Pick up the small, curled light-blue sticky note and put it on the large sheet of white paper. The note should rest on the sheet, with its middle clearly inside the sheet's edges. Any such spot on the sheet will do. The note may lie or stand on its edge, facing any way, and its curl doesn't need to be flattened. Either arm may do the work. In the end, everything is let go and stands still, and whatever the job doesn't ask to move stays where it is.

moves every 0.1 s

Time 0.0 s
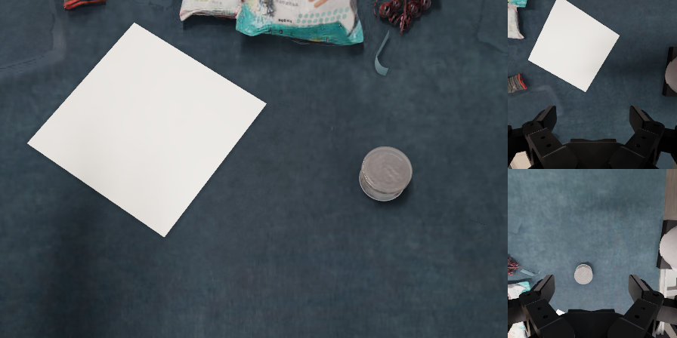C568 R568630324501600495496495400085e560542209 L443627335500600499493499400085e435543218

R496508512501493500490
R492516524501486501490
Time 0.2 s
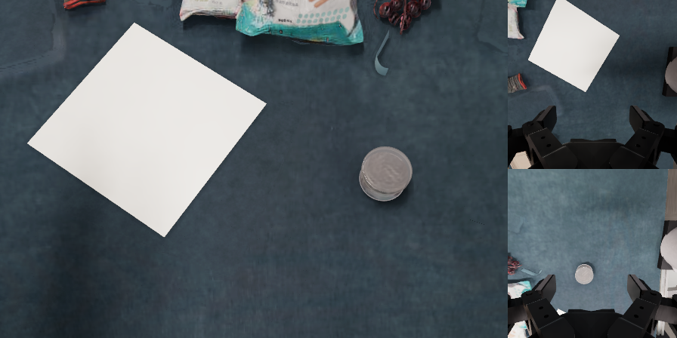C568 R568630325501600497498497400078e561542210 L443627335500600499493499400085e435543218

R491519527501485501493
R488526533500484501490
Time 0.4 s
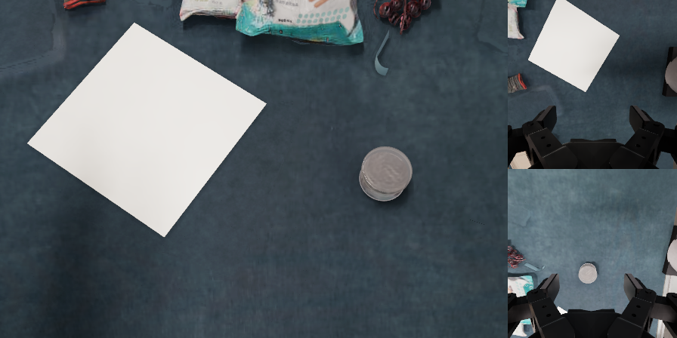C568 R566632329501600498506498400075e561540213 L443627335500600499493499400085e435543218

R487528537499483502490
R486530542500482502490
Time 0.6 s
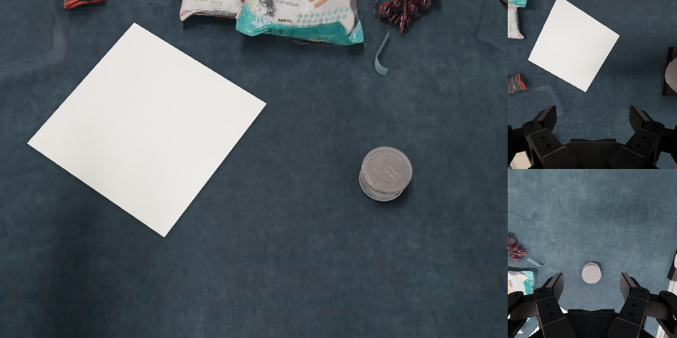C568 R565636333501600500514499401065e562538218 L443627335500600499493499400085e435543218

R489524534499486502500
R489525535499486502491
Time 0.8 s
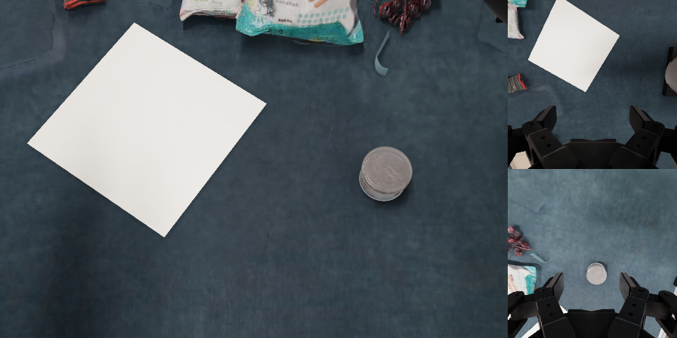C568 R563639338501600500521500402063e563536225 L443627335500600499493499400085e435543218

R489526537499485502491
R487528541500483502493
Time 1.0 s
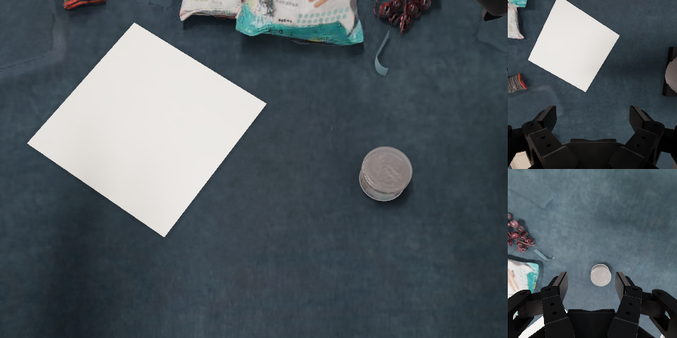C568 R561642343501600501528500404056e563535231 L443627335500600499493499400085e435543218

R489524533499486502500
R489527534499486502490
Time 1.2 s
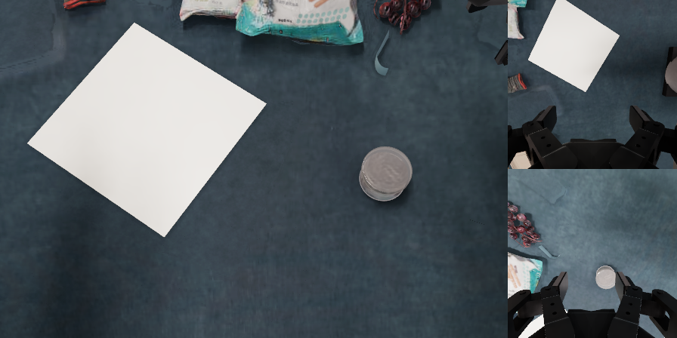C568 R560645346501600501533501406056e563534236 L443627335500600499493499400085e435543218

R488529536499485502490
R487532540500483503491
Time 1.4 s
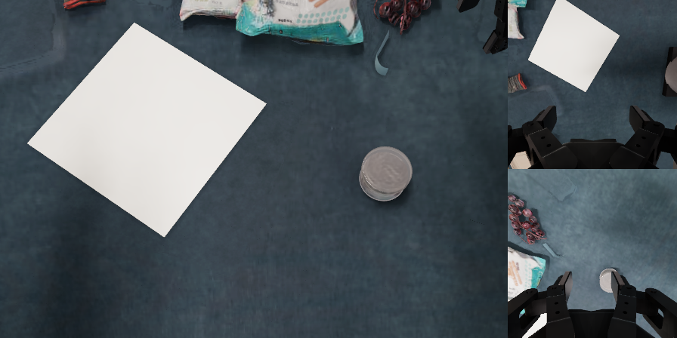C568 R558649352500600502541501409046e563534243 L443627335500600499493499400085e435543218

R488527532500487503500
R488530532500487503490
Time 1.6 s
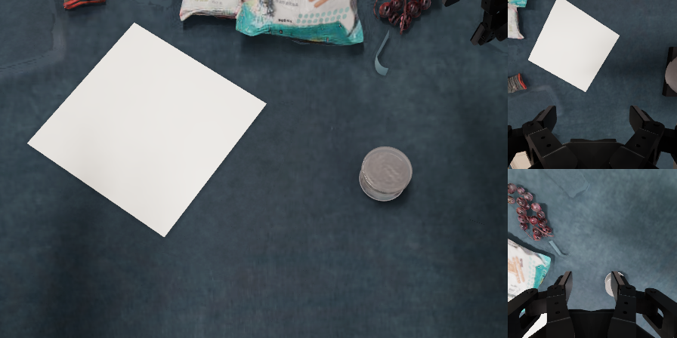C568 R557652356499600502547502412044e563534250 L443627335500600499493499400085e435543218

R488532534500486502490
R487535537500484502493
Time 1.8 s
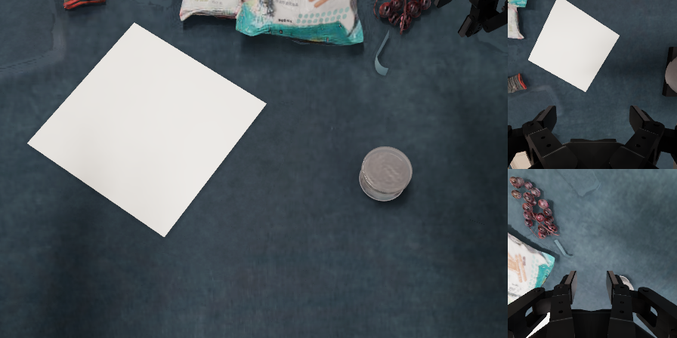C568 R555656360499600503553503415035e562535255 L443627335500600499493499400085e435543218

R489529530500487502500
R489533530500486502490
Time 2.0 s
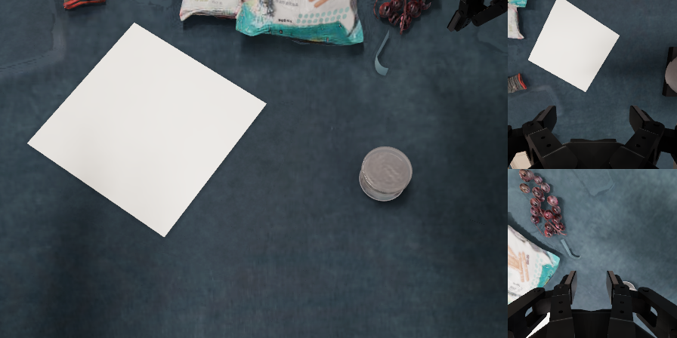C568 R553660364498600503559503419036e562536261 L443627335500600499493499400085e435543218

R490536531500485502490
R488540533501483502490
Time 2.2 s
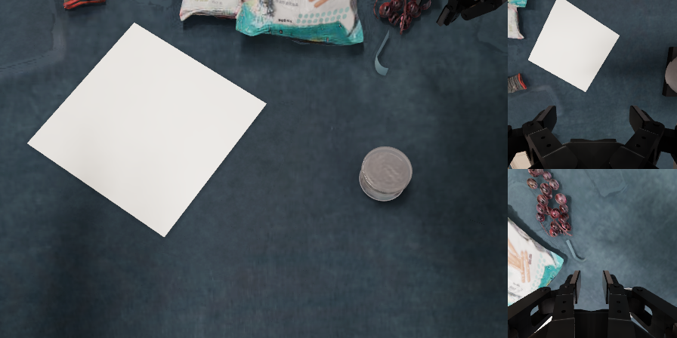C568 R552664368497600503565504424026e561537267 L443627335500600499493499400085e435543218

R490534527500487502500
R490538526500487502500
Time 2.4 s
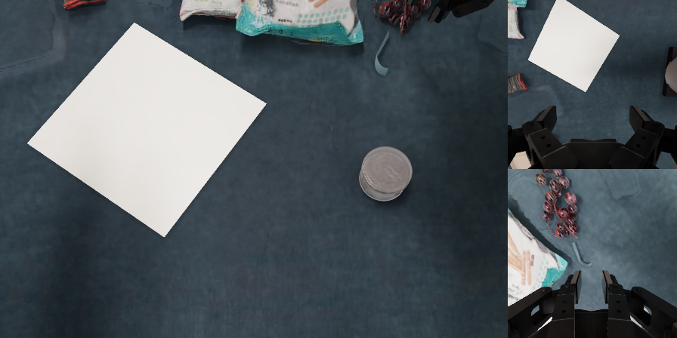C568 R551669371496600503570505428026e560539273 L443627335500600499493499400085e435543218

R489540524500486502500
R489540523501485502500
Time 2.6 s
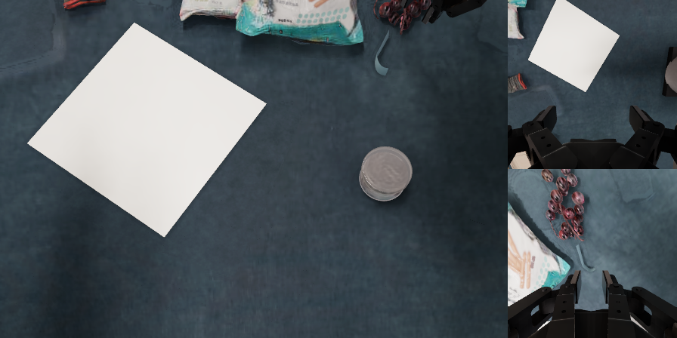C568 R550673374496600503574506433026e560541278 L443627335500600499493499400085e435543218

R489537520501487502500
R491534516501488502500
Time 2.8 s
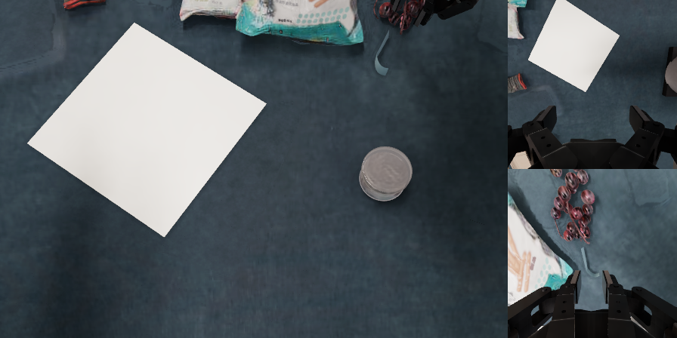C568 R549678376495600504579506438026e559543282 L443627335500600499493499400085e435543218

R493529512501489502500
R496525510500490502500
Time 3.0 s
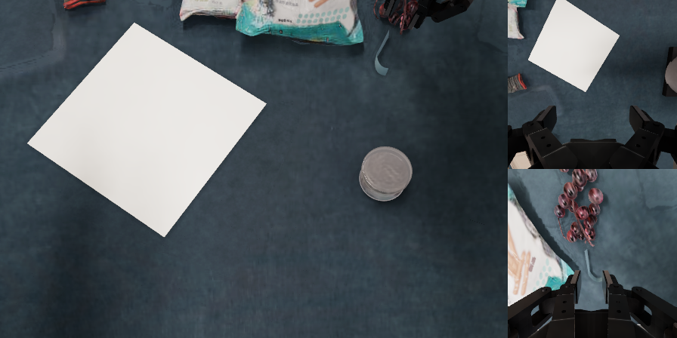C568 R548682377495600504582507443026e559545285 L443627335500600499493499400085e435543218

R497521508500492502500
R498518507500493502500
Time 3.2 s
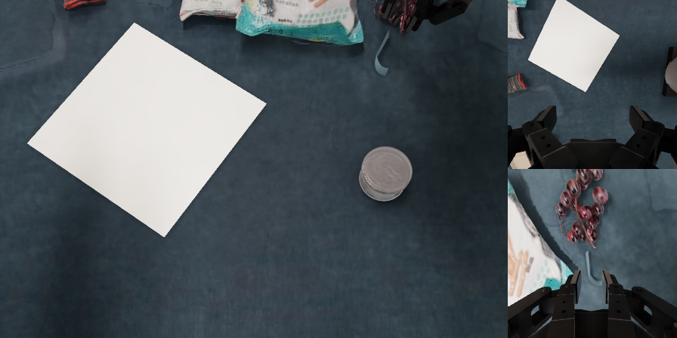C568 R548684377494600503583507445026e559546287 L443627335500600499493499400085e435543218

R497516506501494502500
R497516506501494502500
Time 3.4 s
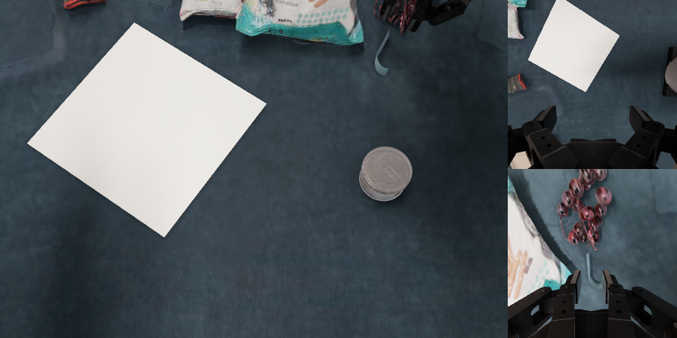C568 R548686378494600504585507448026e559547288 L443627335500600499493499400085e435543218

R497516505501495501500
R497515505500495501500
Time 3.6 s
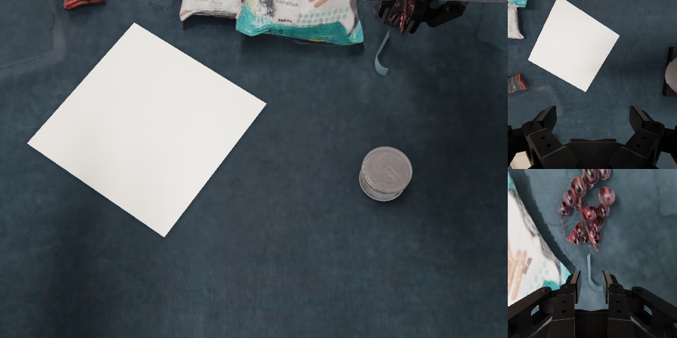C568 R547687378494600504586507450026e559548289 L443627335500600499493499400085e435543218

R498512504500496501500
R498509504
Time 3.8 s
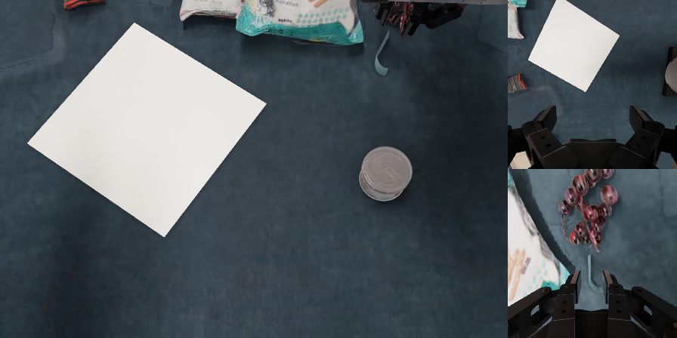C568 R547688378494600504587507451026e559548290 L443627335500600499493499400085e435543218

R499507504
R499506503
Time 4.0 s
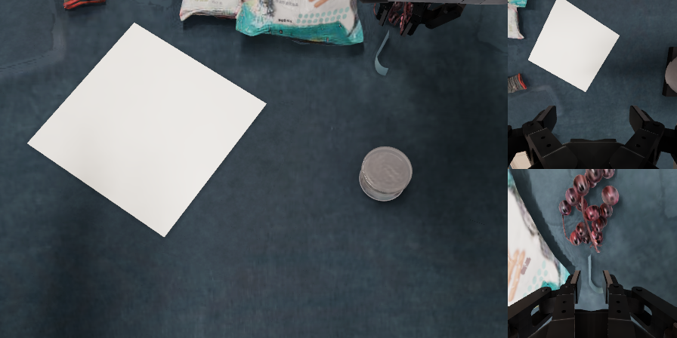C568 R547689379494600504588507452026e559549291 L443627335500600499493499400085e435543218

R499506503
R499505502
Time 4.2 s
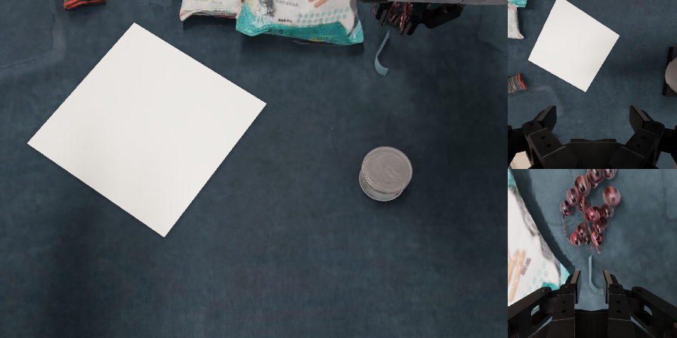C568 R547689379493600504588508453026e559549291 L443627335500600499493499400085e435543218

R499504502
R499502501
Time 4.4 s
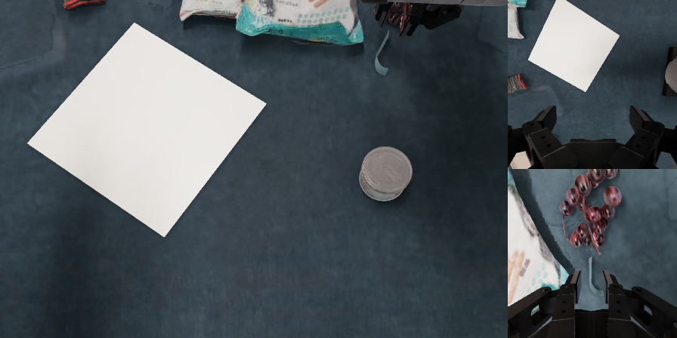C568 R547690379493600504588508453026e559549292 L443627335500600499493499400085e435543218

hold
hold
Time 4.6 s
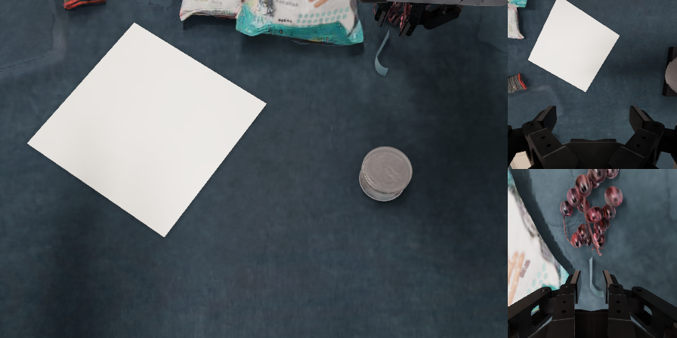C568 R547690379493600504588508453026e559550292 L443627335500600499493499400085e435543218

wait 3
R499508499
R498515499
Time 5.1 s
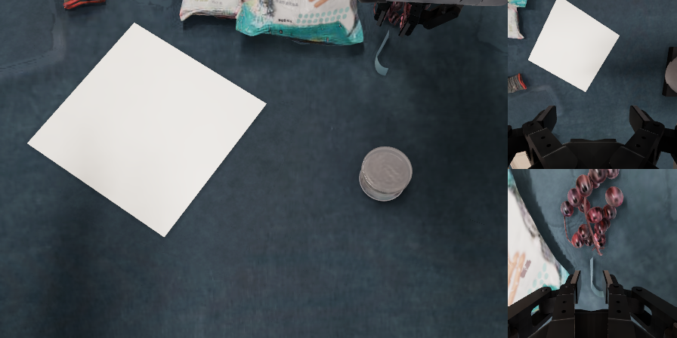C568 R547690380493600504588508453026e559550292 L443627335500600499493499400085e435543218

R497520499
R497519498
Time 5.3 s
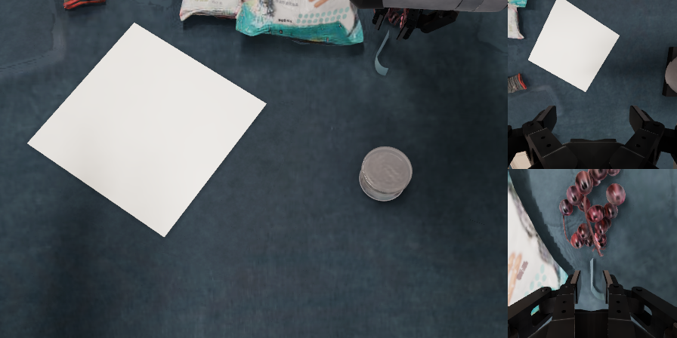C568 R546692379493600504588508453026e559551294 L443627335500600499493499400085e435543218

R498517499
R498514500
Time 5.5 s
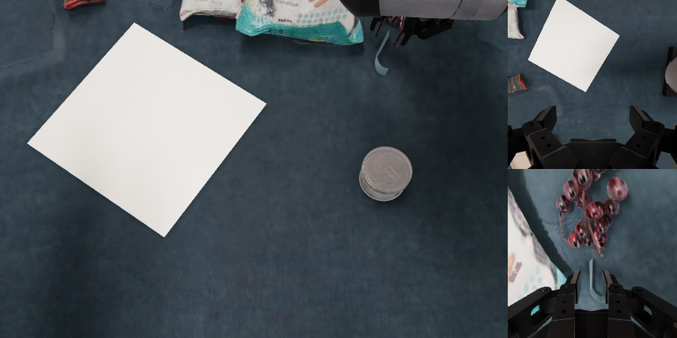C568 R546696379493600504588508453026e559552295 L443627335500600499493499400085e435543218

R498512501
R498511502
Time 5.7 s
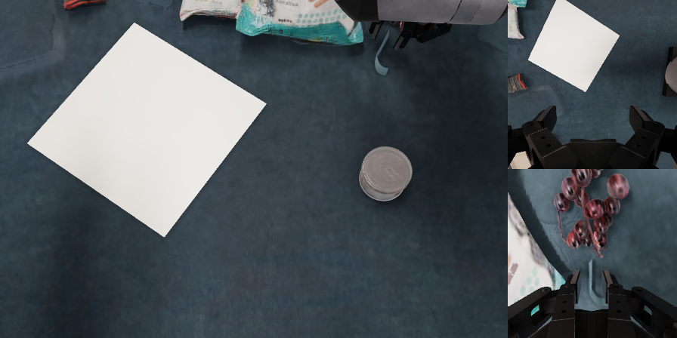C568 R546697379493600504588508453026e559553296 L443627335500600499493499400085e435543218

R498511502
R498511502
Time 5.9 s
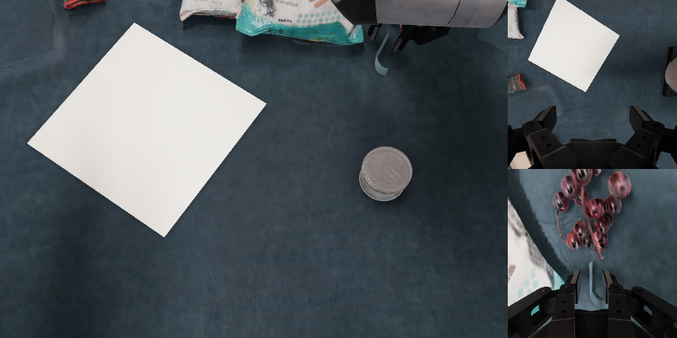C568 R546698379493600504588508453026e559553297 L443627335500600499493499400085e435543218

R499510502
R499507502
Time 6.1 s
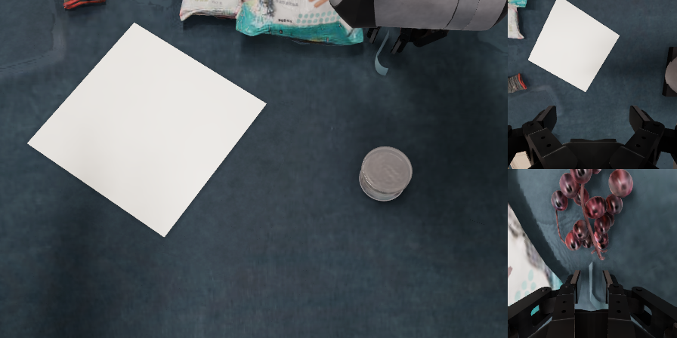C568 R546700379493600504588508453026e559554298 L443627335500600499493499400085e435543218

R499504502
R499502502
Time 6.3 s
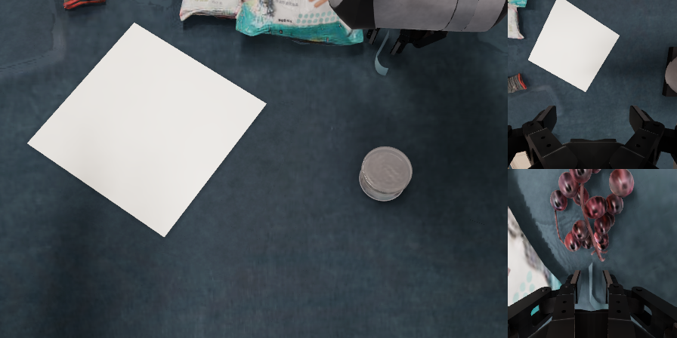C568 R546700379493600504588508453026e559555298 L443627335500600499493499400085e435543218

R499501502
hold
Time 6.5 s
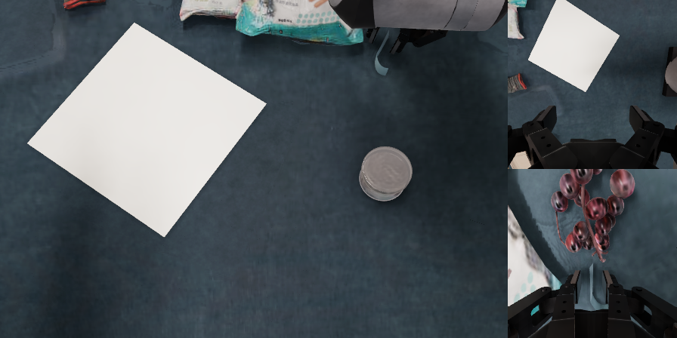C568 R546700379492600504588508453026e559555299 L443627335500600499493499400085e435543218

hold
hold
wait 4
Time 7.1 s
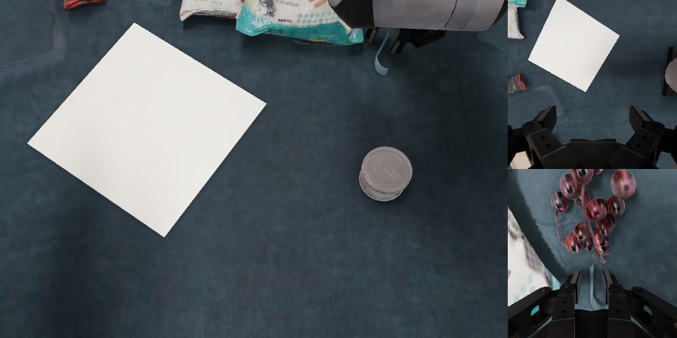C568 R546701379492600504588508453026e559555299 L443627335500600499493499400085e435543218

R499500500500501500474
R499500499500501500474
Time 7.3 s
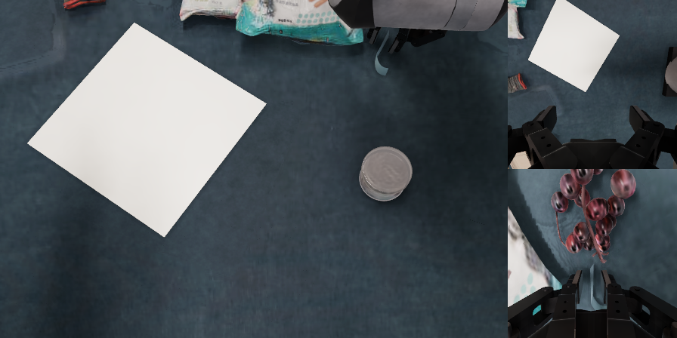C568 R546701379492600504588508453017e559555299 L443627335500600499493499400085e435543218

R499500499500501500478
R500500499500501500488
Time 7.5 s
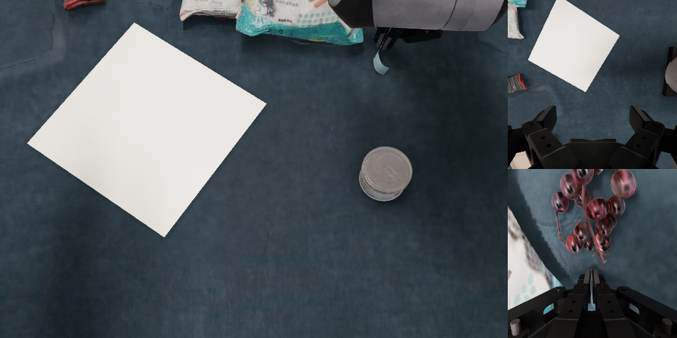C568 R545701379492600504588508453002e559555299 L443627335500600499493499400085e435543218

hold
hold
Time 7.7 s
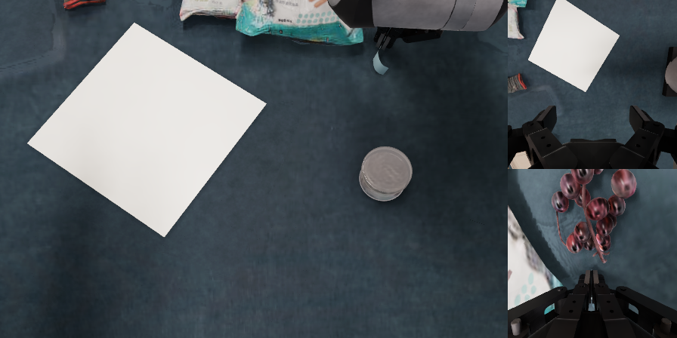C568 R545701379492600504588509453001e559555299 L443627335500600499493499400085e435543218

hold
hold
R499490498
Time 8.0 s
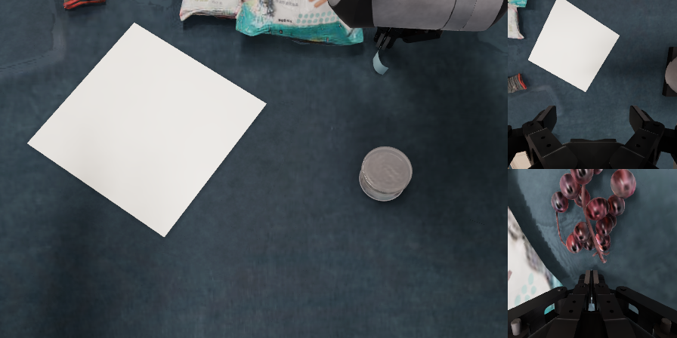C568 R545701379492600504588509452001e559555299 L443627335500600499493499400085e435543218

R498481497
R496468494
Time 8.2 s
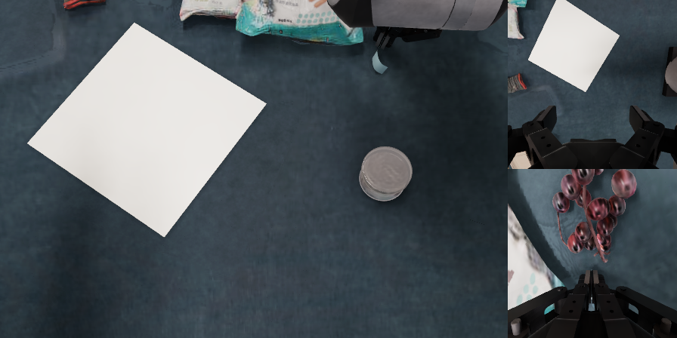C568 R545700380492600504587509452001e559555298 L443627335500600499493499400085e435543218

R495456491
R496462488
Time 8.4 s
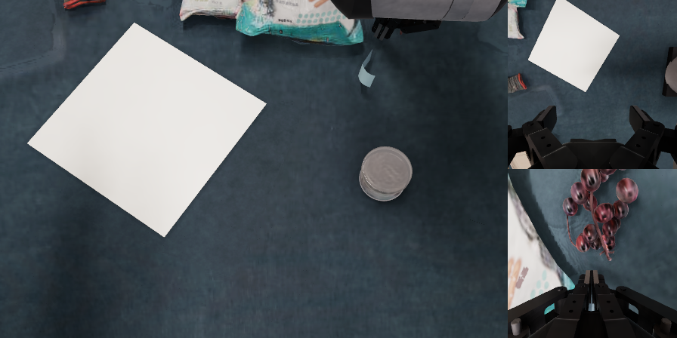C568 R544695381492600505587510452001e558553296 L443627335500600499493499400085e435543218

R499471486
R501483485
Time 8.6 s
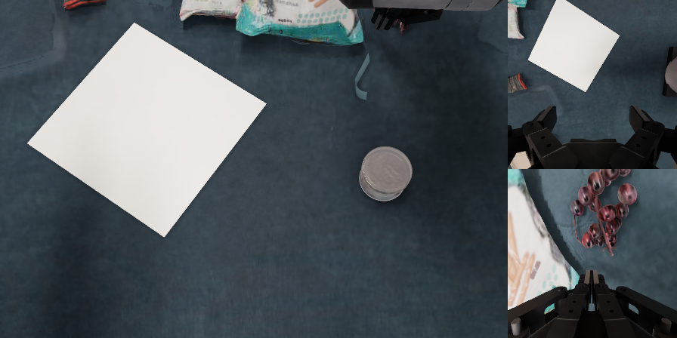C568 R543692381492599506587510452001e558551294 L443627335500600499493499400085e435543218

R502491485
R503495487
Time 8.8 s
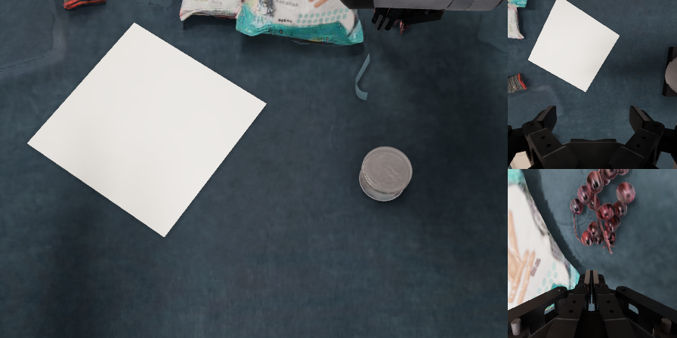C568 R543691380492600506587510452001e558550293 L443627335500600499493499400085e435543218

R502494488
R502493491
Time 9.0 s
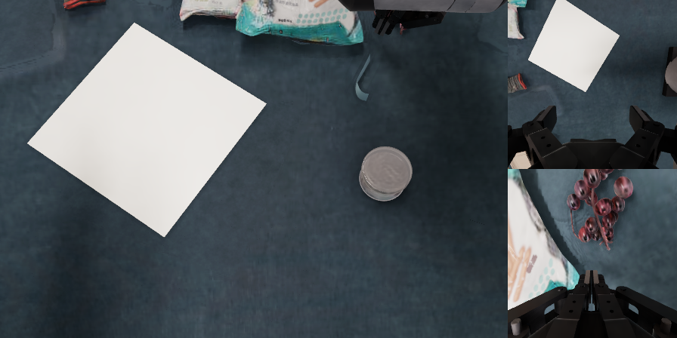C568 R543691379492600504587509452001e558550292 L443627335500600499493499400085e435543218

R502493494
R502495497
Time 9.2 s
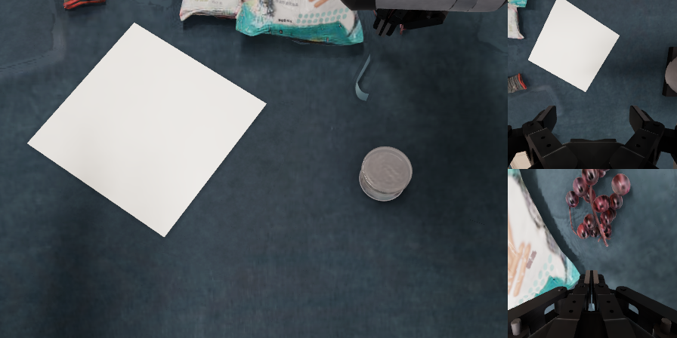C568 R543690378492600504587509452001e558549291 L443627335500600499493499400085e435543218

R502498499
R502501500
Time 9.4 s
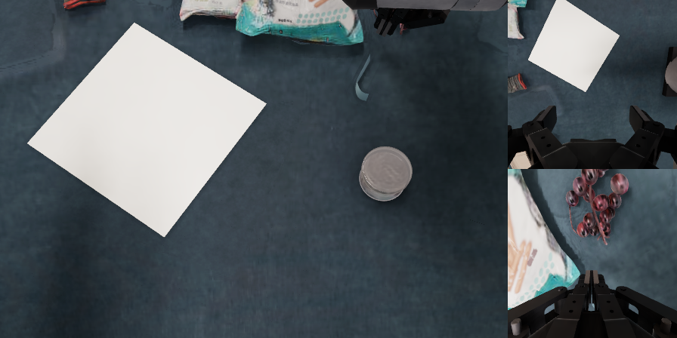C568 R543689377492600504587509452001e558548290 L443627335500600499493499400085e435543218

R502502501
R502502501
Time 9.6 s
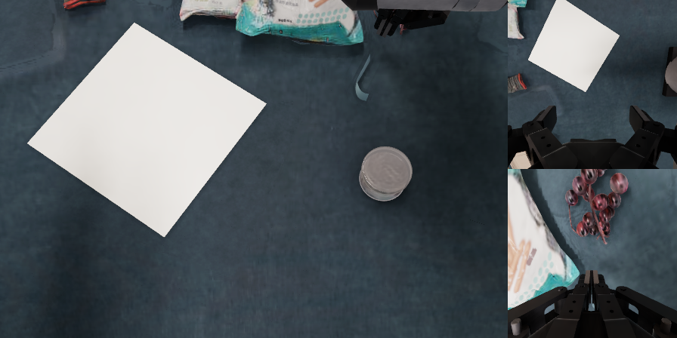C568 R543689377492600504587509452001e558548290 L443627335500600499493499400085e435543218

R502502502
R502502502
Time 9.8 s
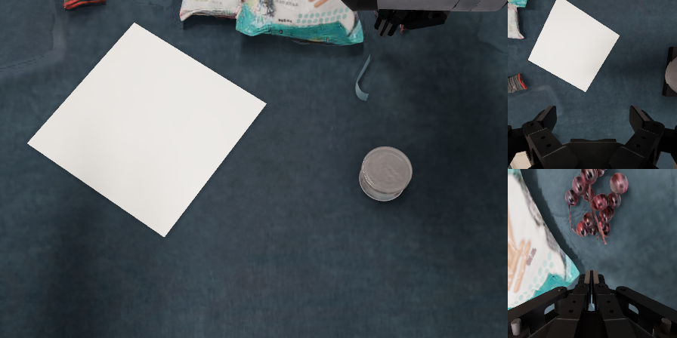C568 R544689377492600504587508452001e559548290 L443627335500600499493499400085e435543218

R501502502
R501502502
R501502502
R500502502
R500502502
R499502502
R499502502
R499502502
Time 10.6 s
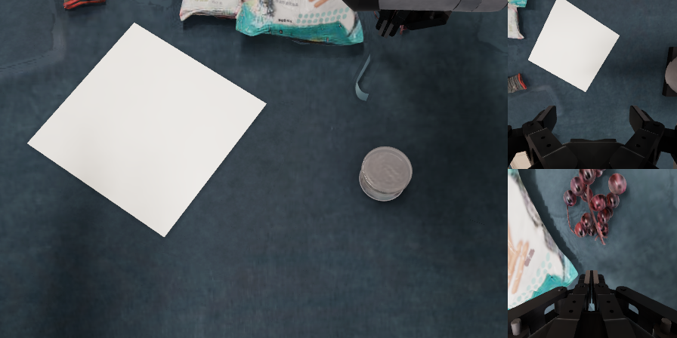C568 R544689377493600503587508452001e559548290 L443627335500600499493499400085e435543218

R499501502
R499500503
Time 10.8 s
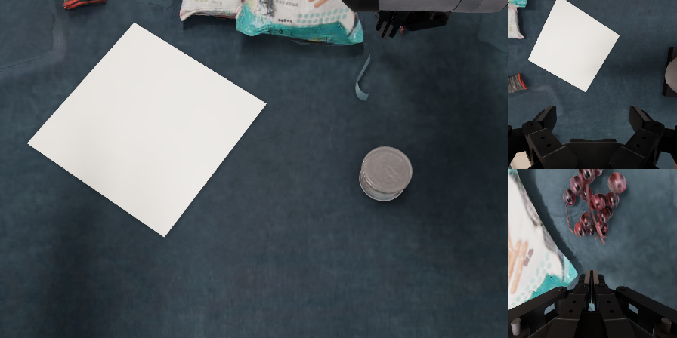C568 R544689377493600503587508452001e559548290 L443627335500600499493499400085e435543218

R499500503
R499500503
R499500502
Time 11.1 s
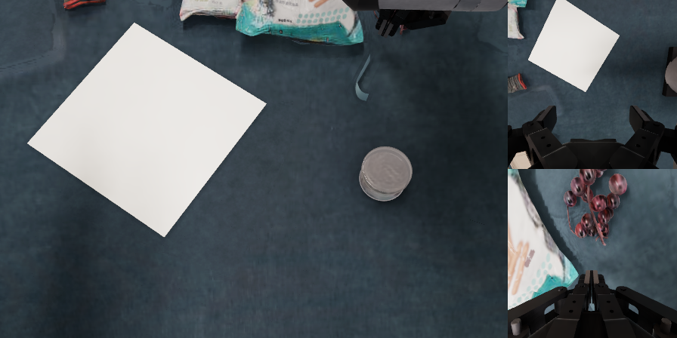C568 R544689377493600504587508452001e559549291 L443627335500600499493499400085e435543218

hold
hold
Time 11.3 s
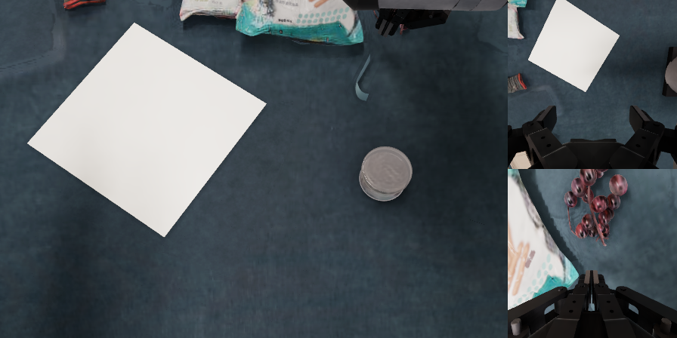C568 R544689377492600504587508452001e559549291 L443627335500600499493499400085e435543218

hold
hold
R493501491499499498531
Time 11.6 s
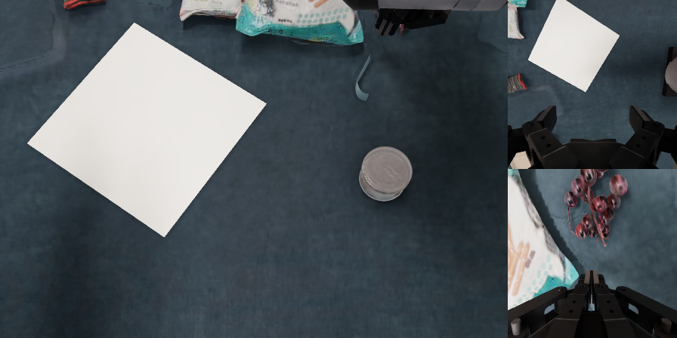C568 R544689377493600504587508452003e559549291 L443627335500600499493499400085e435543218

R488501484499499497531
R484502478498500496528
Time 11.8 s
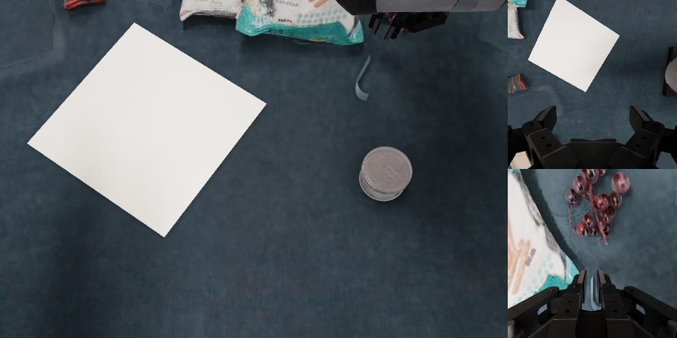C568 R542690376494600503588507453018e558549291 L443627335500600499493499400085e435543218

R487501479498500497519
R490500479498500497509
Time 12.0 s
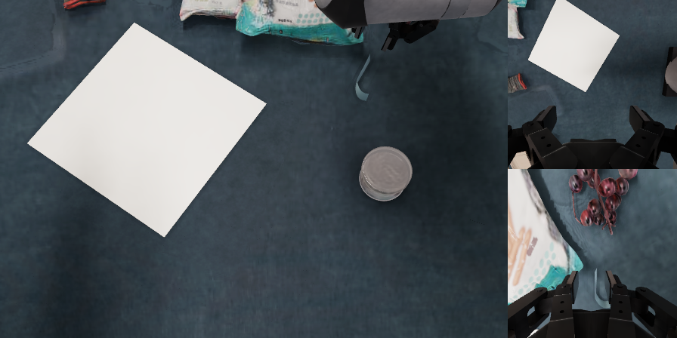C568 R540691375495600502588505453032e557549291 L443627335500600499493499400085e435543218

R495497480499500497500
R497496481499500497500
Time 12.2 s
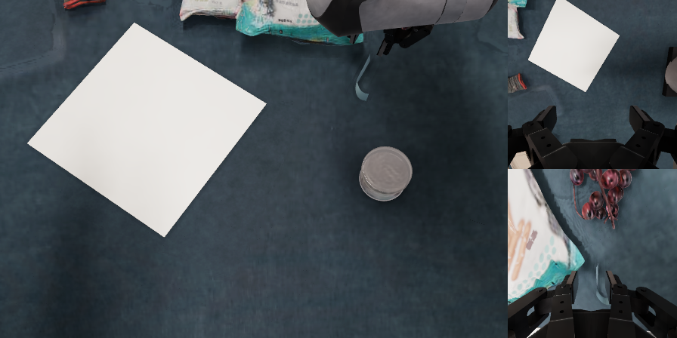C568 R538692373496600501588504453032e556549290 L443627335500600499493499400085e435543218

R497495481
R497494481499500498500
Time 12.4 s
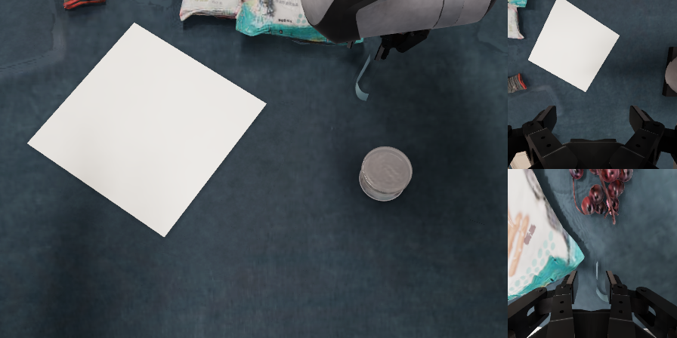C568 R537692372497600501588503453032e555549290 L443627335500600499493499400085e435543218

R497493481
R497493481499500497500
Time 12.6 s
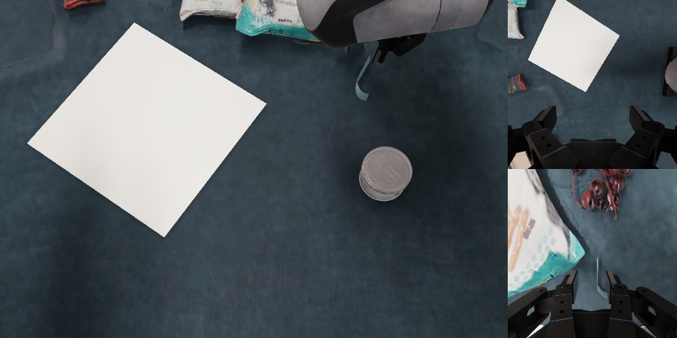C568 R537692370498600500588502453032e555548290 L443627335500600499493499400085e435543218

R498492482
R499492484
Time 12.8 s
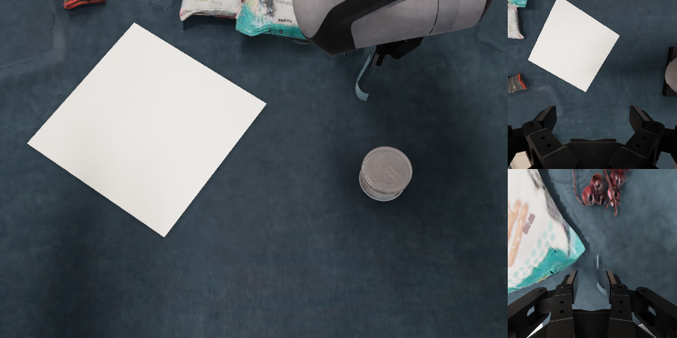C568 R536693369499600500588501453032e554548289 L443627335500600499493499400085e435543218

R501492486
R503492488
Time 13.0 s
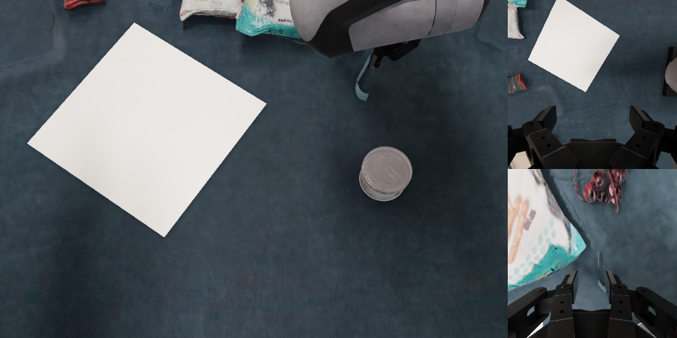C568 R535692369499600500588501453032e554548289 L443627335500600499493499400085e435543218

R504492489
R503493490
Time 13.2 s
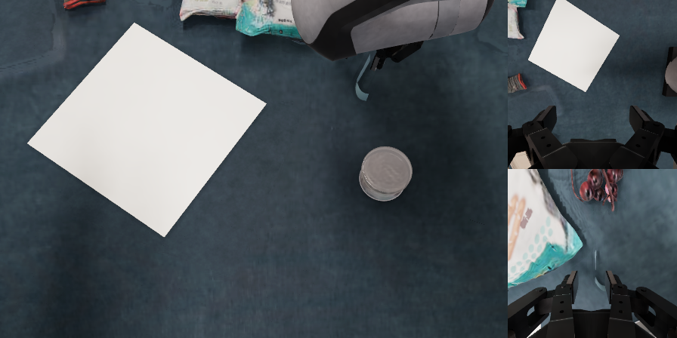C568 R536692367500600500588500453032e554547288 L443627335500600499493499400085e435543218

R501494492
R500496495
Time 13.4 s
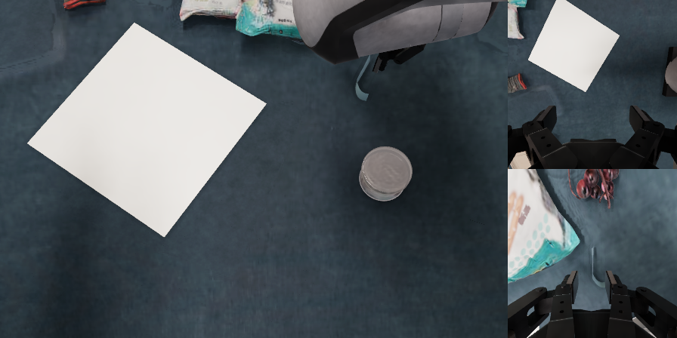C568 R536691366500600500588500453032e554546286 L443627335500600499493499400085e435543218

R500499498
hold
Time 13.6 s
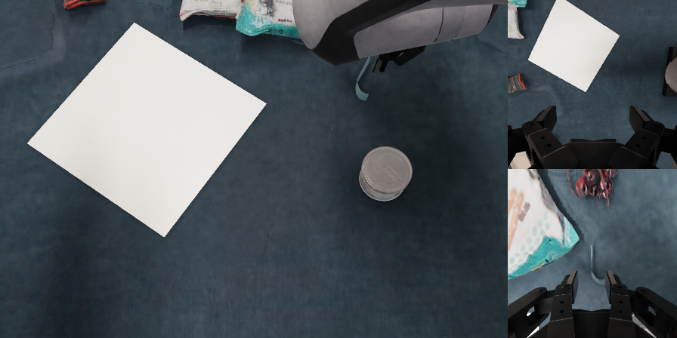C568 R536690366500600500588500453032e554546286 L443627335500600499493499400085e435543218

R500502502
R500502502
R500502502
R499502502
R499502502
R499502502
R499502503
R499502503
R500510503
R500517503
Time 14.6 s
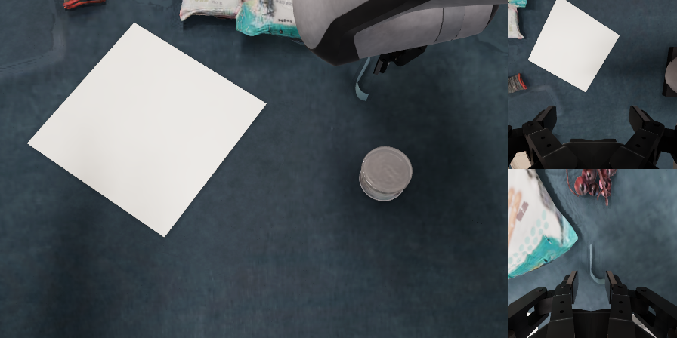C568 R536691365500600499588499453032e554546286 L443627335500600499493499400085e435543218

R500522503
R499520504
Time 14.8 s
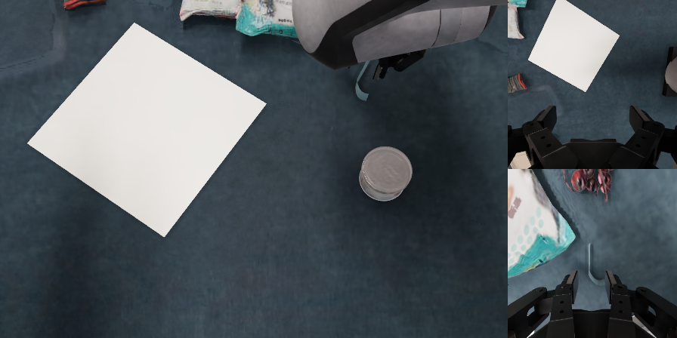C568 R536693365500600498588499453032e554547287 L443627335500600499493499400085e435543218

R499518506
R499515507
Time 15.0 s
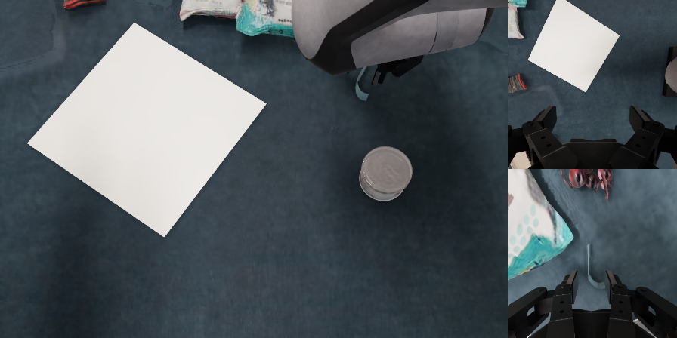C568 R537696364501600497588498453032e553548290 L443627335500600499493499400085e435543218

R499513507503501501500
R499512507
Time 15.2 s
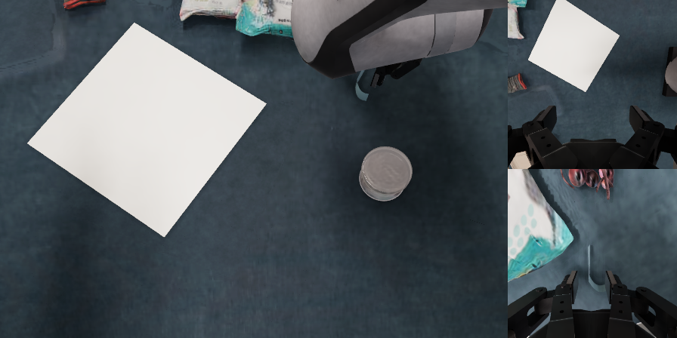C568 R536697364500600498588499453032e553549291 L443627335500600499493499400085e435543218

R499512507
R500512506
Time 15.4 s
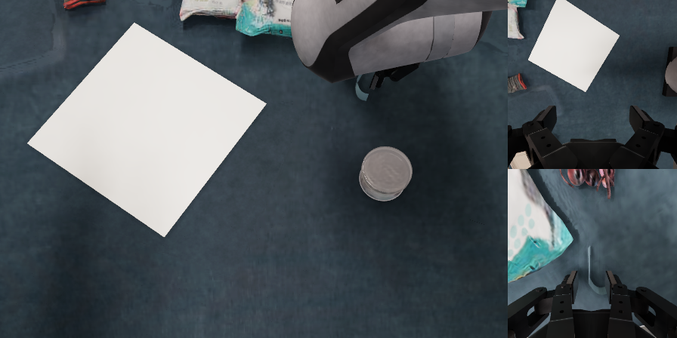C568 R536699364500600498588499453032e553550292 L443627335500600499493499400085e435543218

R500510506
R500507506
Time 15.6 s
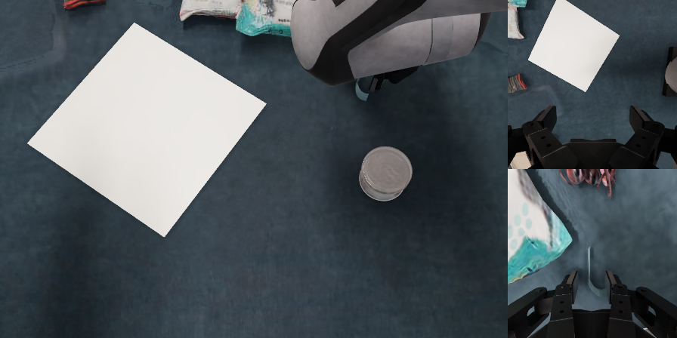C568 R536700364500600498588499453032e553551293 L443627335500600499493499400085e435543218

R500505507
R500503507
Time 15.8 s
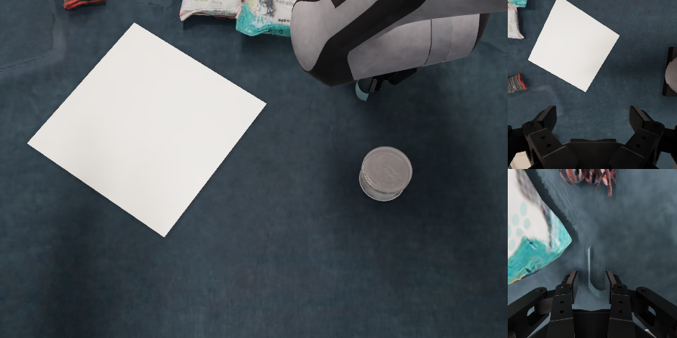C568 R536701365500600498588499453032e553551293 L443627335500600499493499400085e435543218

R500502507
R500502505
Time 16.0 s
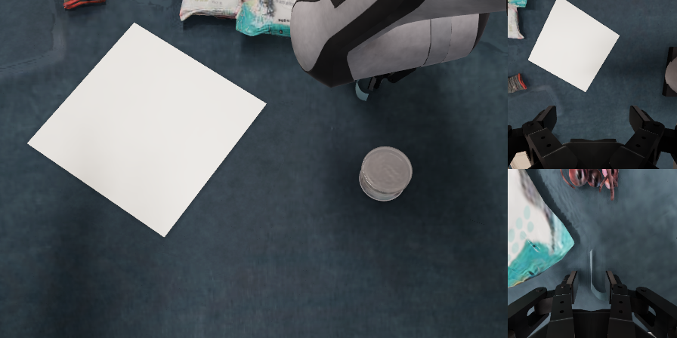C568 R536701366500600499588500453032e553551293 L443627335500600499493499400085e435543218

R500502503
hold
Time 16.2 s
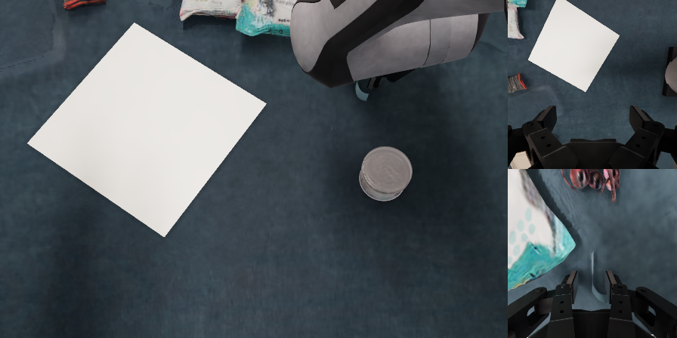C568 R536701366500600500588500453032e553551294 L443627335500600499493499400085e435543218

hold
hold
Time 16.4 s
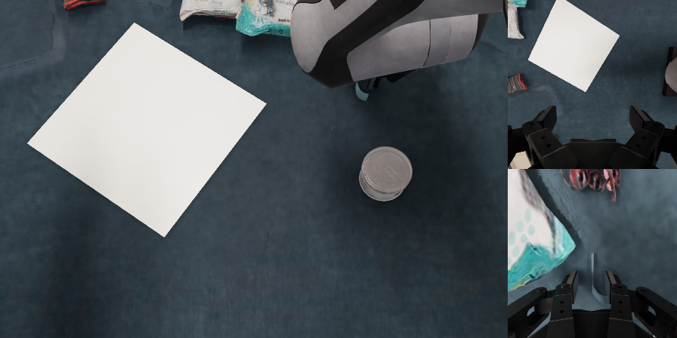C568 R536701366500600500588500452032e553552294 L443627335500600499493499400085e435543218

hold
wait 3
R499499499499500500479
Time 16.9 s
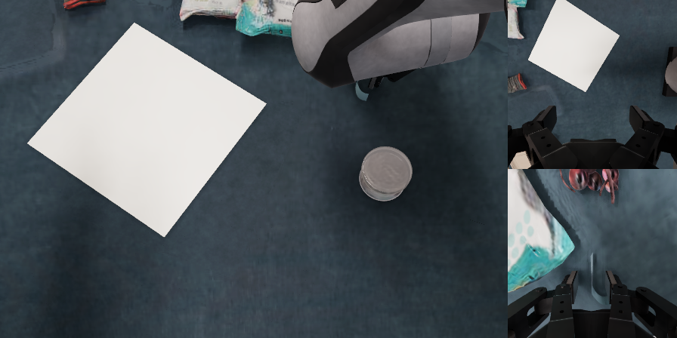C568 R536701366500600500588500452031e553552294 L443627335500600499493499400085e435543218

R499499499499500500479
R499499499499500500475
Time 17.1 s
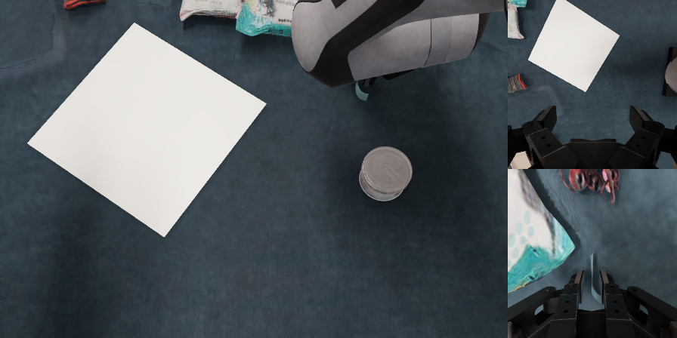C568 R536701366500600500588500452019e553552294 L443627335500600499493499400085e435543218

R499499499499500500485
R499499499499500500495
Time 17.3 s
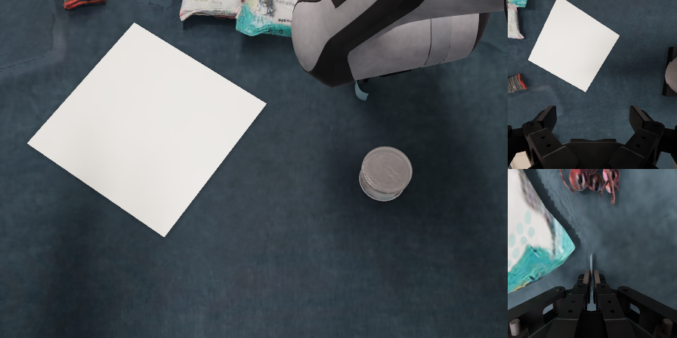C568 R536701366500600500588500452004e553552294 L443627335500600499493499400085e435543218

R500499498
R500500498
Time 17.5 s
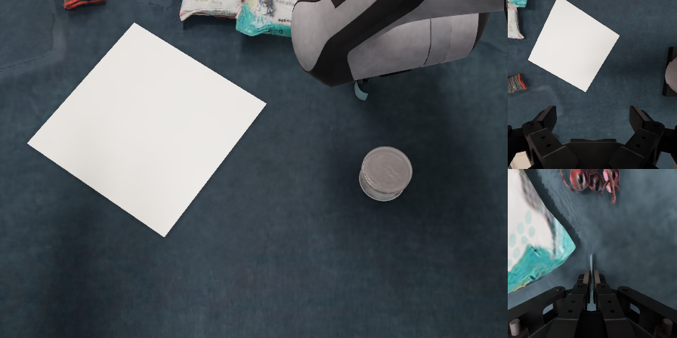C568 R536701366500600500588500452004e553552294 L443627335500600499493499400085e435543218

hold
hold
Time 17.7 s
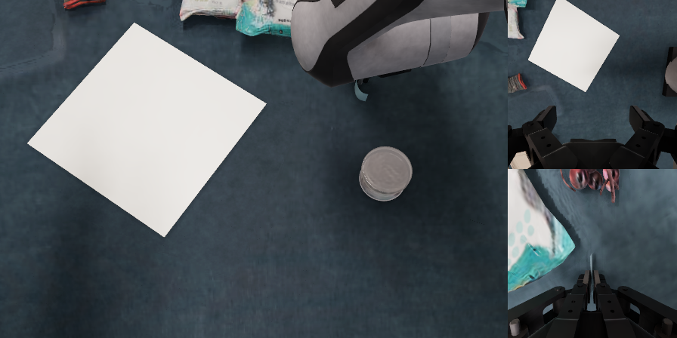C568 R536701366500600500588500452004e553552294 L443627335500600499493499400085e435543218

hold
hold
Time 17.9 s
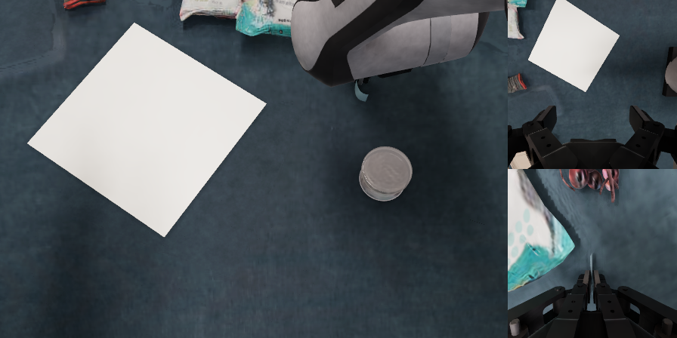C568 R536701366500600499588500452004e553552294 L443627335500600499493499400085e435543218

hold
R500499500500500500490
hold
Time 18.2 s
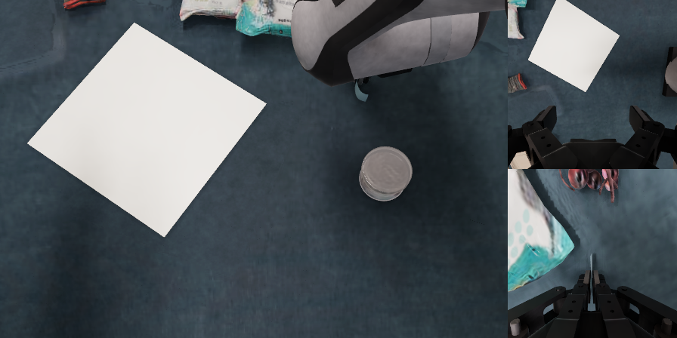C568 R536701366500600499588500452002e553552294 L443627335500600499493499400085e435543218

hold
hold
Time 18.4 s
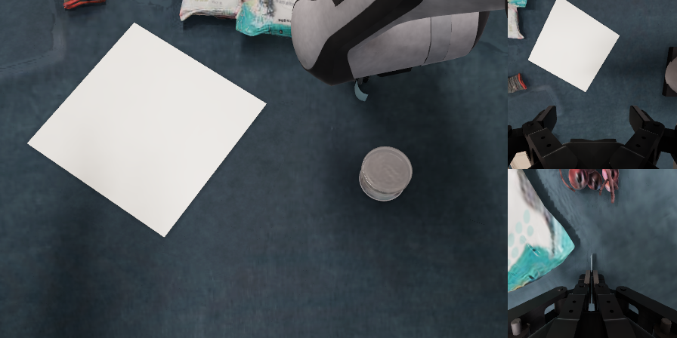C568 R536701366500600499588500452001e553552294 L443627335500600499493499400085e435543218

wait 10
R500490497
R501481494
R503468487
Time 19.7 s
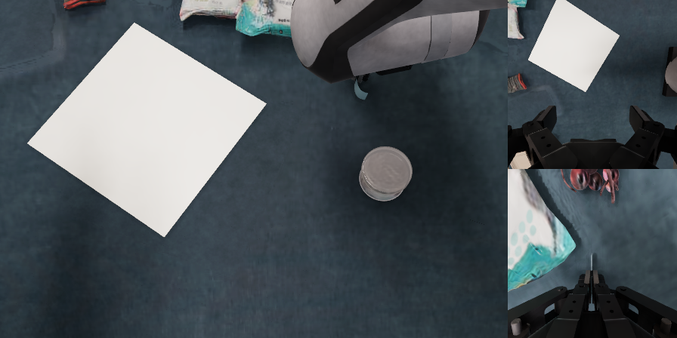C568 R536699366500600499588500452001e553550292 L443627335500600499493499400085e435543218

R504458480
R505465480
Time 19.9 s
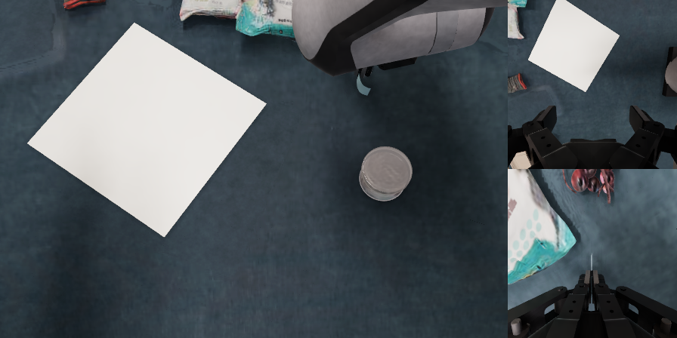C568 R536694365500600499588500452001e554548289 L443627335500600499493499400085e435543218

R504476483
R503488487
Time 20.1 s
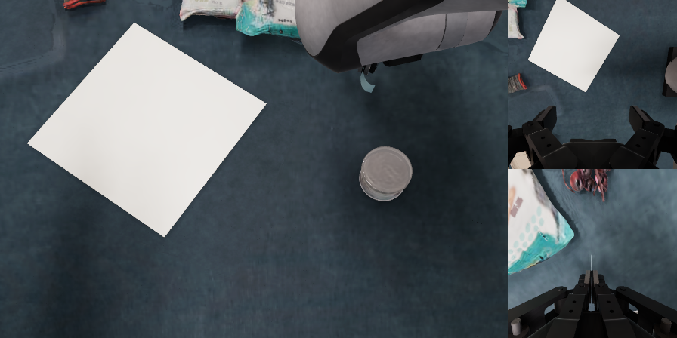C568 R537690363500600500588500452001e555545285 L443627335500600499493499400085e435543218

R502497490
R502501492
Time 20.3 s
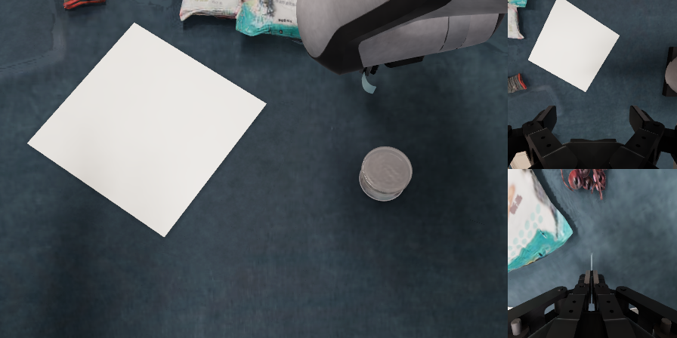C568 R537690363500600499588500452001e555545284 L443627335500600499493499400085e435543218

R502501494
R501500496
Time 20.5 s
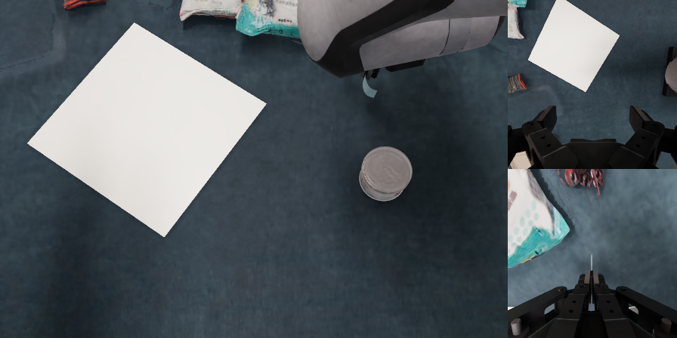C568 R537690361500600499588499452001e555545284 L443627335500600499493499400085e435543218

R501498498
R500498500
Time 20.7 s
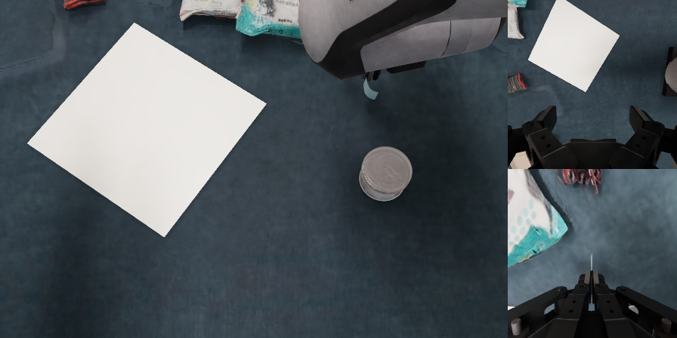C568 R538690361500600499588499452001e555544283 L443627335500600499493499400085e435543218

R499498501
hold
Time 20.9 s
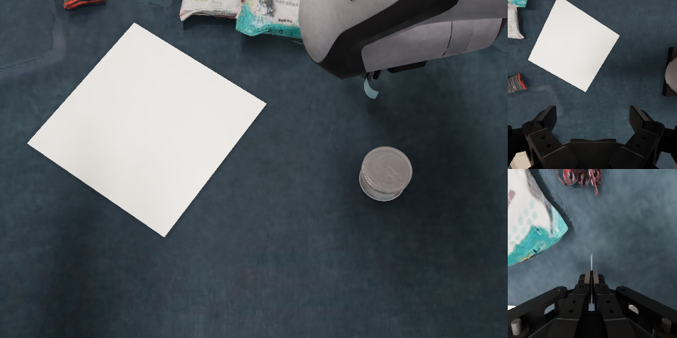C568 R538690361500600499588499452001e555544283 L443627335500600499493499400085e435543218

hold
hold
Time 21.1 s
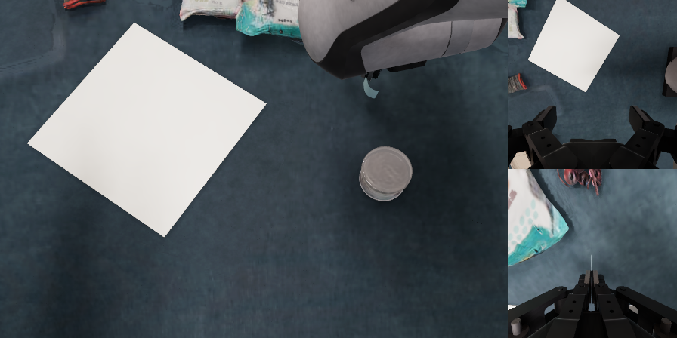C568 R537689361500600499588500452001e555544283 L443627335500600499493499400085e435543218

hold
hold
R493487500
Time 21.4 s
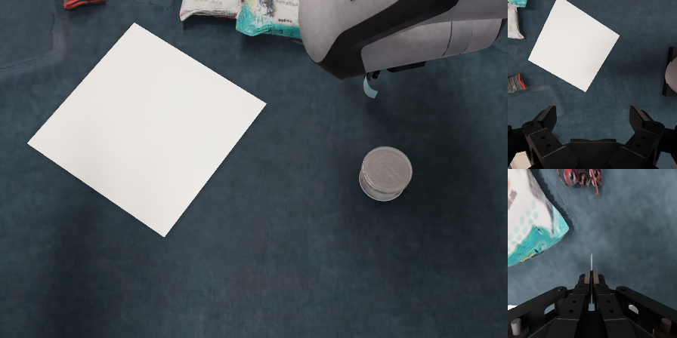C568 R537689361500600499588500452001e555544283 L443627335500600499493499400085e435543218

R487472499
R473469497
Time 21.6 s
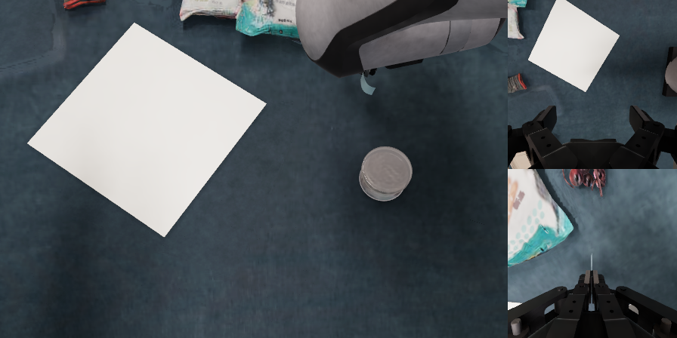C568 R536687362499600500588501453001e555543281 L443627335500600499493499400085e435543218

R462470493
R455476491
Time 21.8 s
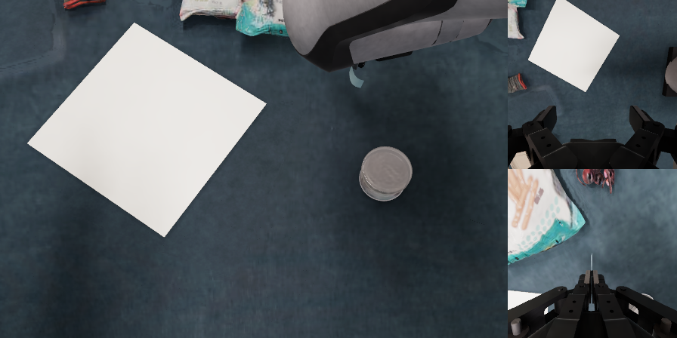C568 R532683361499600501588501453001e555542278 L443627335500600499493499400085e435543218

R451486490
R451494491
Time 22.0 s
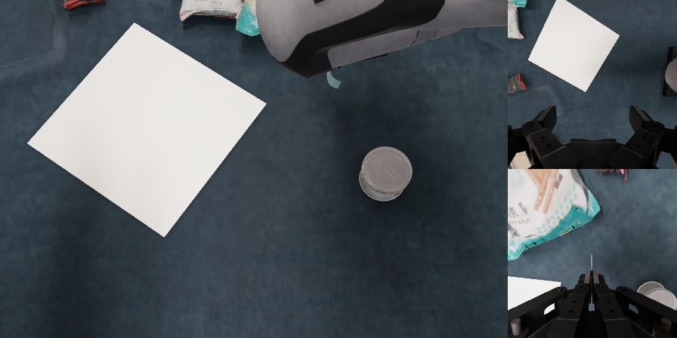C568 R523680359498600501588502453001e553541276 L443627335500600499493499400085e435543218

R451498493
R452499495
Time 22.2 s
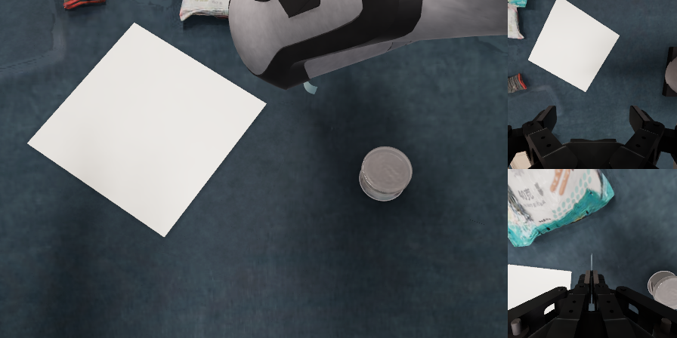C568 R517680357498600501588502453001e552541275 L443627335500600499493499400085e435543218

R451500498498500498499
R451502499498500497499
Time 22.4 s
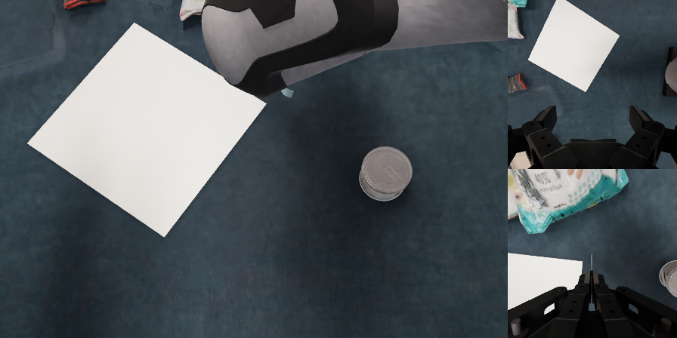C568 R510679356497600501588503453001e551541275 L443627335500600499493499400085e435543218

R450505500498500497499
R450508501498500497499
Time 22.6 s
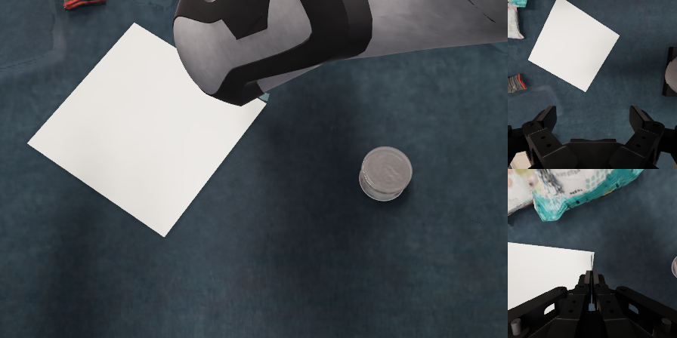C568 R501678354497600502588503453001e548541275 L443627335500600499493499400085e435543218

R450509502498500497499
R452515502498500497499
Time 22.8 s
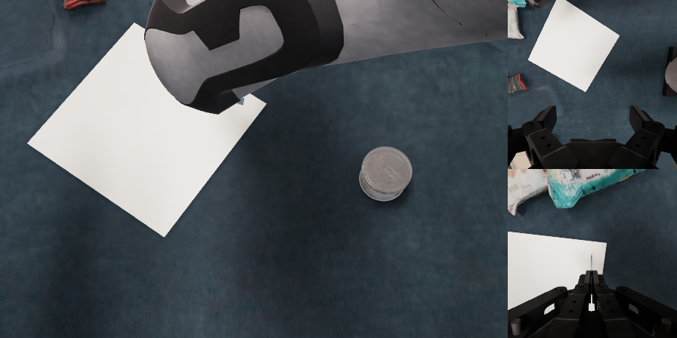C568 R494679353497600501588503453001e546542276 L443627335500600499493499400085e435543218

R453520503498500497499
R454525503498500497499
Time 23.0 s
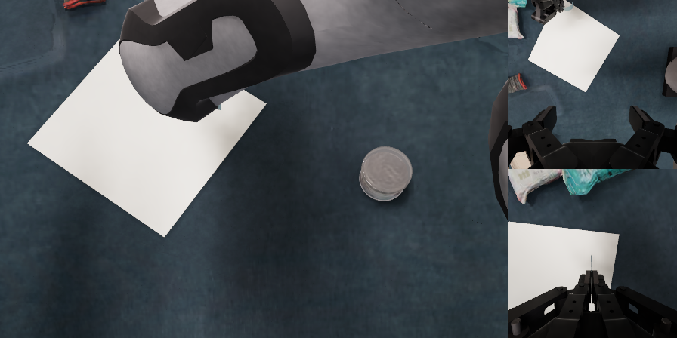C568 R487680352497600501588503453001e543544278 L443627335500600499493499400085e435543218

R461532504498501497499
R469536505498501497499
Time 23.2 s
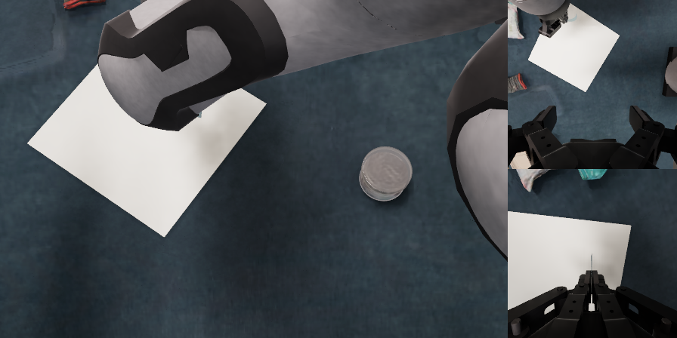C568 R483682351497600500588502453001e541546280 L443627335500600499493499400085e435543218

R477537507499500497499
R482534509
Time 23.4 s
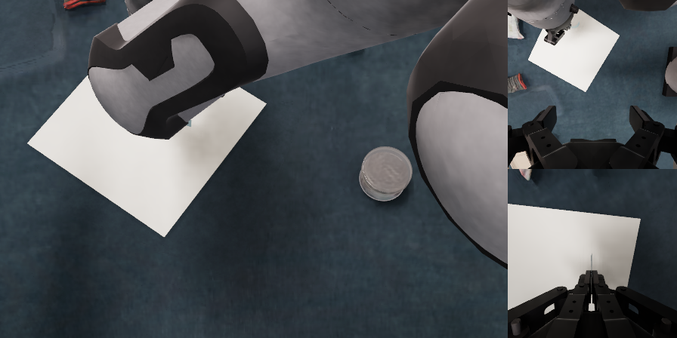C568 R479688350498600499588501452001e538549284 L443627335500600499493499400085e435543218

R487530510
R491526511
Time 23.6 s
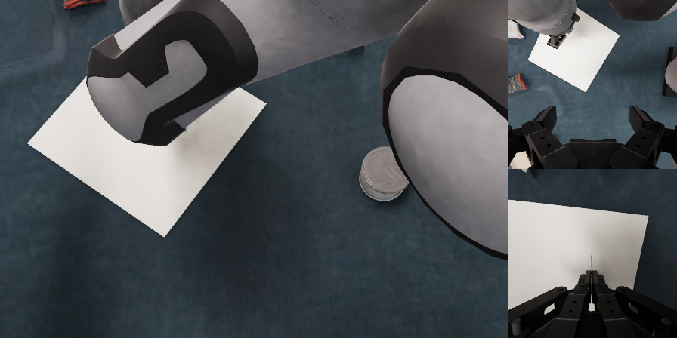C568 R478691349498600499588501452001e537550286 L443627335500600499493499400085e435543218

R493522511
R495520511
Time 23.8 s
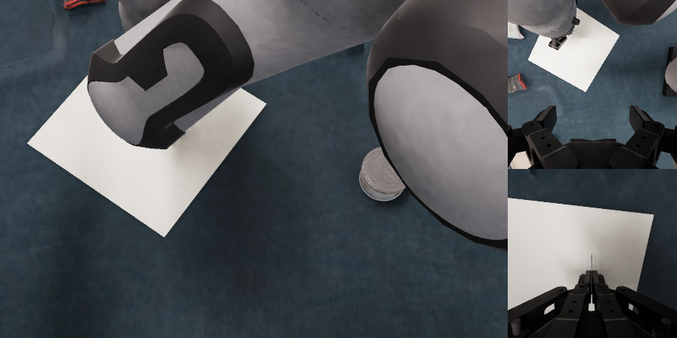C568 R477693349498600498588501452001e536552287 L443627335500600499493499400085e435543218

R496518510
R496518510
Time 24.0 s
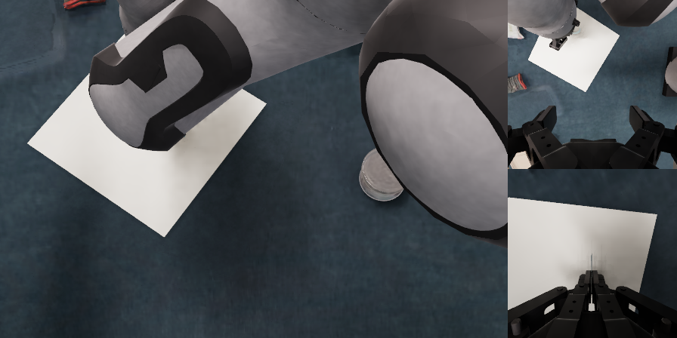C568 R477695350498600498588501452001e535553289 L443627335500600499493499400085e435543218

R496518510
R496516510
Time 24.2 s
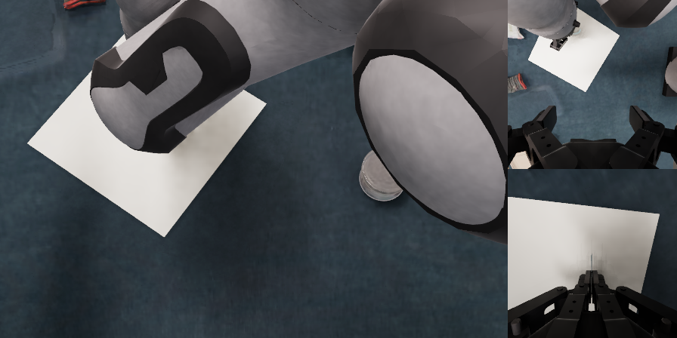C568 R477696350498600498588501452001e535553289 L443627335500600499493499400085e435543218

R497513509
R497511509
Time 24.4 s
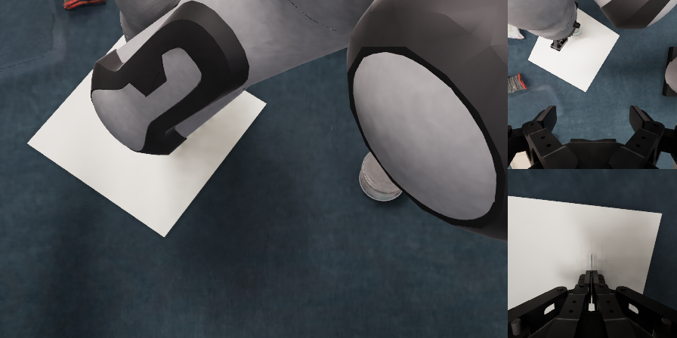C568 R476697350498600498588501452001e535554290 L443627335500600499493499400085e435543218

R497509509502500497499
R497508510502500497499
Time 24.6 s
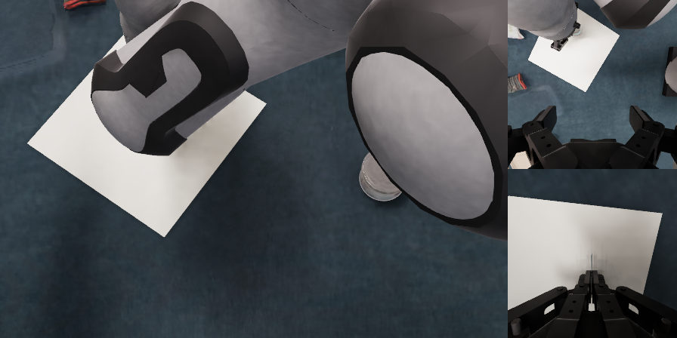C568 R476697350498600499588501452001e534554290 L443627335500600499493499400085e435543218

R497508510
R498508508
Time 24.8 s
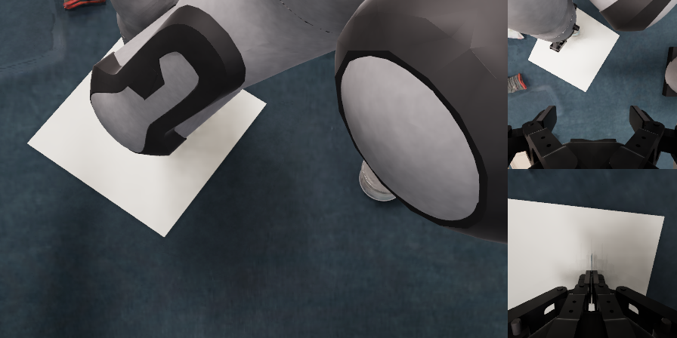C568 R476698351499600500588500452001e533555290 L443627335500600499493499400085e435543218

R499506505
R500504503
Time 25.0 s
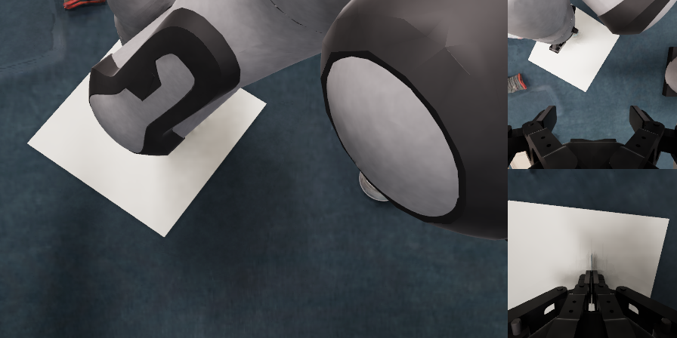C568 R476699352500600500588500452001e532556291 L443627335500600499493499400085e435543218

hold
hold
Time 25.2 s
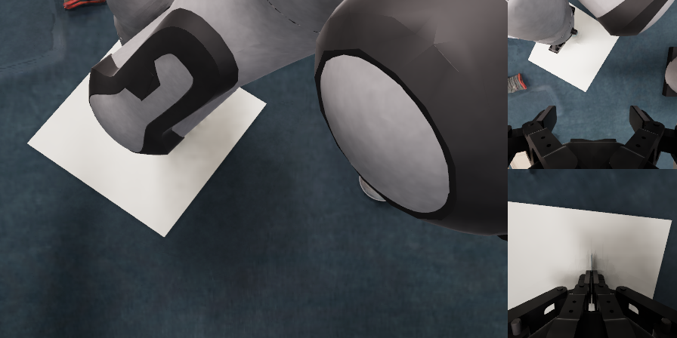C568 R475700352500600500588500452001e532557291 L443627335500600499493499400085e435543218

R501497499
R501497498
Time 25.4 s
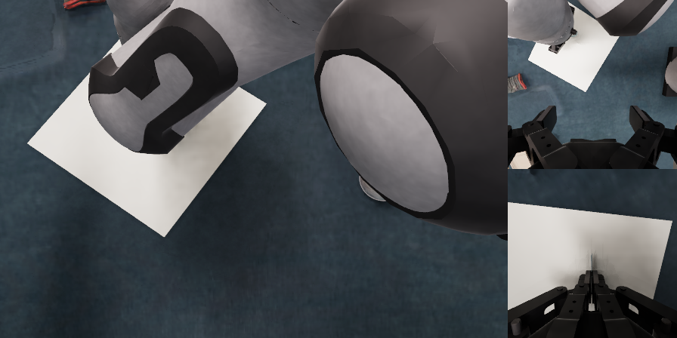C568 R475700353500600500588500452001e532557291 L443627335500600499493499400085e435543218

R501498498
R501498498
R501498498
R501498498
R501498498
R501498498
R501498498499500500539
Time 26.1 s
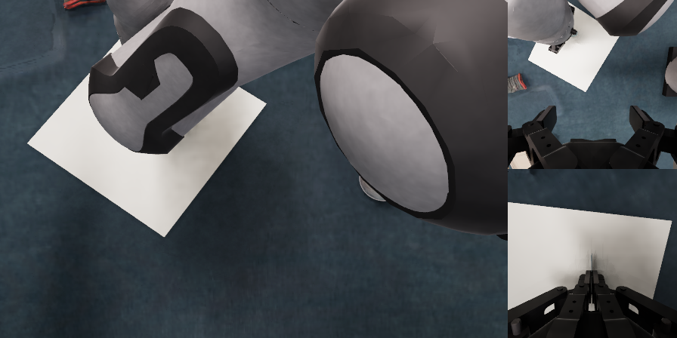C568 R476700352500600500588500452003e532557291 L443627335500600499493499400085e435543218

R501497498500500500539
R501497498500500501536
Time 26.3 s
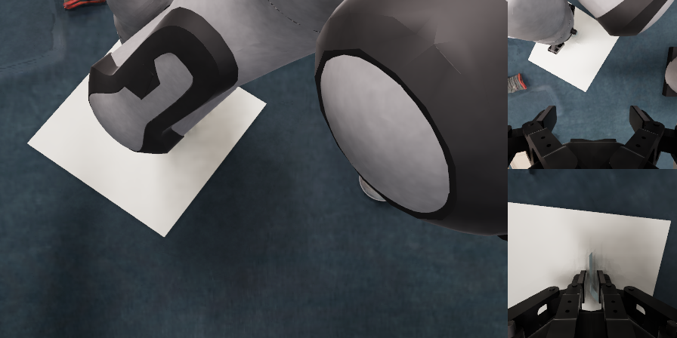C568 R476700352501600500588499452014e532556291 L443627335500600499493499400085e435543218

R500497498500500501526
R501489498500500501538
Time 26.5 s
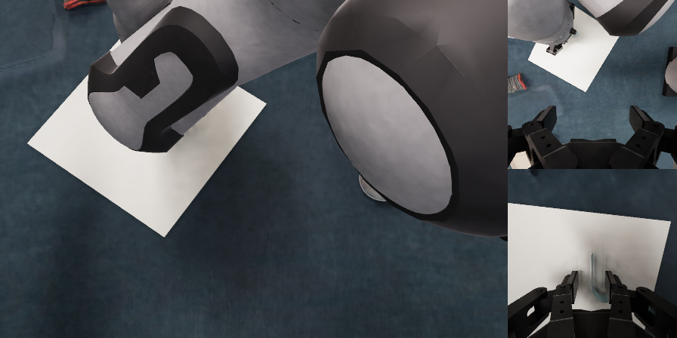C568 R475699353500600500588500452032e532556291 L443627335500600499493499400085e435543218

R501480497499500500529
R501462497499500500539
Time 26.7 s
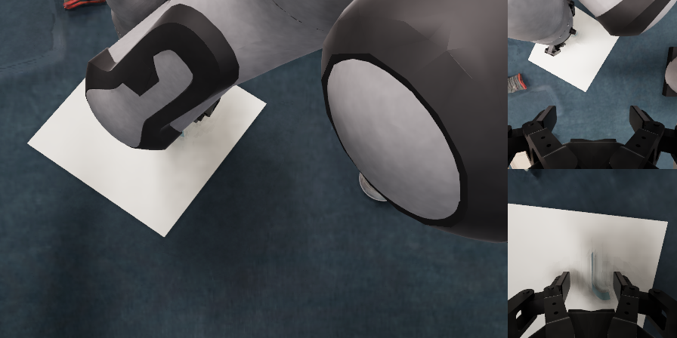C568 R475697353501600500588499452056e533555290 L443627335500600499493499400085e435543218

R501446497499500501530
R501440497499500502525
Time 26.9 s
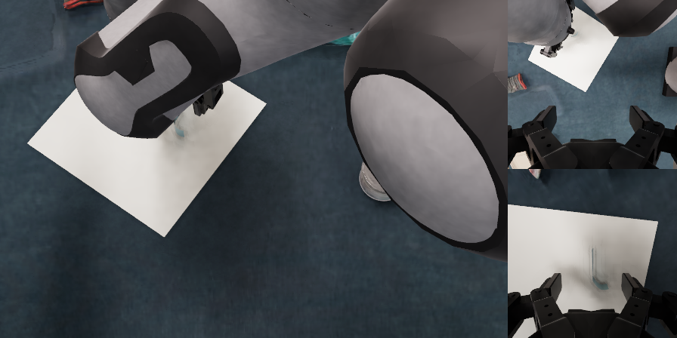C568 R475692353502600500588499452070e534553288 L443627335500600499493499400085e435543218

R502440497500500502515
R504460496499499502506
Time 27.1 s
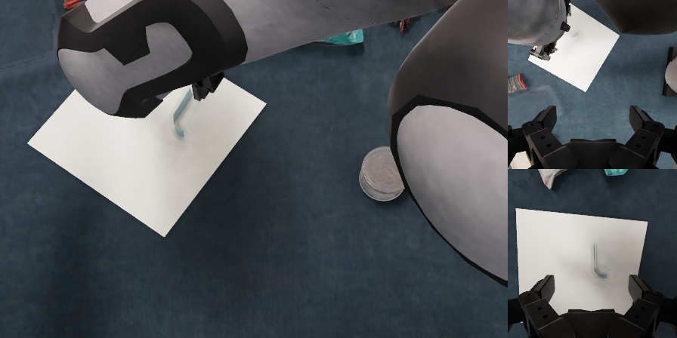C568 R474680353501600501587499451085e538548282 L443627335500600499493499400085e435543218

R505480495
R505496495
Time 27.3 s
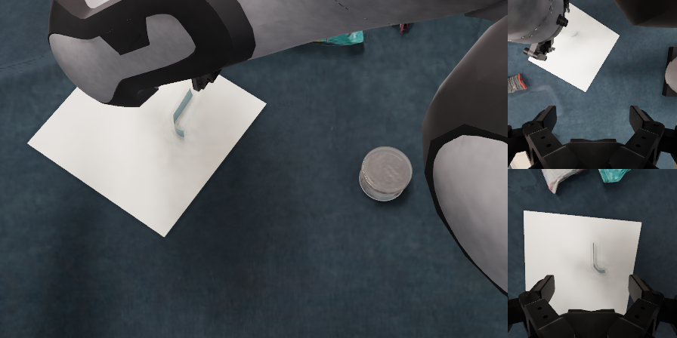C568 R475675353501600501587500451085e539546280 L443627335500600499493499400085e435543218

R504505496
R502506497
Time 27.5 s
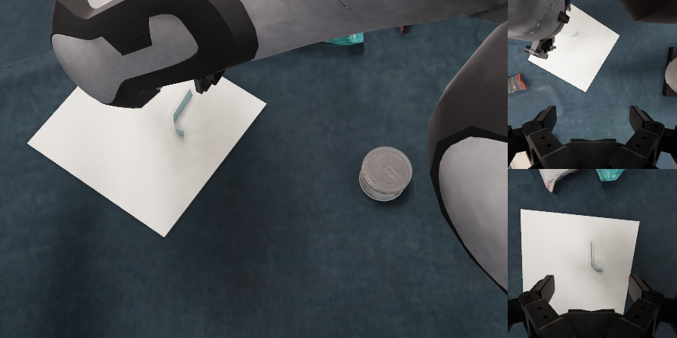C568 R476676352501600500588499452085e539546279 L443627335500600499493499400085e435543218

R501504499
R498502501
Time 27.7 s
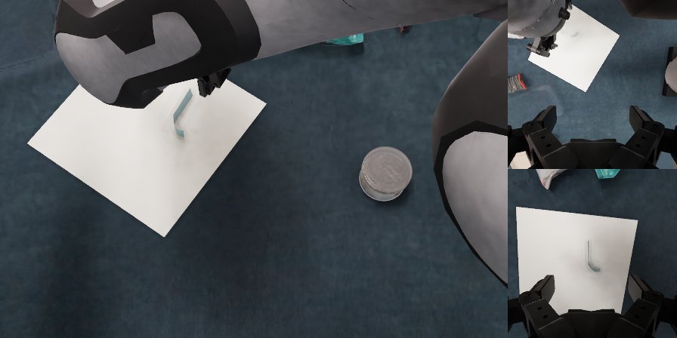C568 R477677351501600499588499452085e540546280 L443627335500600499493499400085e435543218

R497501502
R497501502
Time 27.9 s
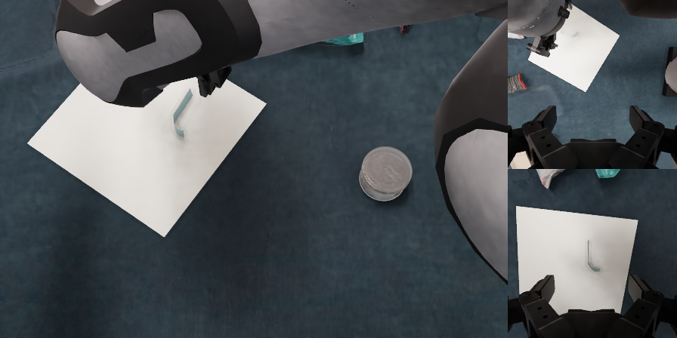C568 R476677351500600499588499453085e540546280 L443627335500600499493499400085e435543218

R497501503
R498501502
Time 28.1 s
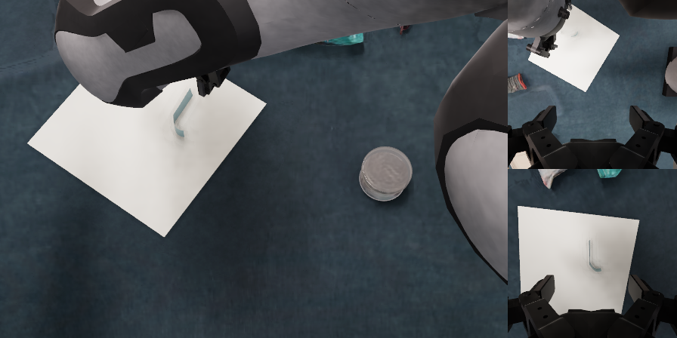C568 R476676352500600499588500453085e540546280 L443627335500600499493499400085e435543218

R499501502
R499502501
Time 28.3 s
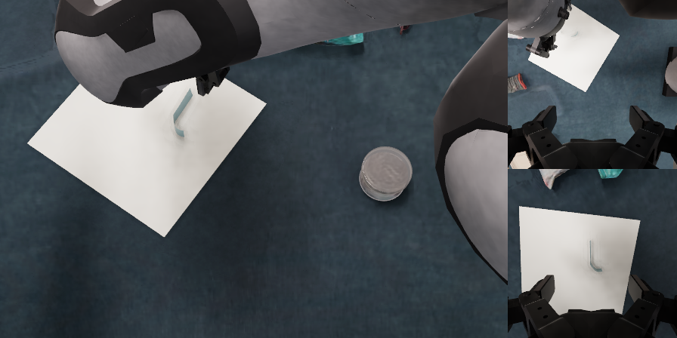C568 R476676352500600499588500453085e540546280 L443627335500600499493499400085e435543218

R499502501
hold
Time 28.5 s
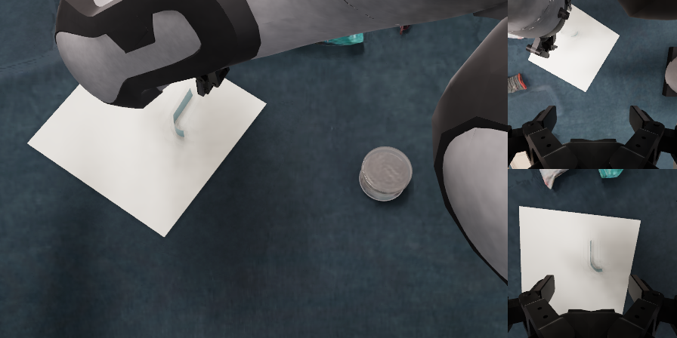C568 R476677352500600499588500453085e540546280 L443627335500600499493499400085e435543218

hold
hold
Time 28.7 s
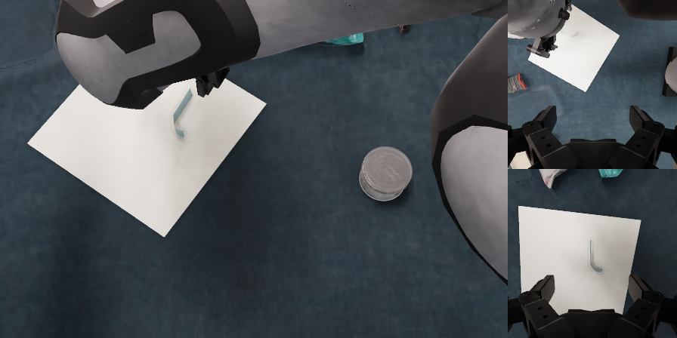C568 R476677352500600499588500453085e540546280 L443627335500600499493499400085e435543218

hold
hold
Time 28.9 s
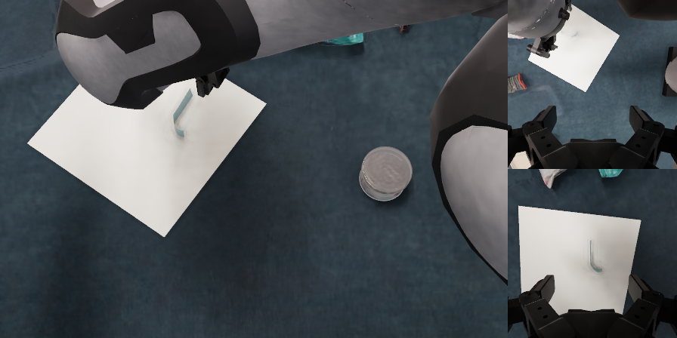C568 R476677352500600499588500453085e540546280 L443627335500600499493499400085e435543218

hold
hold
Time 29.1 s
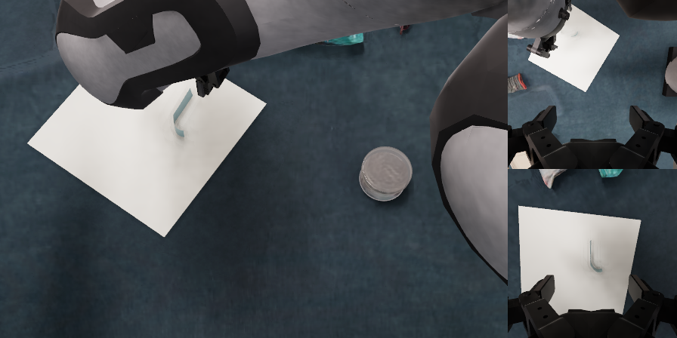C568 R476677352500600499588500453085e540546280 L443627335500600499493499400085e435543218

hold
hold
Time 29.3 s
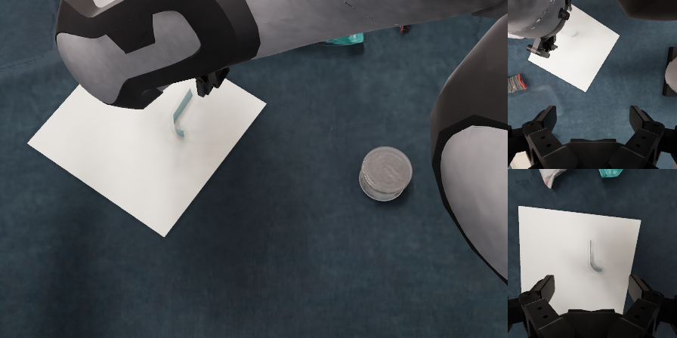C568 R476677352500600499588500453085e540546280 L443627335500600499493499400085e435543218

hold
hold
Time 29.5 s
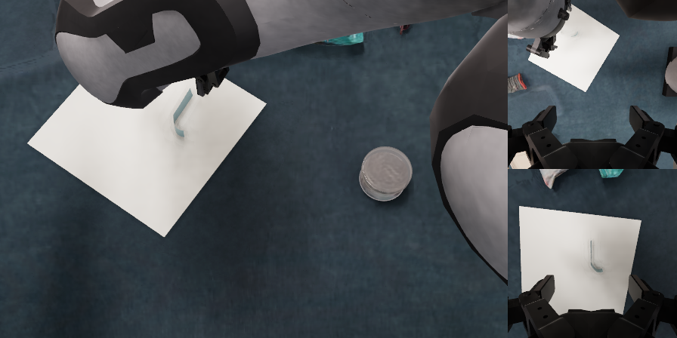C568 R476677352500600499588500453085e540546280 L443627335500600499493499400085e435543218

hold
hold
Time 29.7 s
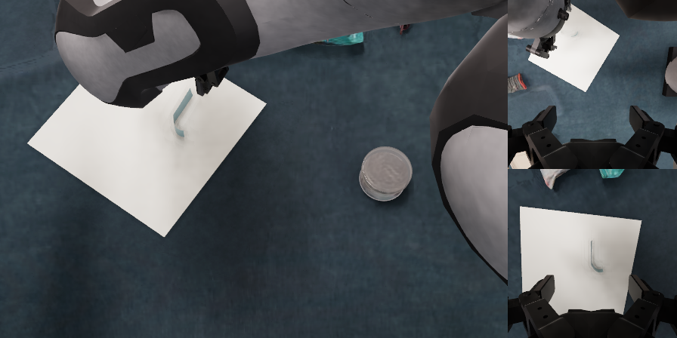C568 R476677352499600499588500453085e540546280 L443627335500600499493499400085e435543218

done
